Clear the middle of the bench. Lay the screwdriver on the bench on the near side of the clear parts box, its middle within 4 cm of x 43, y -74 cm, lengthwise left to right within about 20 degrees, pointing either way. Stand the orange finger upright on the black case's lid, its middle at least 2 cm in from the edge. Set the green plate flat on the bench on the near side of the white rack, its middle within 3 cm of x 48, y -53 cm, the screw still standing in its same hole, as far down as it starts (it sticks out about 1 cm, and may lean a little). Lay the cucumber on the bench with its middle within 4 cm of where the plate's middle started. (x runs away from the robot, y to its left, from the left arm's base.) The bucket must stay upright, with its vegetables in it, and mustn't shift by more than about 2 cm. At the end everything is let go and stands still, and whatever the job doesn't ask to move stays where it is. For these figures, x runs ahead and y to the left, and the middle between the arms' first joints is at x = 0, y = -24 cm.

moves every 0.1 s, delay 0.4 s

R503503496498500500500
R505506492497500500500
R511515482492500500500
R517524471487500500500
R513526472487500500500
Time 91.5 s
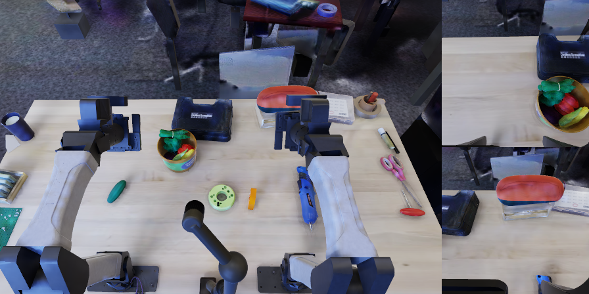C555 R549664370499565576600502499073 L432670373500572570600498502075

R512534466483499500500
R513538462481498500500
R516541457479498500500
R519542454478499500500
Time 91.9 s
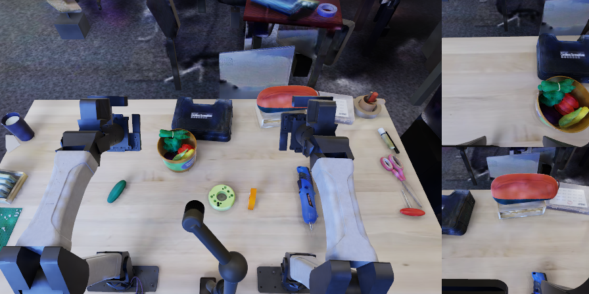C555 R554665366502567574600502496073 L432670373500572570600498502075

R516542454477498501500
R516541454478497502500
R508532464482497502500
R508533465483497502500
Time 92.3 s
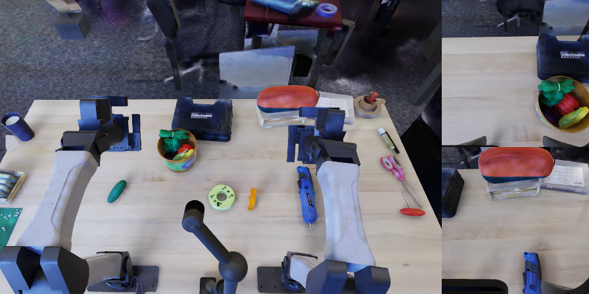C555 R559671359503575566600501495073 L432670373500572570600498502075

R508534467483497502500
R508536467483497502500
R507536472484498502500
R503534479487497502500
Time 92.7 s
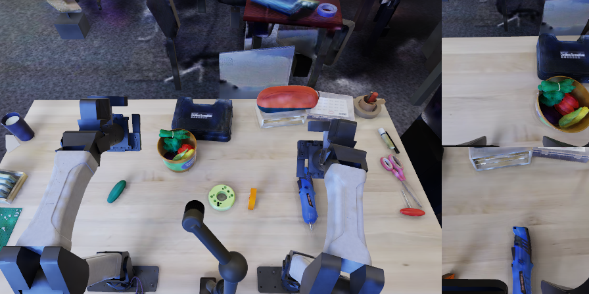C555 R565679349503584554600501493073 L432669373500572570600498502075

R502532484488497503500
R501527488491498502500
R500522494494498502500
R499520496496499502500
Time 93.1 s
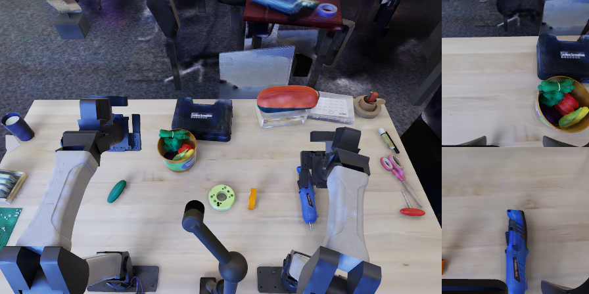C555 R569686342503589545600500493073 L432669373500572570600498502075

R499520498496499502500
R498520498496499502500
R498519498496499502500
R498518498496499502500
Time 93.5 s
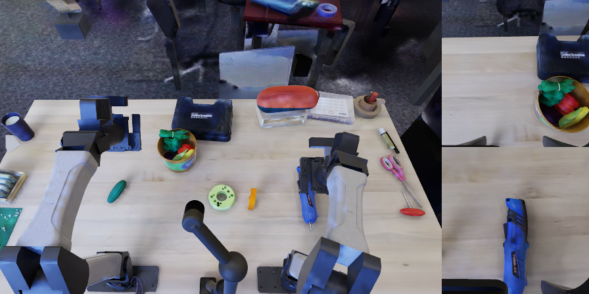C555 R569692340501592540600501494073 L432669373500572570600498502075

R497518498496499502500
R497516497496499502500
R497514496496499502500
R497512495496500502500
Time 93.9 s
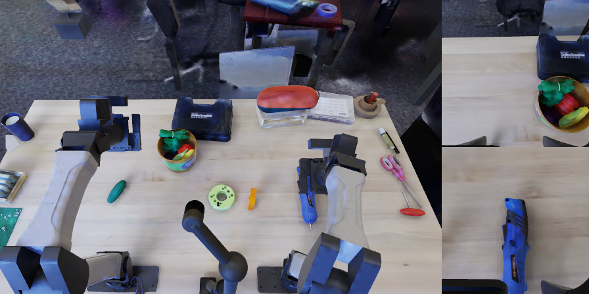C555 R570694341501592540600501494073 L432669373500572570600498502075

R497512494496500502500
R497512493495500502500
R497512493495500502500
R496512493495499502500
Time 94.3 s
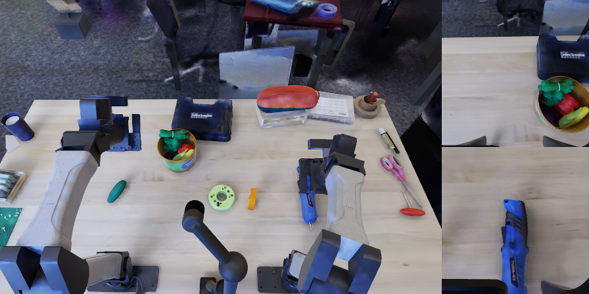C555 R570696342501592540600501494073 L432669373500572570600498502075

R497512493495500502500
R497512493495500502500
R497512493495500502500
R497512493495500502500
R497512493495500502500
R497510493496500502500
R498506495
R499502498
hold
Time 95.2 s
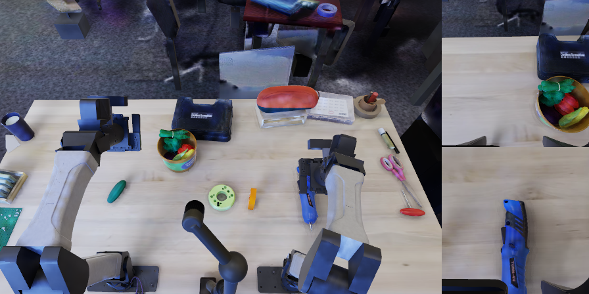C555 R570697341501592538600501494073 L432669373500572570600498502075

hold
hold
hold
hold
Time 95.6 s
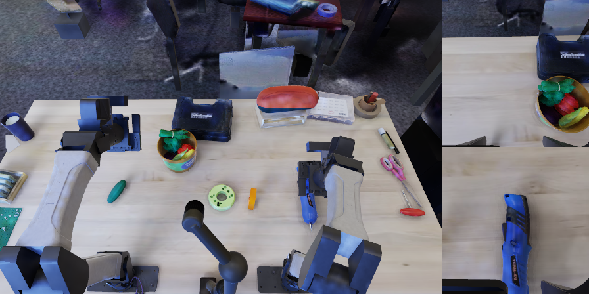C555 R569698340500593537600502494073 L432669373500572570600498502075

hold
R500507500
R501513502
R503523505
R504527509
R504524512
R504519514503499498500
R505513516505499498500
R505511515504500498500
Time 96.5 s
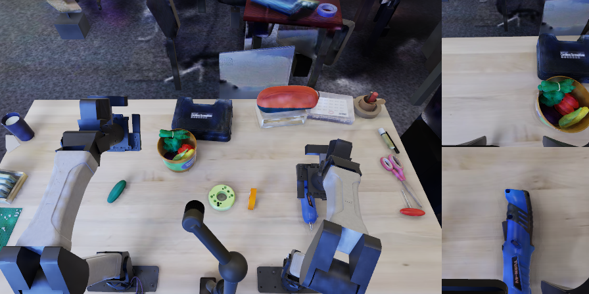C555 R569705340498594534600504494073 L432669373500572570600498502075

R504509512504500498500
R503508510503500498500
R502506508
R502506508
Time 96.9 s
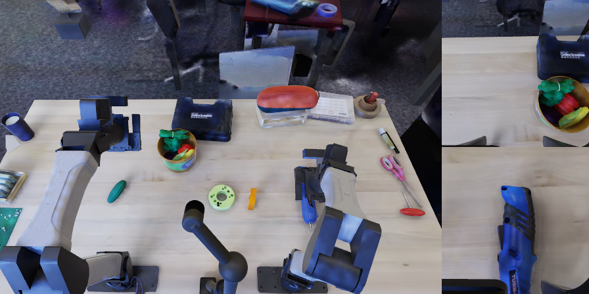C555 R570711341498594534600504494073 L432669373500572570600498502075

R502506508
R501507507
R501504505
R501502504
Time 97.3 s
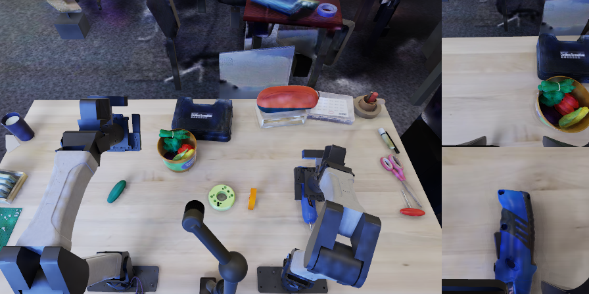C555 R570714343499594535600503495073 L432669373500572570600498502075

R501500503
R501500503
R501500502
hold
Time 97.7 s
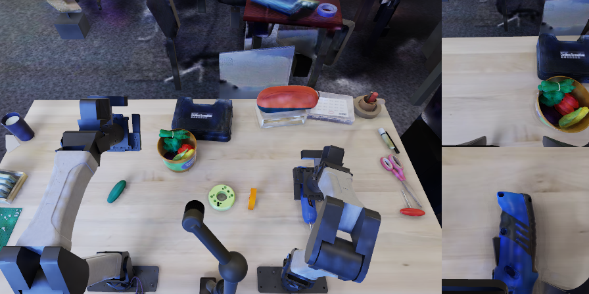C555 R570716344499593536600503495073 L432669373500572570600498502075

hold
hold
hold
R501500501500500499460
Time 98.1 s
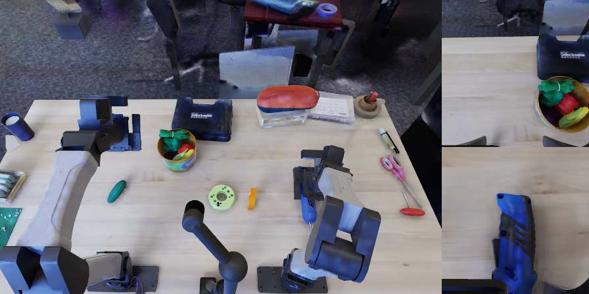C555 R570716345499593536600503495073 L432669373500572570600498502075

R501500501500500499460
R501500500500500500460
R500500500500500500460
R500500500500500500460
R501500500500500500460
hold
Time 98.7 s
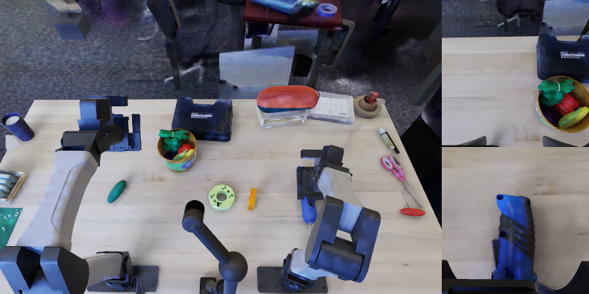C555 R570716345499593537600502495052 L432669373500572570600498502075

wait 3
R501490501
R501480502
R502463504
R503447508
R504442511503500499490
R503445508504500498490
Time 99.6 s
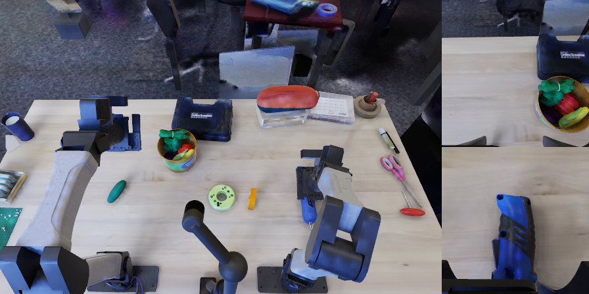C555 R570716345499593536600503495052 L432669373500572570600498502075

R500465499
R498482493
R498492492
R499494495
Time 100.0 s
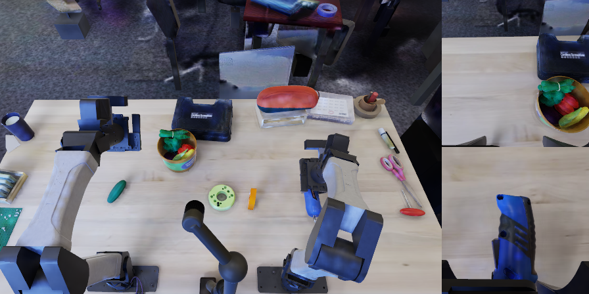C555 R571705348499594535600503495052 L432669373500572570600498502075

R499493497
R500491500503500499490
R501489502504500499490
R501489502504500498490
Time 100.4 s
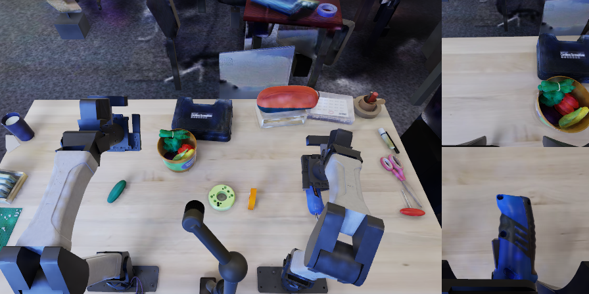C555 R571701346498594534600503495052 L432669373500572570600498502075

R501489502504500498490
R501489502504500498490
R501489502504500499490
R501489502504500499490
R501489502504500498490
R501489502504500498490
R501489502504500498490
R501489502504500498490
R501489502504500499490
R503488505504502499490
R506488507504504498490
R512488514504510498490
R518487522504514498490
R526486532504520498490
R532484538505525497490
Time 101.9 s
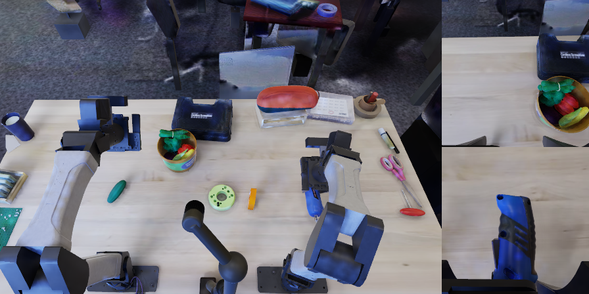C555 R570702346498594533600504495052 L432669373500572570600498502075

R535483540506527496490
R535483540506528496490
R535484540506529496490
R535485540506530496490
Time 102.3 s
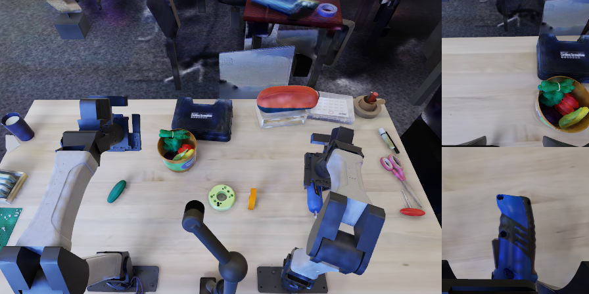C555 R575703351502595531598504479052 L432669373500572570600498502075

R535486538505530497490
R535488536504530497490
R534490534504530497490
R533492531503530497490
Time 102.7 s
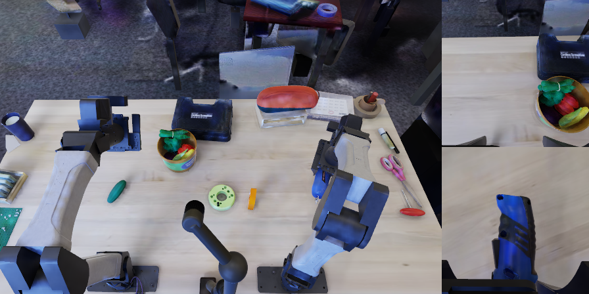C555 R584702361511595529590502457052 L432669373500572570600498502075

R532494529502530498490
R532494529502530498490
R532495528502530497490
R531495527502530497490
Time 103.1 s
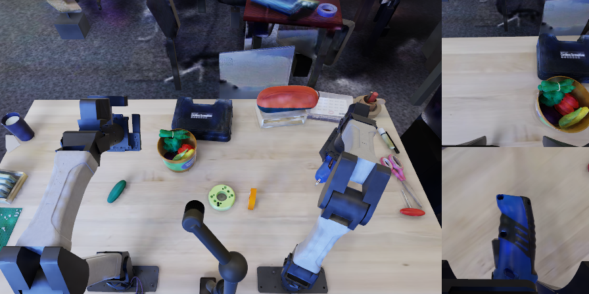C555 R594703373521594526575502434052 L432669373500572570600498502075

R528497523502530497490
R525500519501530498490
R520504511501530498490
R516506506500528498490
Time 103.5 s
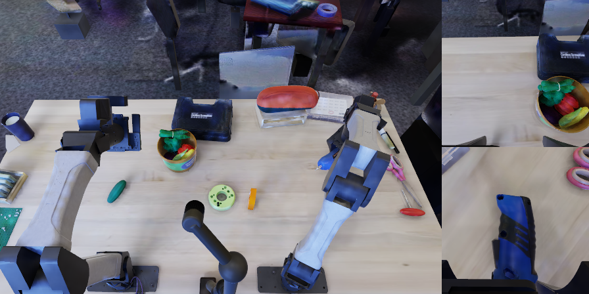C555 R604706384528594519554501416052 L432669373500572570600498502075

R511501501500522498490
R509499501501517497490
R509496502502514497490
R510496504502512496490
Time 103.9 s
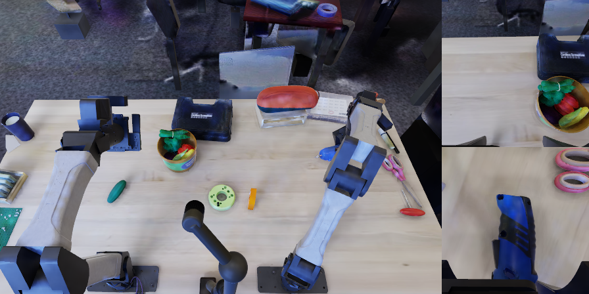C555 R611711391533594511530501405052 L432669373500572570600498502075

R510496504502509497490
R509497503502507497490
R506499501501505498490
R506501501501504498490
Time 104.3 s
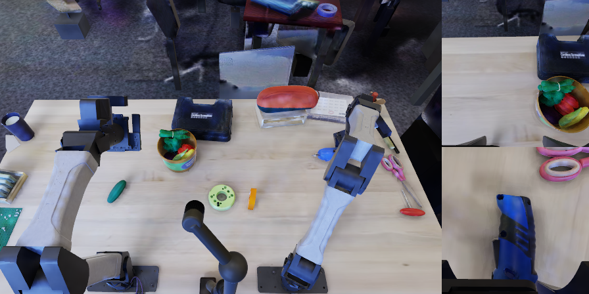C555 R612715391534594504514499401052 L432669373500572570600498502075

R506501501501503498490
R506503501501503498490
R506504500501502498490
R506504500
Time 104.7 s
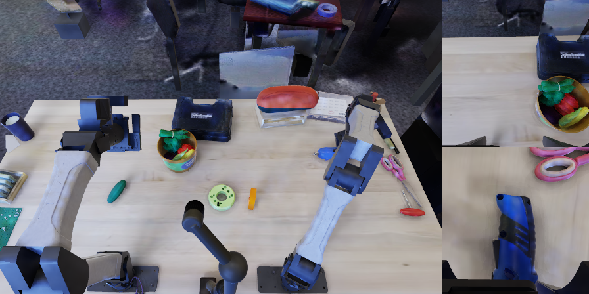C555 R613716392535594503509500400052 L432669373500572570600498502075

R506504500
R506504500
R506504500
R506504500
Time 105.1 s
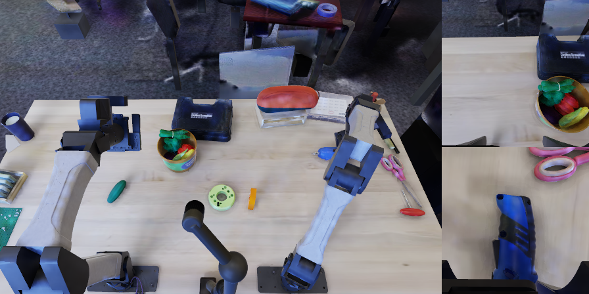C555 R613716392535594503508500400052 L432669373500572570600498502075

R506504500
R506504500
R506504500
R506504500
R506504500
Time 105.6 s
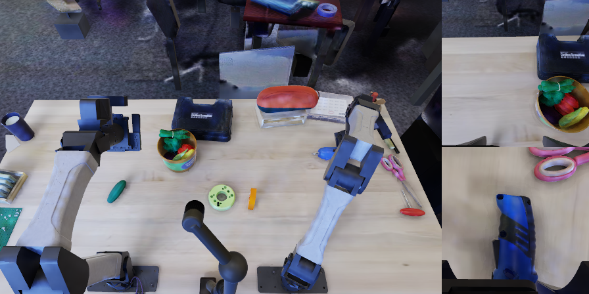C555 R613716392535593503508500400052 L432669373500572570600498502075

R506504500
R506504500
R506504500
R506504500500502498523
R506504500500502498523
R506504500500502498522
R504503500
R503502498
R501502498
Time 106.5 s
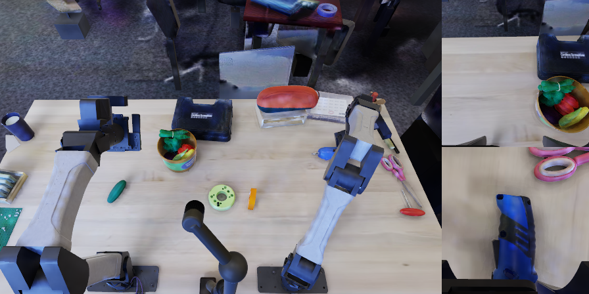C555 R614716392536593503508501400061 L432669373500572570600498502075

R501501498
R501501498
R501501498
R501501498
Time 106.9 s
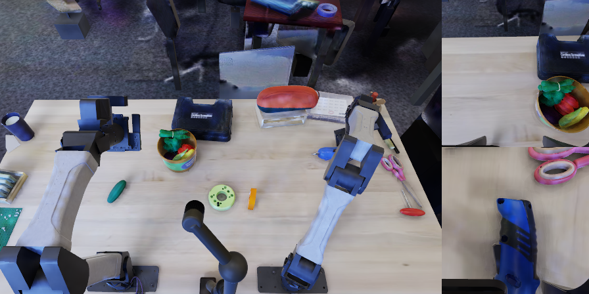C555 R615717392537593504507501400074 L432669373500572570600498502075

R501501498
R501496499
R501490500
R500474501
R500459501
R494449495500496499500
R487446488499492499500
R474457476497487499500
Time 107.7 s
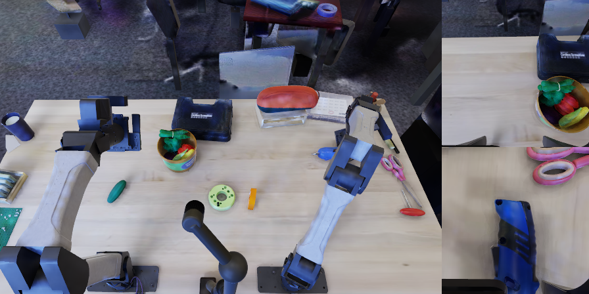C555 R615717392537593503507500400074 L432669373500572570600498502075

R467456471498483497500
R468459477501483496500
R468463486506481494500
R469472490508481493500
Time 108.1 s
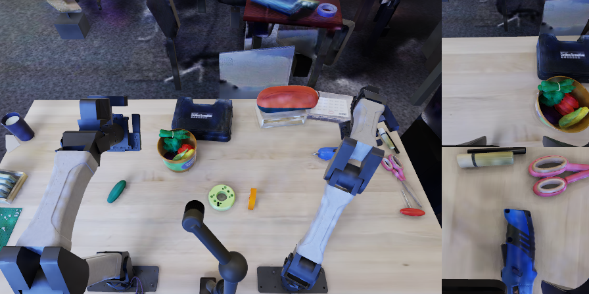C555 R616707393538592504508501400074 L432669373500572570600498502075

R467479485506481493500
R466478486507480493500
R466477488509480492500
R467476488509480493500
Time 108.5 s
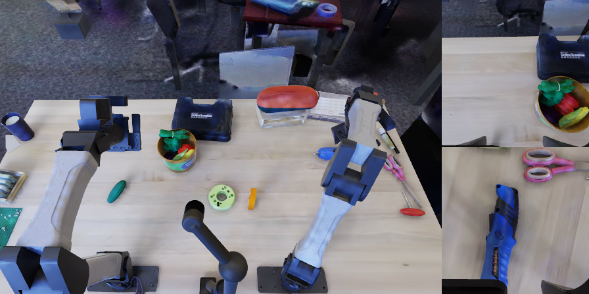C555 R603699381538592507525497403074 L432669373500572570600498502075

R467476487510480493500
R467478487509480493500
R466481485508481494500
R465481484508480494500
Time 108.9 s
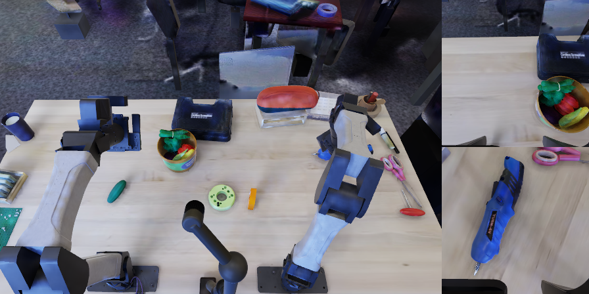C555 R590697373540591515542497409074 L432669373500572570600498502075

R465482483508480495500
R465483481508481495500
R465483481508481495500
R464484481508481495500
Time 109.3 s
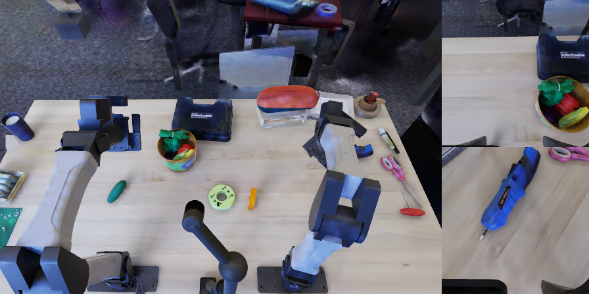C555 R579695367540588527558499419074 L432669373500572570600498502075

R465485480507482496500
R465486479507482496500
R465487478507482496500
R466488476506483497500
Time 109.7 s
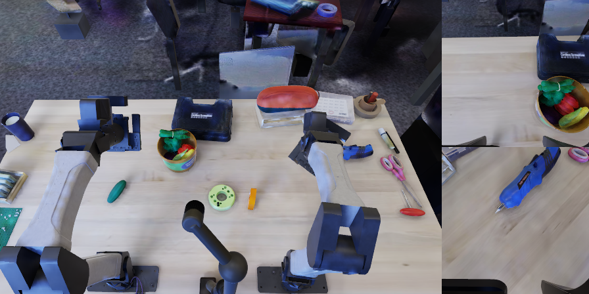C555 R566692360536584539573500431074 L432669373500572570600498502075

R466488476506483497500
R466490474505483497500
R467492471504484497500
R468494469503484497500
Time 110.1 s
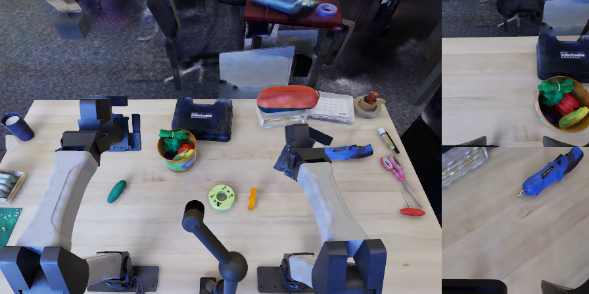C555 R555690354531581549583501445074 L432669373500572570600498502075

R469494468504485498500
R470494469504486498500
R471496470504487498500
R474498473504489498500
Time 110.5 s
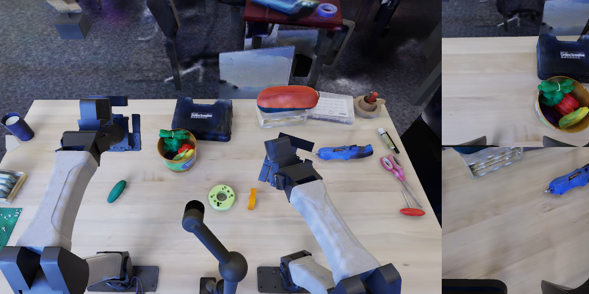C555 R542687348522577560593502463074 L432669373500572570600498502075

R480500477503491498500
R487505484502494499500
R492507490502496499500
R495508493502497500500
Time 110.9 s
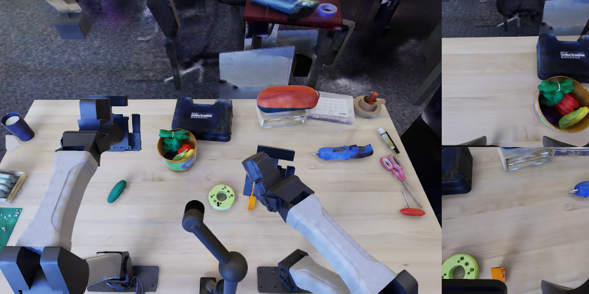C555 R527685339509573568599502484074 L432669373500572570600498502075

R496506498503497501500
R497505503503499502500
R497504505503499503500
R497503505503499503500
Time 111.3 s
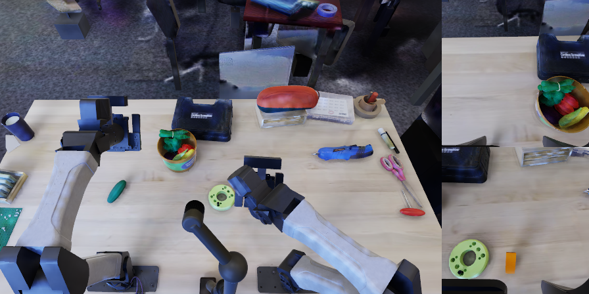C555 R523688335507573568600499490074 L432669373500572570600498502075

R497502505503498502500
R498503504502498502500
R498503504502498501500
R498502503
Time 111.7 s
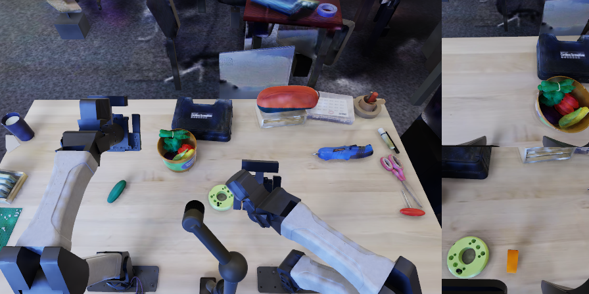C555 R523691335507572569600500491074 L432669373500572570600498502075

R497500501501497501500
R498499500
R498499499
R499499499
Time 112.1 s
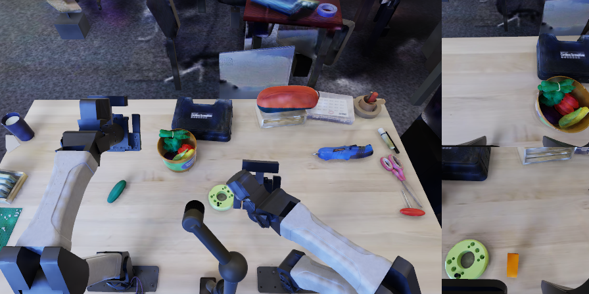C555 R523693336507572570600500490074 L432669373500572570600498502075

R499499499
R499499498
R498499498
R499499498
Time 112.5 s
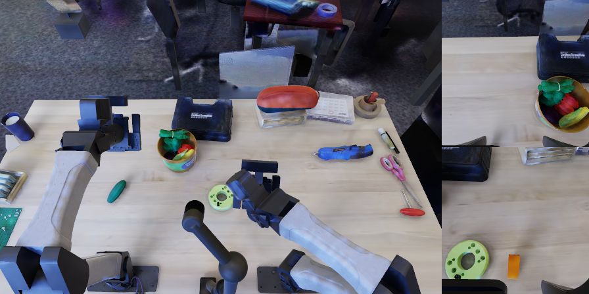C555 R523693337506571570600500491074 L432669373500572570600498502075

R498498498
R498499498
R498498498
R498499498
R499504501500500501480
R499510503500502501480
R500520508500504501492
R500525511501506501508
R499522513502506502500
R497516513503504504500
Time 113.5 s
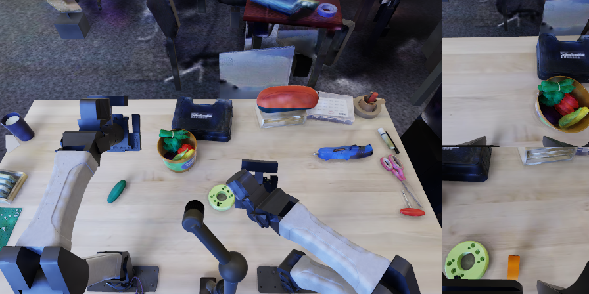C555 R523694337507571570600500490054 L432669373500572570600498502075

R496509514505502505500
R495506512505501504500
R495506510503499503500
R495505508503499503500
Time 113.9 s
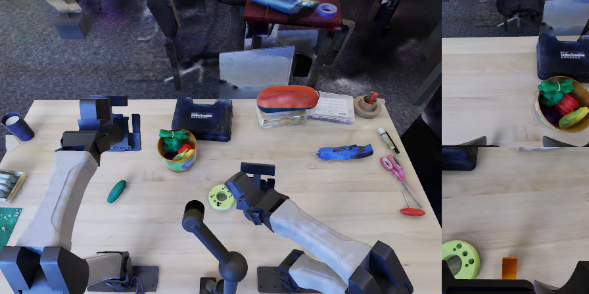C555 R524703339513573567599497485054 L432669373500572570600498502075

R497503506502499502500
R496503505502498502500
R496504505501498502500
R497505505501497502500
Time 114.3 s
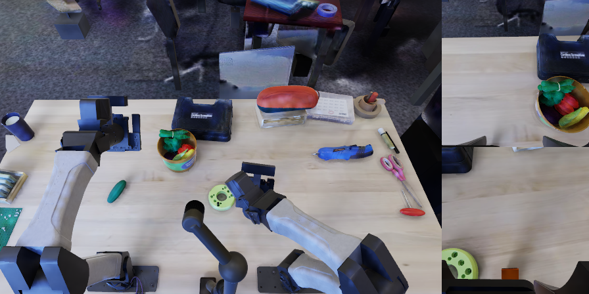C555 R524707343514572568598499481054 L432669373500572570600498502075

R497503503501497501500
R496501501501497502500
R495499500501497502500
R496499499500497502500
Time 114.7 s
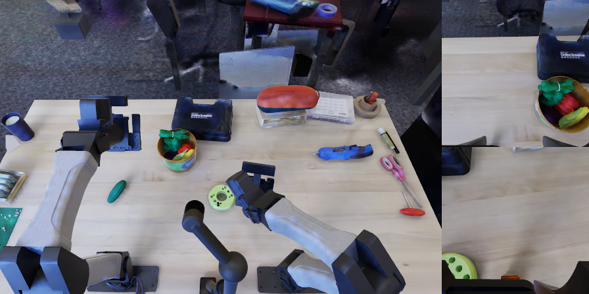C555 R524709344514571569598500481054 L432669373500572570600498502075

R496499499500497501500
R496498499500497501500
R496498499500497501500
R496498499500497501500
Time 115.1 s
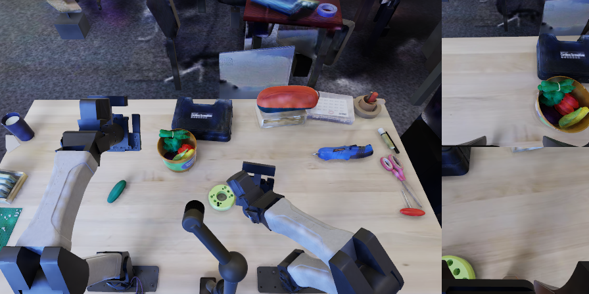C555 R525710345514571569598500480054 L432669373500572570600498502075

R496498499500497501500
R496498499500497501500
R497498499500497501500
R497498499
R498498500
R498498500
R499498500
R499498500
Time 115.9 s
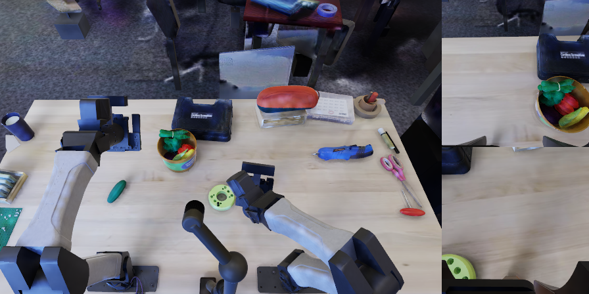C555 R524710345513571569598500482054 L432669373500572570600498502075

R499498500
R499498499
R499498499
R500498500
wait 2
R499499499500500501460
R499498499500500501460
R499499499500500501460
R500499500500500501482
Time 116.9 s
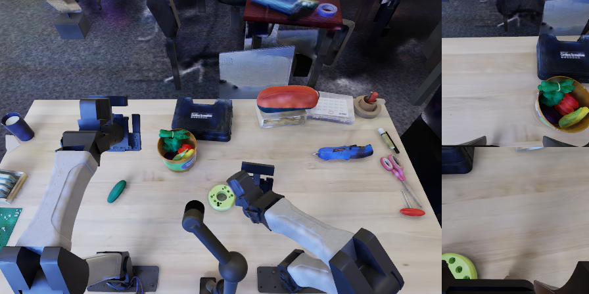C555 R524710345512571569599500483054 L432669373500572570600498502075

R500499499500500501484
R500499499500500501484
R500499499501500500484
hold
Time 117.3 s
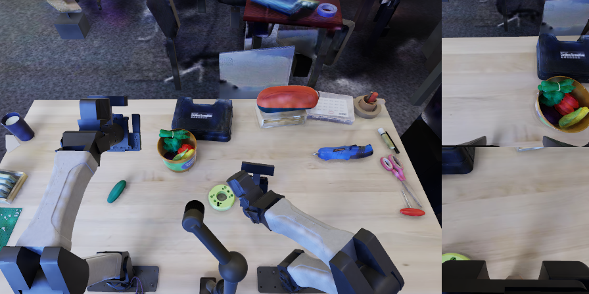C555 R524710345511571569599501483016 L432669373500572570600498502075

hold
R502499501
R502499500
R502495501
R502491501
R501479503
R500469504
R497459509
R496455510
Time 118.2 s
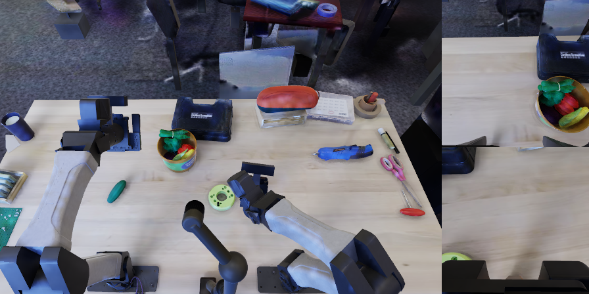C555 R523709345511571569599501484016 L432669373500572570600498502075

R499465507
R502476504497501498490
R505490499496501497490
R505498497495500497490
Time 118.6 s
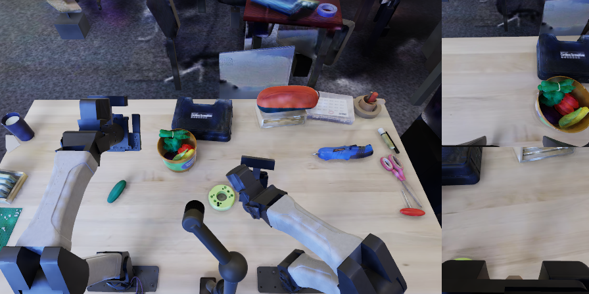C555 R522701347510570571599503484016 L432669373500572570600498502075

R504501496496500497490
R502500498497500498490
hold
hold
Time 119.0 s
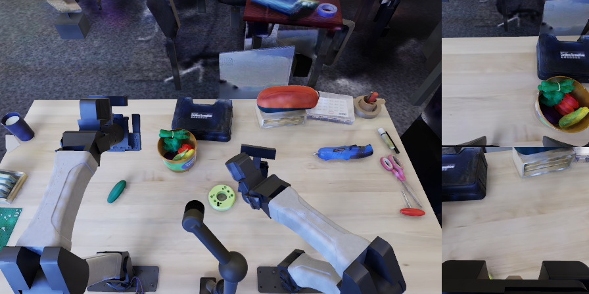C555 R521693349510569571599503483016 L432669373500572570600498502075

R501498500
R501498500
R500498500
R500497501
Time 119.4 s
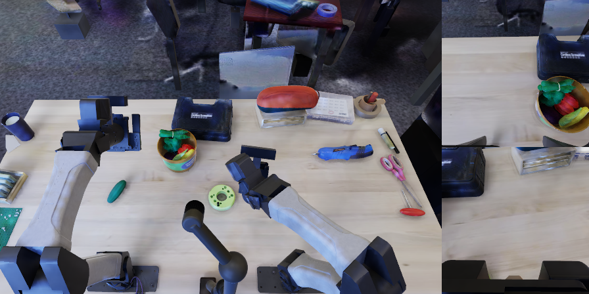C555 R522693349510570571599502483016 L432669373500572570600498502075

R500497501
R500497501
R500497501
R497496506
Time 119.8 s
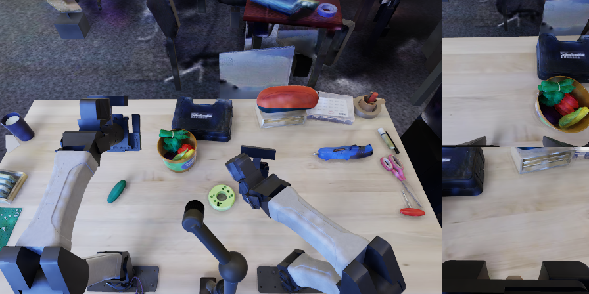C555 R522694348511571570599502483016 L432669373500572570600498502075

R495495511499499500490
R489492524500497500490
R485490534500495500490
R485491530501495501490
R482489534502494502490
R481488536503494502490
R478487543502493502490
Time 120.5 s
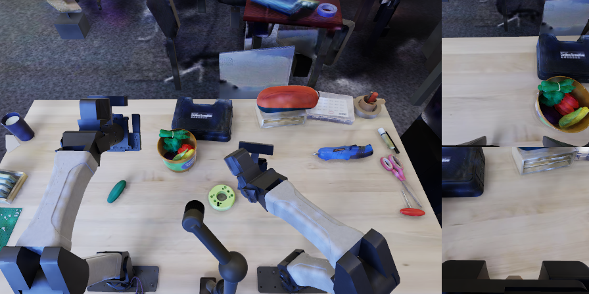C555 R521693353511573568599499484016 L432669373500572570600498502075

R483489533503495502490
R483489533503494502490
R482490534502494502490
R479489543502493501490
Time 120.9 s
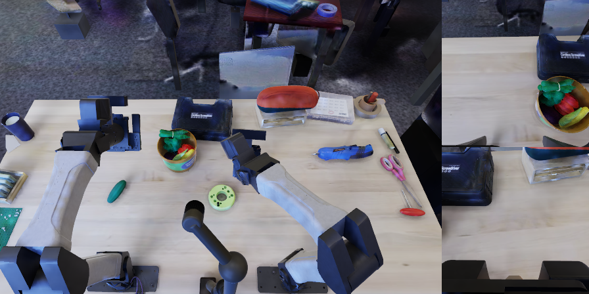C555 R516691364508573568599499489016 L432669373500572570600498502075

R484491533502495501490
R484492532502494501490
R483494533501494501490
R480494541501493501490
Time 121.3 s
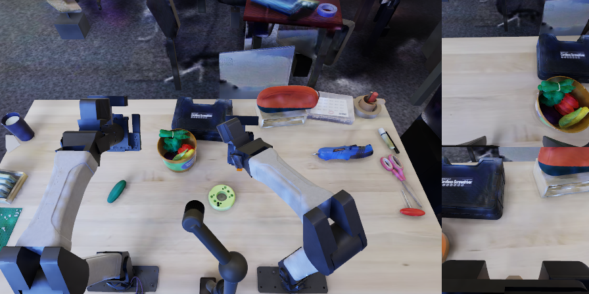C555 R512688374504573569600500494016 L432669373500572570600498502075

R486497530500495501490
R487499528500495500490
R486500531500494500490
R482501539500493500490
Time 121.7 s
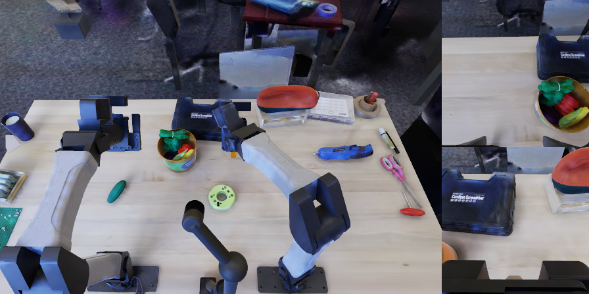C555 R506686385500572570600501499016 L432669373500572570600498502075

R487503528499495500490
R488505526498495499490
R487505528498494499490
R483505537499494499490
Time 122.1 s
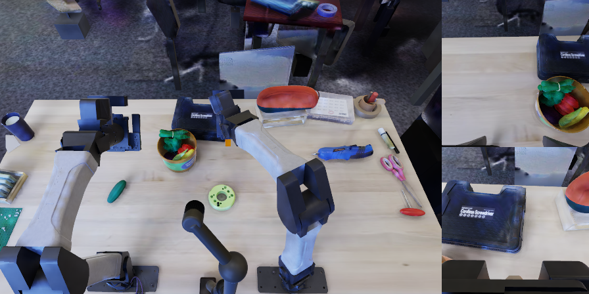C555 R502685396495571571600502504016 L432669373500572570600498502075

R489506526498495499490
R490511523497496498490
R491514521497496498490
R488514525498496499490
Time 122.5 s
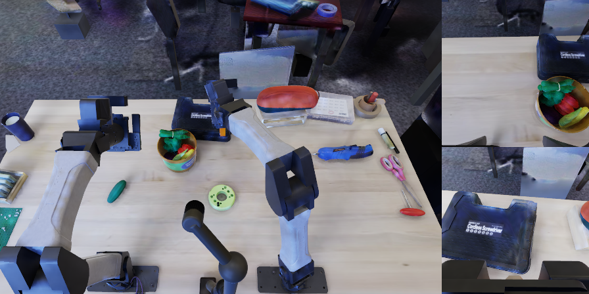C555 R498685405492570571600503509016 L432669373500572570600498502075

R493514517497497499490
R496516512496498498490
R497515509497498498490
R497515509498498499490
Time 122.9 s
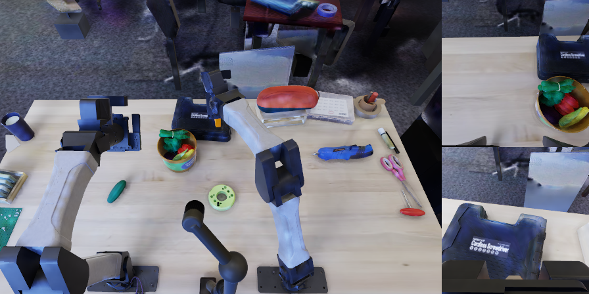C555 R493686415489570571599503513016 L432669373500572570600498502075

R497516508
R498514507
R499513507
R500513504
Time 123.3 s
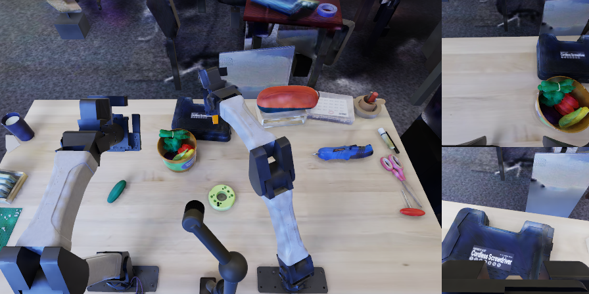C555 R491690421488570570599502515016 L432669373500572570600498502075

R499513504
R499513504
R499513504
R499511504
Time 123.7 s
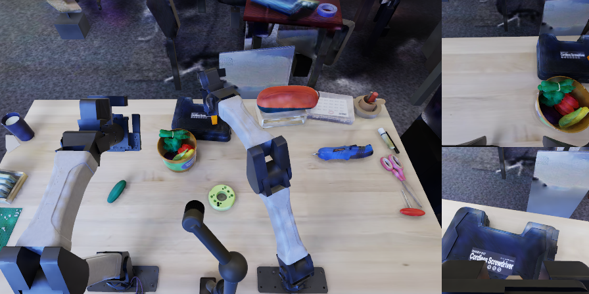C555 R491692422487571569599502516016 L432669373500572570600498502075

R499509504
R499508504
R499508504
R499509504
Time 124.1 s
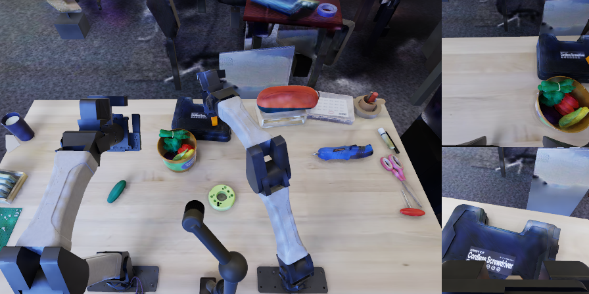C555 R491694422487572568599502516016 L432669373500572570600498502075

R499509504
R499509504
R499509504
R499509504
R500508503
R500507502
R500507502
R500507502
R500507502
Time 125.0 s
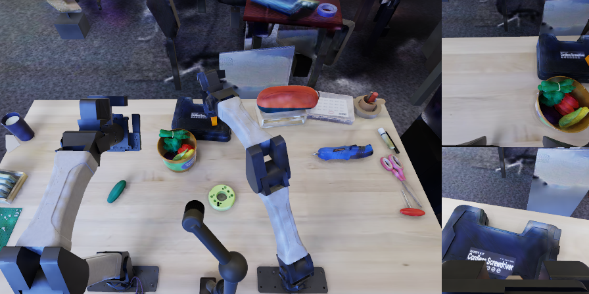C555 R490695423487572569599502516016 L432669373500572570600498502075

R500507502
R500507502
R500507502
R501507502
R501507501
R501507501
R501507501499500499540 L500500500500500500494
R501507501499500499540 L500500500500500500494
R501507501499500499536
R500505501499500500514
R500503500
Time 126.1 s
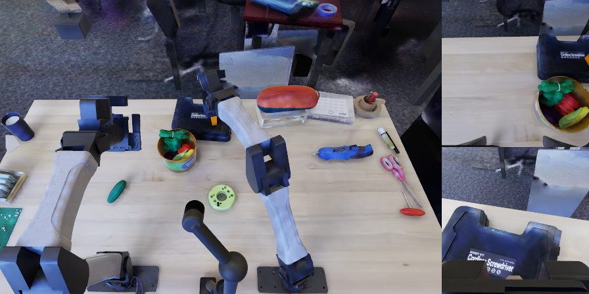C555 R490695423487571569599502516019 L432669373500572570600498502070

hold
hold
hold
hold
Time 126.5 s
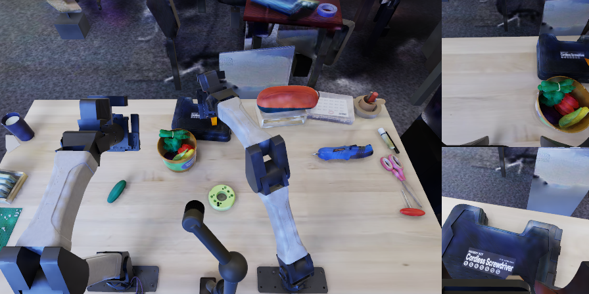C555 R490696423487572568599502516056 L432669373500572570600498502068

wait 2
R501496497
R501491494
R503482483499502499500
R505473472498504499500
R506472472498504499500
R509466465497507500500 L498502499499501500500
R508467459496509500500 L497503497498502500500
R510473452494510499500 L496505496497502500500
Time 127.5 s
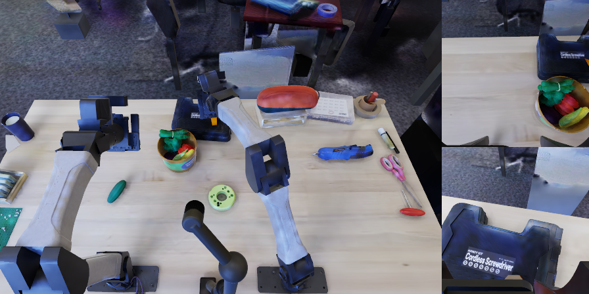C555 R491697421488574567599502516055 L432669373500572570600498502068

R511481448491512498500 L494509492494505500500
R512488446490514498500 L493513489491507500500
R514493444489516498500 L491516486489508500500
R514495454491513498500 L496514489491508500500
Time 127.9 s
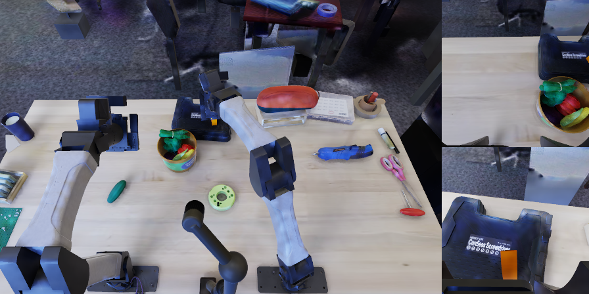C555 R493691414491575565599502511055 L431669373499572570600499502068

R514494455491513499500 L495514488490510500500
R514492454492514500500 L493515486488511500500
R515493447491515500500 L488519483486512501500
R511491456493512500500 L492515486488511501500
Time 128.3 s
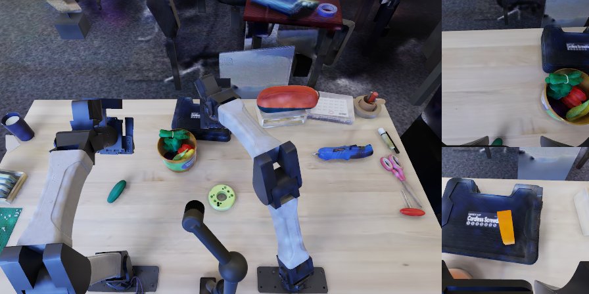C555 R495690399500582557600502498055 L426673369501576565600499500068

R510490456493513501500 L493515485488512501500
R511492455493514501500 L492515484488512501500
R514495447491515501500 L488517483487513501500
R511493456493512500500 L490514486489511500500
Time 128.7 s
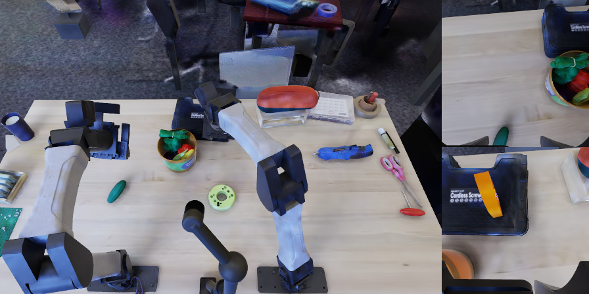C555 R497691388505587549599501488055 L423677366504582557600500494068

R510492456493512501500 L491513486489511501500
R510493455493513503500 L491513485489512501500
R512496447491515503500 L488516483488513502500
R509494456493512503500 L490513487490511501500
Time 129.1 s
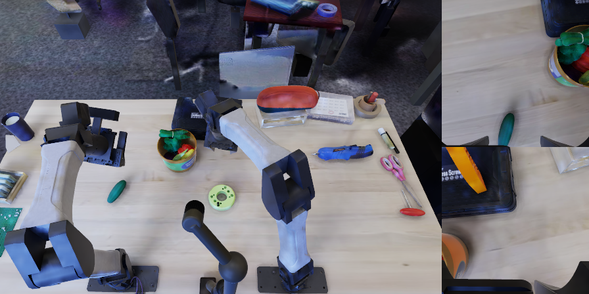C555 R500691375510591539597500475055 L418683360506589545599501484068

R507495456493512504500 L490515487490511502500
R506498455493512504500 L490516487490511502500
R508500451491513504500 L488518487490510503500
R506503457493511504500 L490523488490509503500
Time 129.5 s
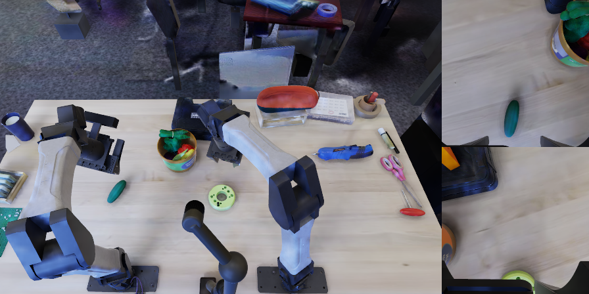C555 R503692363513594531593499463055 L414687355508593535597501476068

R505505465495510504500 L492525490491507502500
R503507472496508504500 L494526491492506502500
R500503482498505504500 L494519495495504502500
R497503490501503504500 L495516499497503502500
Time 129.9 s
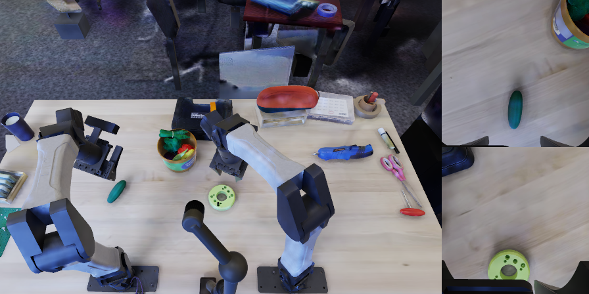C555 R504693353513596523589499455055 L411690352508595529595501468068

R496502495502502503500 L496514502
R497503496503501503500 L497515503
R497503497503501502500 L498516502
R498503497503501502500 L498515503
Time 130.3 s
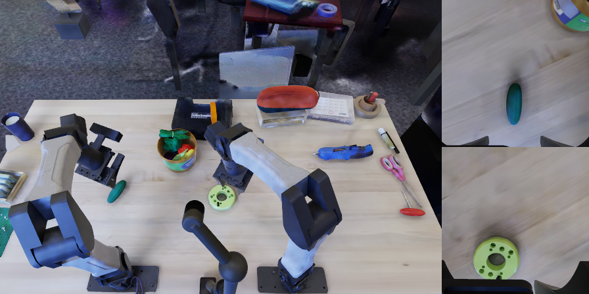C555 R506697345513598516586497449055 L410696349509597521593500464068

R498503497503501502500 L498514503
R498503498503500502500 L498514503
R498501498502500502500 L498512502
R498497498502500502500 L498509501
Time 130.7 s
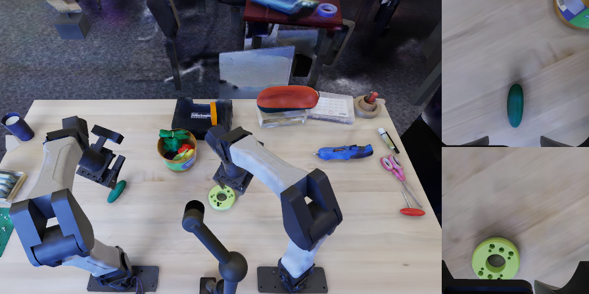C555 R506700345513598515585497448055 L410699349508597521593500463068

R498496498 L498507501
R499496497 L498507501
R499496497 L499507501
R499496497 L499507500
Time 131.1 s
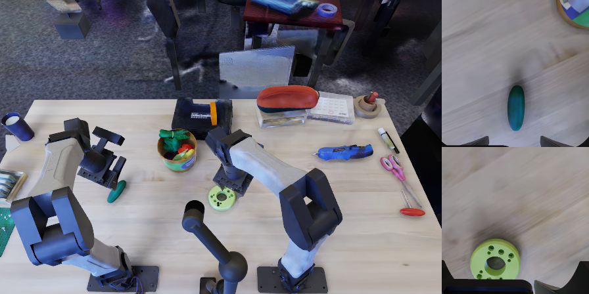C555 R506702345512598516585498447055 L409701350508597521593501463068

R500496497 L499507500
R500496497 L499507500
R500496496 L499507499
R500496496 L499507499
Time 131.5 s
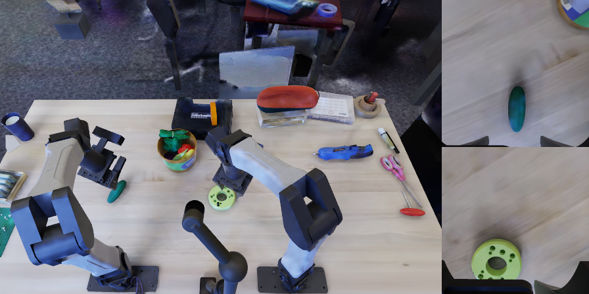C555 R506702345512598516585498447055 L409701350508597522593501463068

R500496496 L499507499
R500496496 L499506499
R500496496 L499506500
R499496497 L499506500
R499496498 L499505500
R499498499 L499504500
L499504500
L499504499
L499504500
L499504499
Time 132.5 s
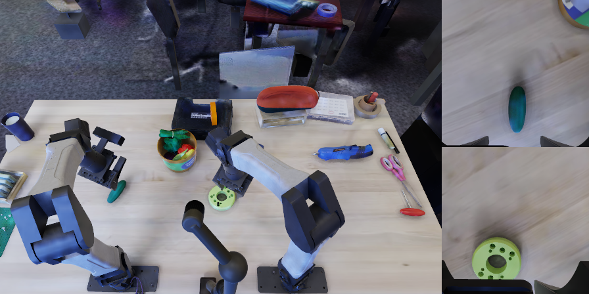C555 R505701345511598517585500447055 L409701350508597521593501463068

L499504500
L499504500
L500504500
L500504500
L499504499
L499504500
L499504500
R500505500 L501510500
R500510500 L502515501499502500500
R500519500 L503526502499503500500
R499524501 L504530505499504500500
R498524502 L505529507500504501500
R497522504 L503524509501503501500
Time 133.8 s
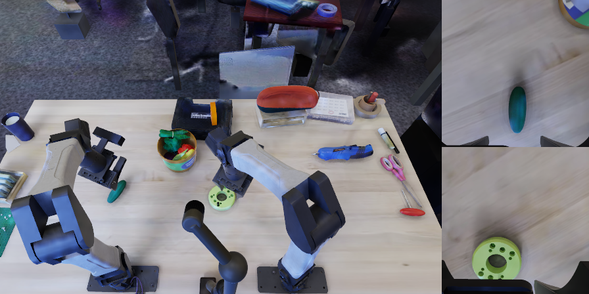C555 R505702344511598517585500447055 L409702350508597521593501463068

R496520505 L501519510503503501500
R497519505 L500516509503502501500
R498519503 L501515507
R499517502 L501513506
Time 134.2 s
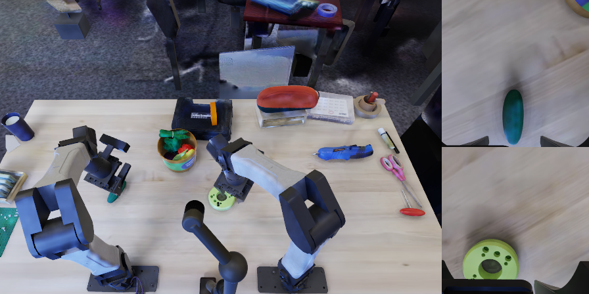C555 R506708343511598517585500447055 L411711349509598518592499461068

R499515501 L502511506
R499515501 L502511505
R500515501 L502511504
R500515500 L502511502
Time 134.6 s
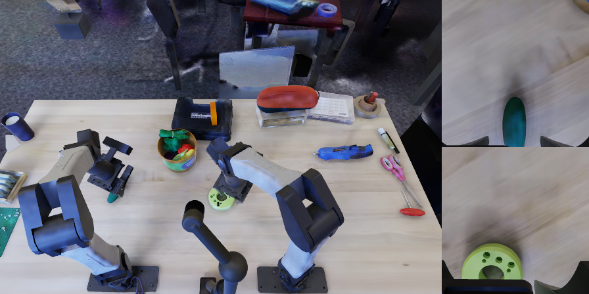C555 R505711344510598519585502447055 L411715351508598520592500460068

R501513500 L502509502
R501510500 L502506502
R501509499 L502504502
R501508499 L502504501
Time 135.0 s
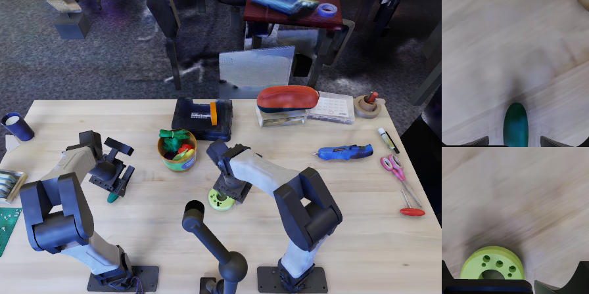C555 R505714344510598519585502447055 L411718352508597521592501460068

R501508499 L502504500
R501508499 L502504500
R502508499 L503504500
R501508499 L503504500
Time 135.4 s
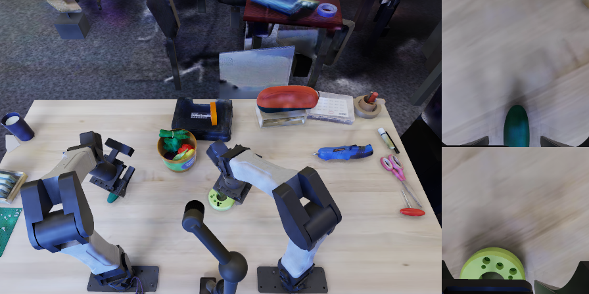C555 R505714345509598520585503447055 L411718352508597521592501460068

R501508498 L503504500
R502508499 L502504499
R501508499 L502504499
R502508499 L502504499
R502508499 L502503500
R502508499 L501503500
R502508499 L501503500
R501508499 L501502500
R501507499 L501502500
R501504500 L501502500
L501502500
L501502500
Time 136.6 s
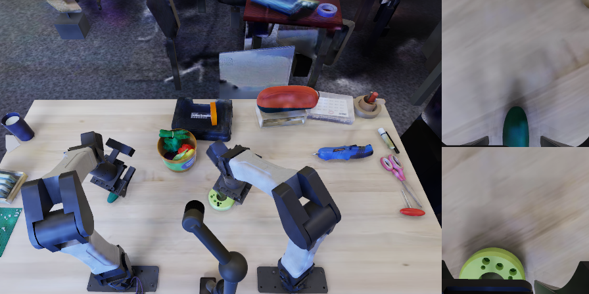C555 R505715344510598518585501447055 L411719352508597521591501460068

L501502500
hold
hold
hold
hold
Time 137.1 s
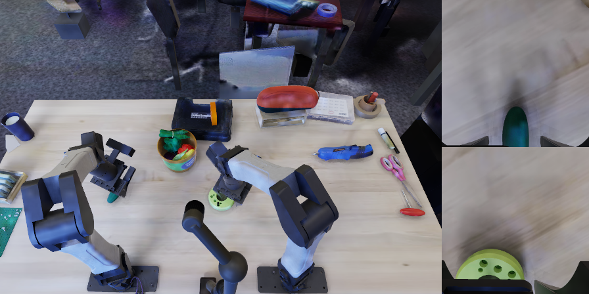C555 R505716344511598518585500447055 L411719352508597521591501459068

hold
hold
hold
R500499500500500500460 L500500500499500500460
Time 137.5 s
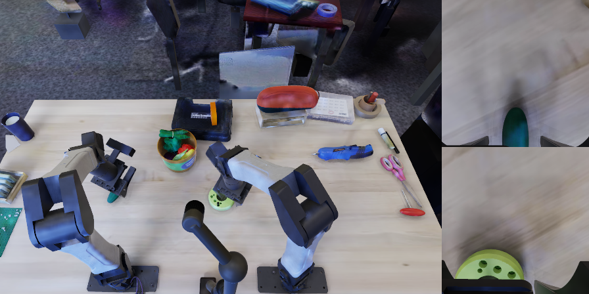C555 R505716344511598517585500447055 L411719352508597521591501459068

R500499500500500500460 L500500500500500500460
R500499500500500500460 L500499500500500500460
R500500500500500500474 L500499500500500500468
R500499500501500500474 L500499500500500500472
R500499500500500500474 L500498500500500500472
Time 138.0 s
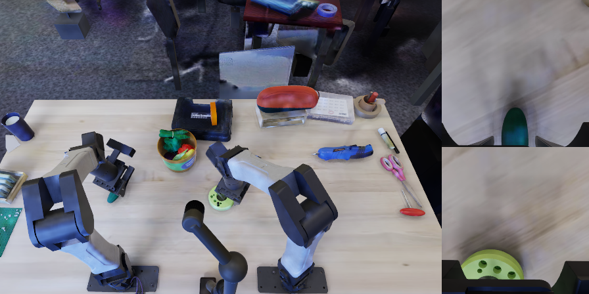C555 R505716344511598517585500447027 L411720352509598520591500459033

L500498500500500500472
hold
hold
hold
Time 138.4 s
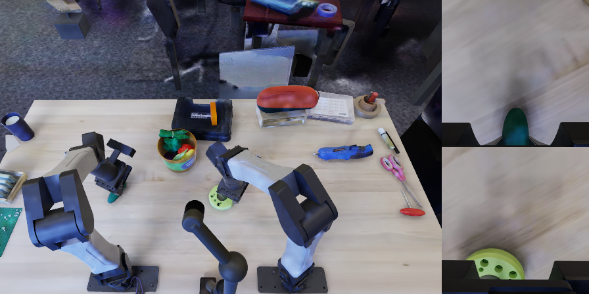C555 R505716344511598517585500447027 L411720352509598520591500459029

hold
R500494500 L500493501
R500489501 L500487501
R502476504 L503473502
R503464508 L506461504
R504463510 L508459504
R507466509 L510462501
R508477502 L507475496
R506484498 L504485494
R503488497 L501491495
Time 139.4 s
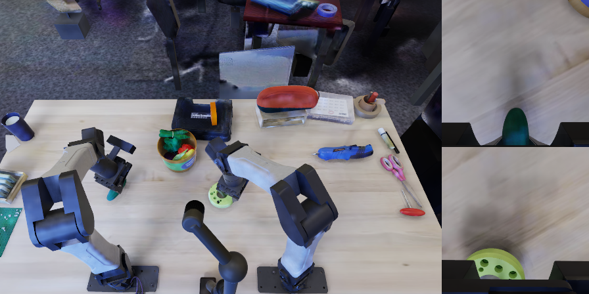C555 R505711346511598517585500447027 L412714353509598519591500458029

R501488499 L499491498
R500488501 L499491501502498501490
R499488501503499502490 L499492503503498501490
R499488502503499502490 L498492504503498501490
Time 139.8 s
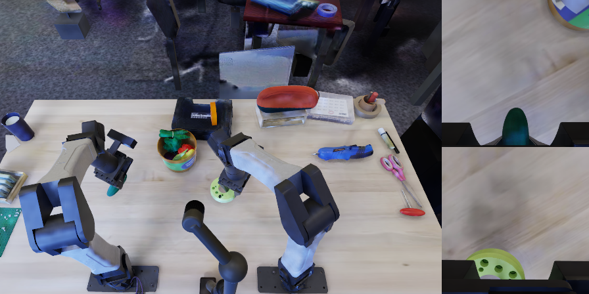C555 R507707347512598515585498447026 L415709352509598518591499457029

R499488502503499502490 L499492504503499501490
R499488502503499502490 L499492504503499501490
R499488502503499502490 L499492505503499501490
R499488502503499502490 L499492505503499500490
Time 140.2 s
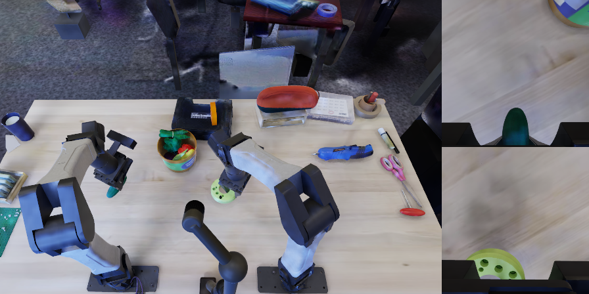C555 R507707347512598515585498447026 L415708352509598517591499458029

R499490502 L499492505503499500490
R499493502 L499493504503500500490
R499498501 L499494504503500500490
L499494504503500500490
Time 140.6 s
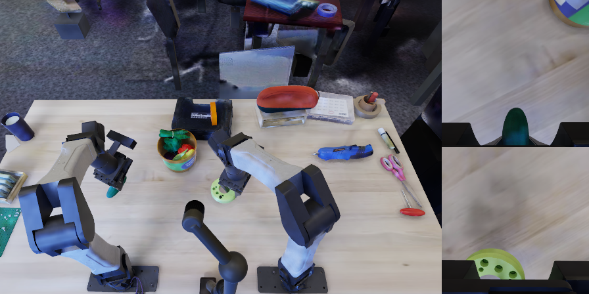C555 R507706347512598516585499447026 L415708351508598517591499459029

L499494504503500500490
L499494504503500500490
L499494504503500500490
L499494504503500500490
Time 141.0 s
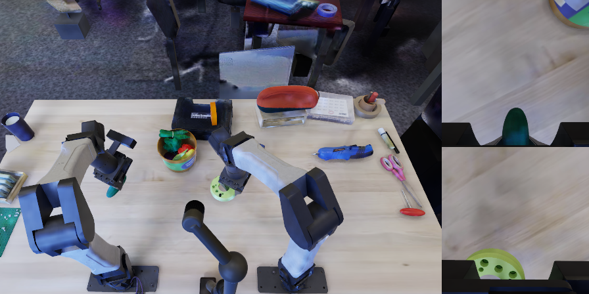C555 R507704347510598518585501448026 L415708352508598517591499459029

L499494504
L500496503
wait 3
R504500504500502500490 L506501499
R508500507500503500490 L512500499
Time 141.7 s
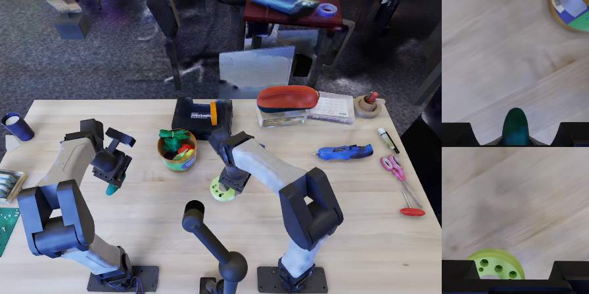C555 R507704347511598518585500448026 L414706353508598520591501459029

R519499517500507500490 L526500498500498500490
R527499524499510500490 L539501497
R523500520499508499490 L532503495499497500490
R523503520498507499490 L530505494498495500490
R526506519497508498490 L531506495498493501490
R531507524497509498490 L538506495499494501490
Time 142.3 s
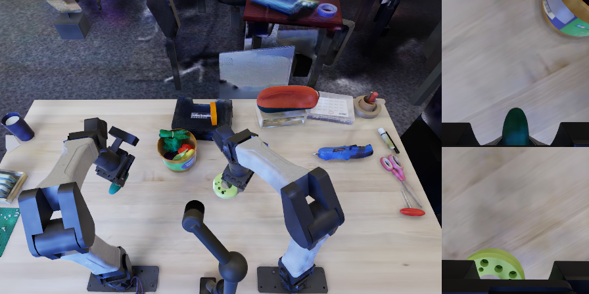C555 R510703350511598518583501444026 L419705354508597521590501457029

R535506528497511499490 L544505495499495501490
R535506528498511499490 L542505495499493501490
R533506527497511499490 L541505497499492501490
R521507516497507499490 L526505499500492501490
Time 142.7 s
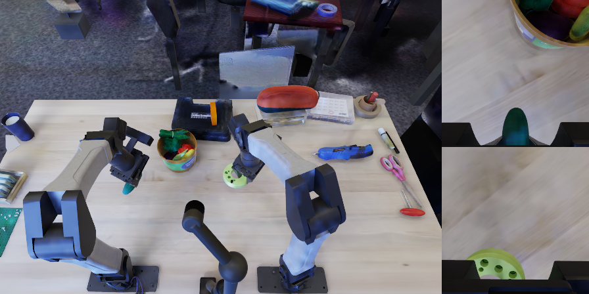C555 R518702358512598518576502435026 L431704353509597520591501457029

R521508516497507499490 L527505500500492501490
R525509517497508499490 L530505502500492502490
R530509524497510499490 L539505502500494502490
R524509519497508500490 L530505504500495502490
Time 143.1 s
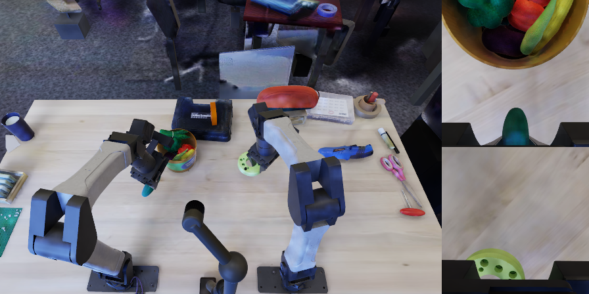C555 R532701370515597517565503424026 L448704350510598519590499457029

R525510518497508500490 L529508504500494502490
R525511518496509500490 L531509503500493502490
R529512523496510500490 L539510503500493502490
R522512516497508500490 L531509503500495501490
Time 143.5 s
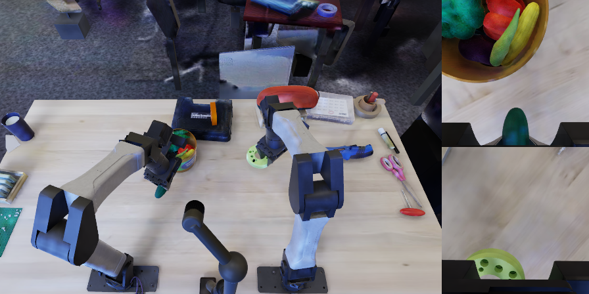C555 R538701376516597515559503419026 L457703349509597520591500459029

R523513514496509500490 L530510504500494501490
R523514515496509500490 L532510504500493502490
R527515524497510500490 L540512504500494502490
R520515516497508500490 L531511501500496502490
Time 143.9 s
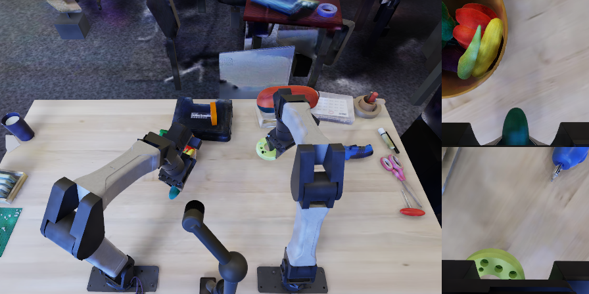C555 R549702385518597514550503413026 L470704348509598520592500461029

R520518511496508500490 L529512501499495502490
R518521509496507500490 L531513502500494503490
R519523513496507500490 L537515503500494503490
R516527512497506500490 L539520498499495503490
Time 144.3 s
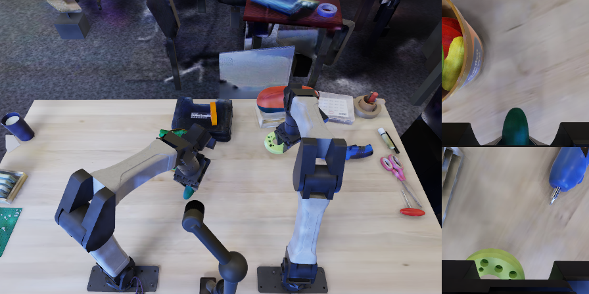C555 R555703391518597513544503410026 L479705348508597521593500463029

R513528508497505500490 L533523498499495503490
R510527505497504500490 L526524500499495503490
R506521505498503500490 L515520502500495503490
R504519506 L512520503500496502490
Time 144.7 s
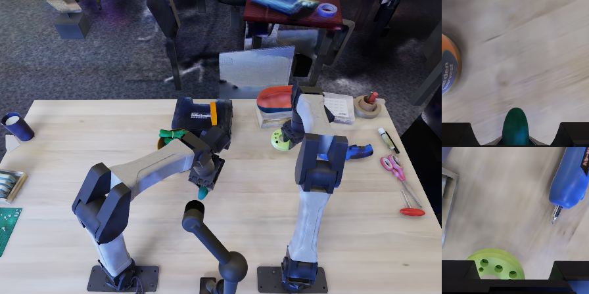C555 R562707396519598510538502408026 L492706348508597522593500464029

R504517506 L510520504501497502490
R504516506 L511522504
R504517505 L510522503
R504517504 L508519503
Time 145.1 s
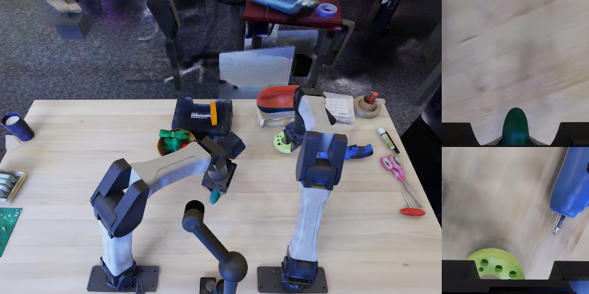C555 R564711396519598507537500407026 L498710347506598520594501467029

R503517503 L506519503
R503517501 L505520503
R502518500 L504521502
R502518500 L503521501
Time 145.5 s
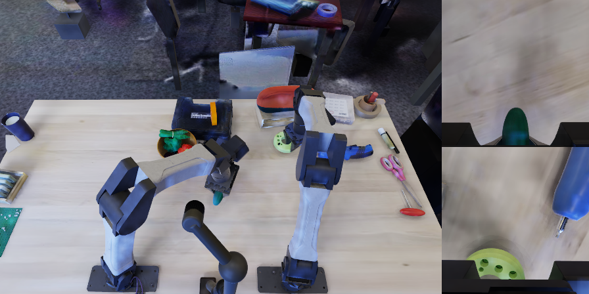C555 R564712397519598508536501407026 L501713347506598521595501468029

R502518499 L501520500
R502518498 L500520500499499503490
R502518498 L499519499499499503490
R502518498 L498519498499499503490
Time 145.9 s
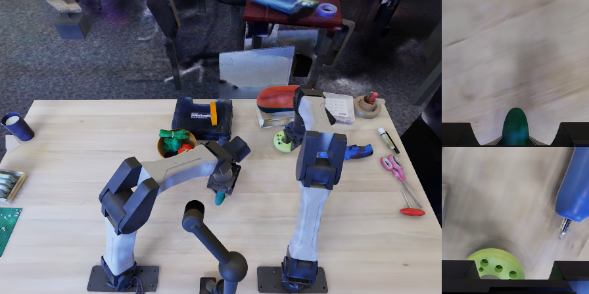C555 R564712398519598509536502407026 L502715348507597522595500468029

R502518498 L498517498499499503490
R502516497 L497517498499499503490
R502513497 L497517497499499503490
R502511497 L496517497499499504490
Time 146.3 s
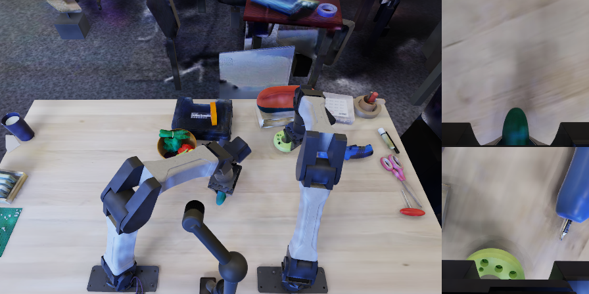C555 R564713398519598510536502407026 L503715348507597522595500468029

R501511497 L496517497498499504490
R501511497 L496517497498499504490
R501510498 L496517497498499504490
R501510498 L496517497498499504490
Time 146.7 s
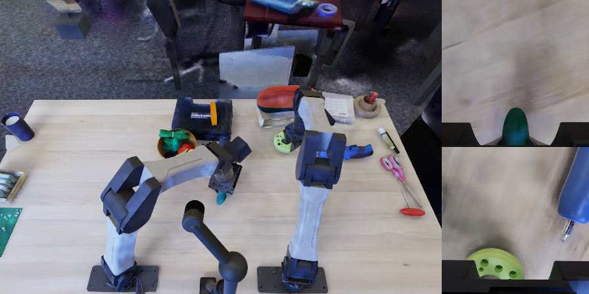C555 R564714398519598509536501407026 L503716348508597522595500468029

R501510498 L496517497498499504490
R501510498 L496517497498499504490
R501510498 L497515497499499503490
R501510498 L498509498
R501509498 L499503499
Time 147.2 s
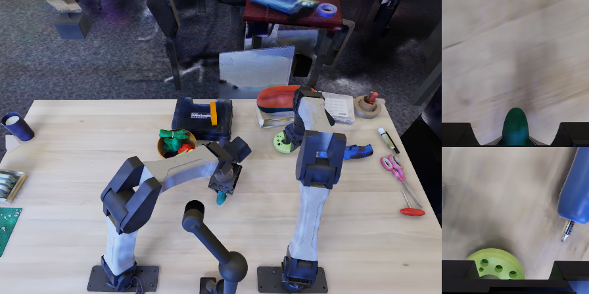C555 R564714398519598509536501407026 L503716348508597522595500468029

R501507498
R501504499
R501502499
R501502499
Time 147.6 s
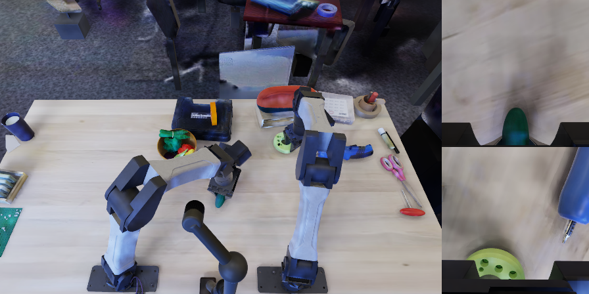C555 R564715398519598508535501406026 L502720347504598520595502469029

R501502499
R501502499
R501502499
R501502499
R501501499
R501501499
R501501499
R501501499
R501500499500500500530 L500499500500500500528
R501499499500500500530 L500497500500500500528
R501498499500500500528 L500497500500500500527
R501494501501500499507 L501495500500500500507
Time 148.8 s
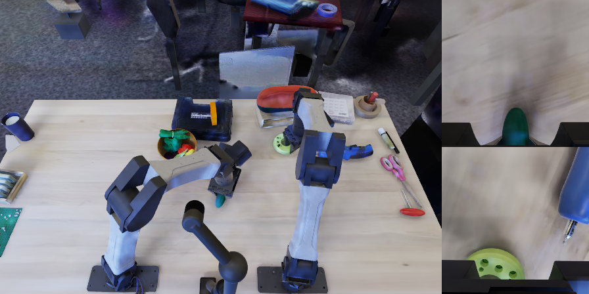C555 R564716398519598507535500406026 L502720348504598521595502469029

R500489503 L501490501
R500484504 L502485502
R500470504 L502472502
R500457504 L503458503
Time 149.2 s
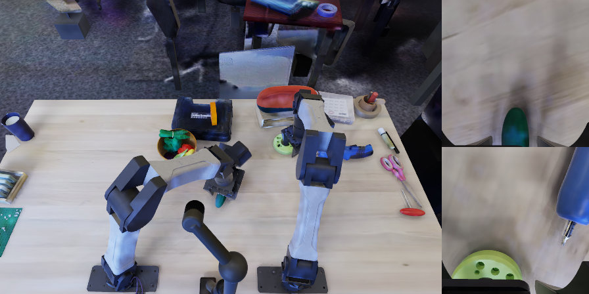C555 R565717397519598506535499406057 L502720347504598521595503469058

R499448498501499497500 L500447500503500499500
R498446489500499496500 L494440495504500498500
R497455481498499496500 L489447490504500499500
R499457480499499496500 L489455491503500499500
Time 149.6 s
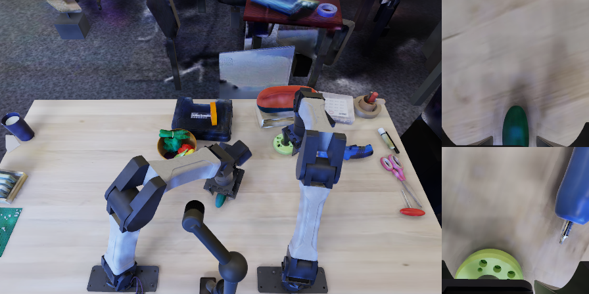C555 R565714398519598507534501406055 L502718347504598521595503469057

R498461487502499496500 L492471494
R497466493503499497500 L494482496
R496473497503498498500 L497487498
R496477498503498499500 L498487499
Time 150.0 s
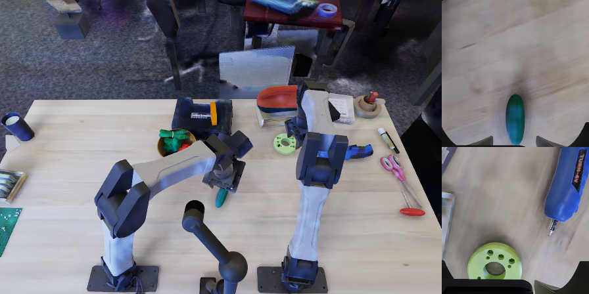C555 R566705397521598506533499406055 L502705347506597525595502469057

R496478499503498499500 L499487500
R496478500504498499500 L500487500
R496478500504498499500 L500487500
R496478500504498499500 L500487500
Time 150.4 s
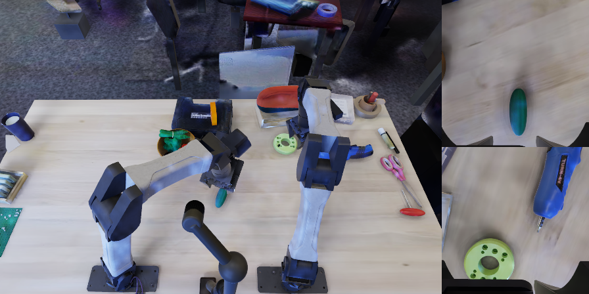C555 R566701395523597505533497406055 L500702346505597525595503469057

R496478500504498499500 L500487500
R496478500504498499500 L500487500
R497479500503498499500 L500488500
R498484501503499499500 L501490501
R500492500 L500493500
R501499498 L500497500
R500502498 L500498500
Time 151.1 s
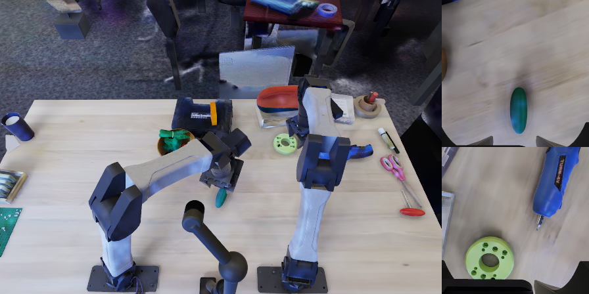C555 R565698395523597508534499406055 L500700346505597525595503469057

R500502498 L500498500
R500502498 L500498500
R500502498 L500498500
R500502498 L500498500
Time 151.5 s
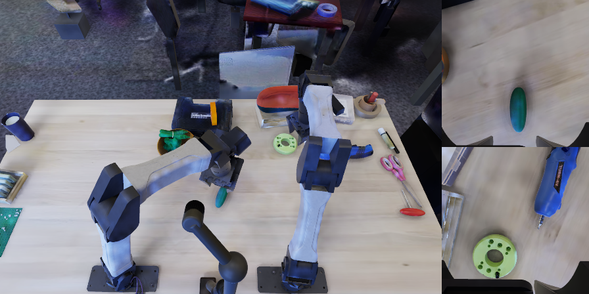C555 R565695395524597510534501406055 L500699346506597525595503469057

R500502498 L500498500
R500502498 L500498500
R500502498 L500498500
hold
R500502499
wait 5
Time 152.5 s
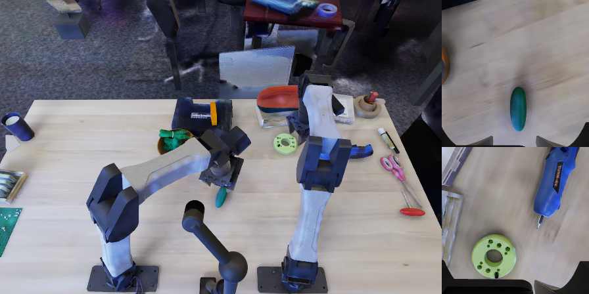C555 R565695395524597510534501406055 L500699346506596526595502469057

hold
hold
hold
hold
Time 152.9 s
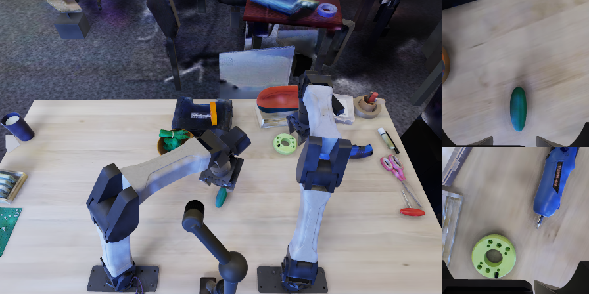C555 R565695395524597510534501406055 L500699346506596526595502469057

hold
hold
hold
hold
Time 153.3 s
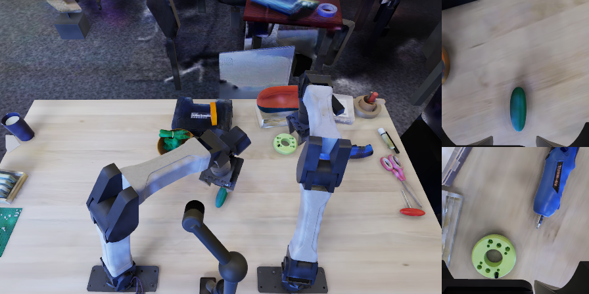C555 R565695395524597510534501406055 L500699346506596526595502469057

done
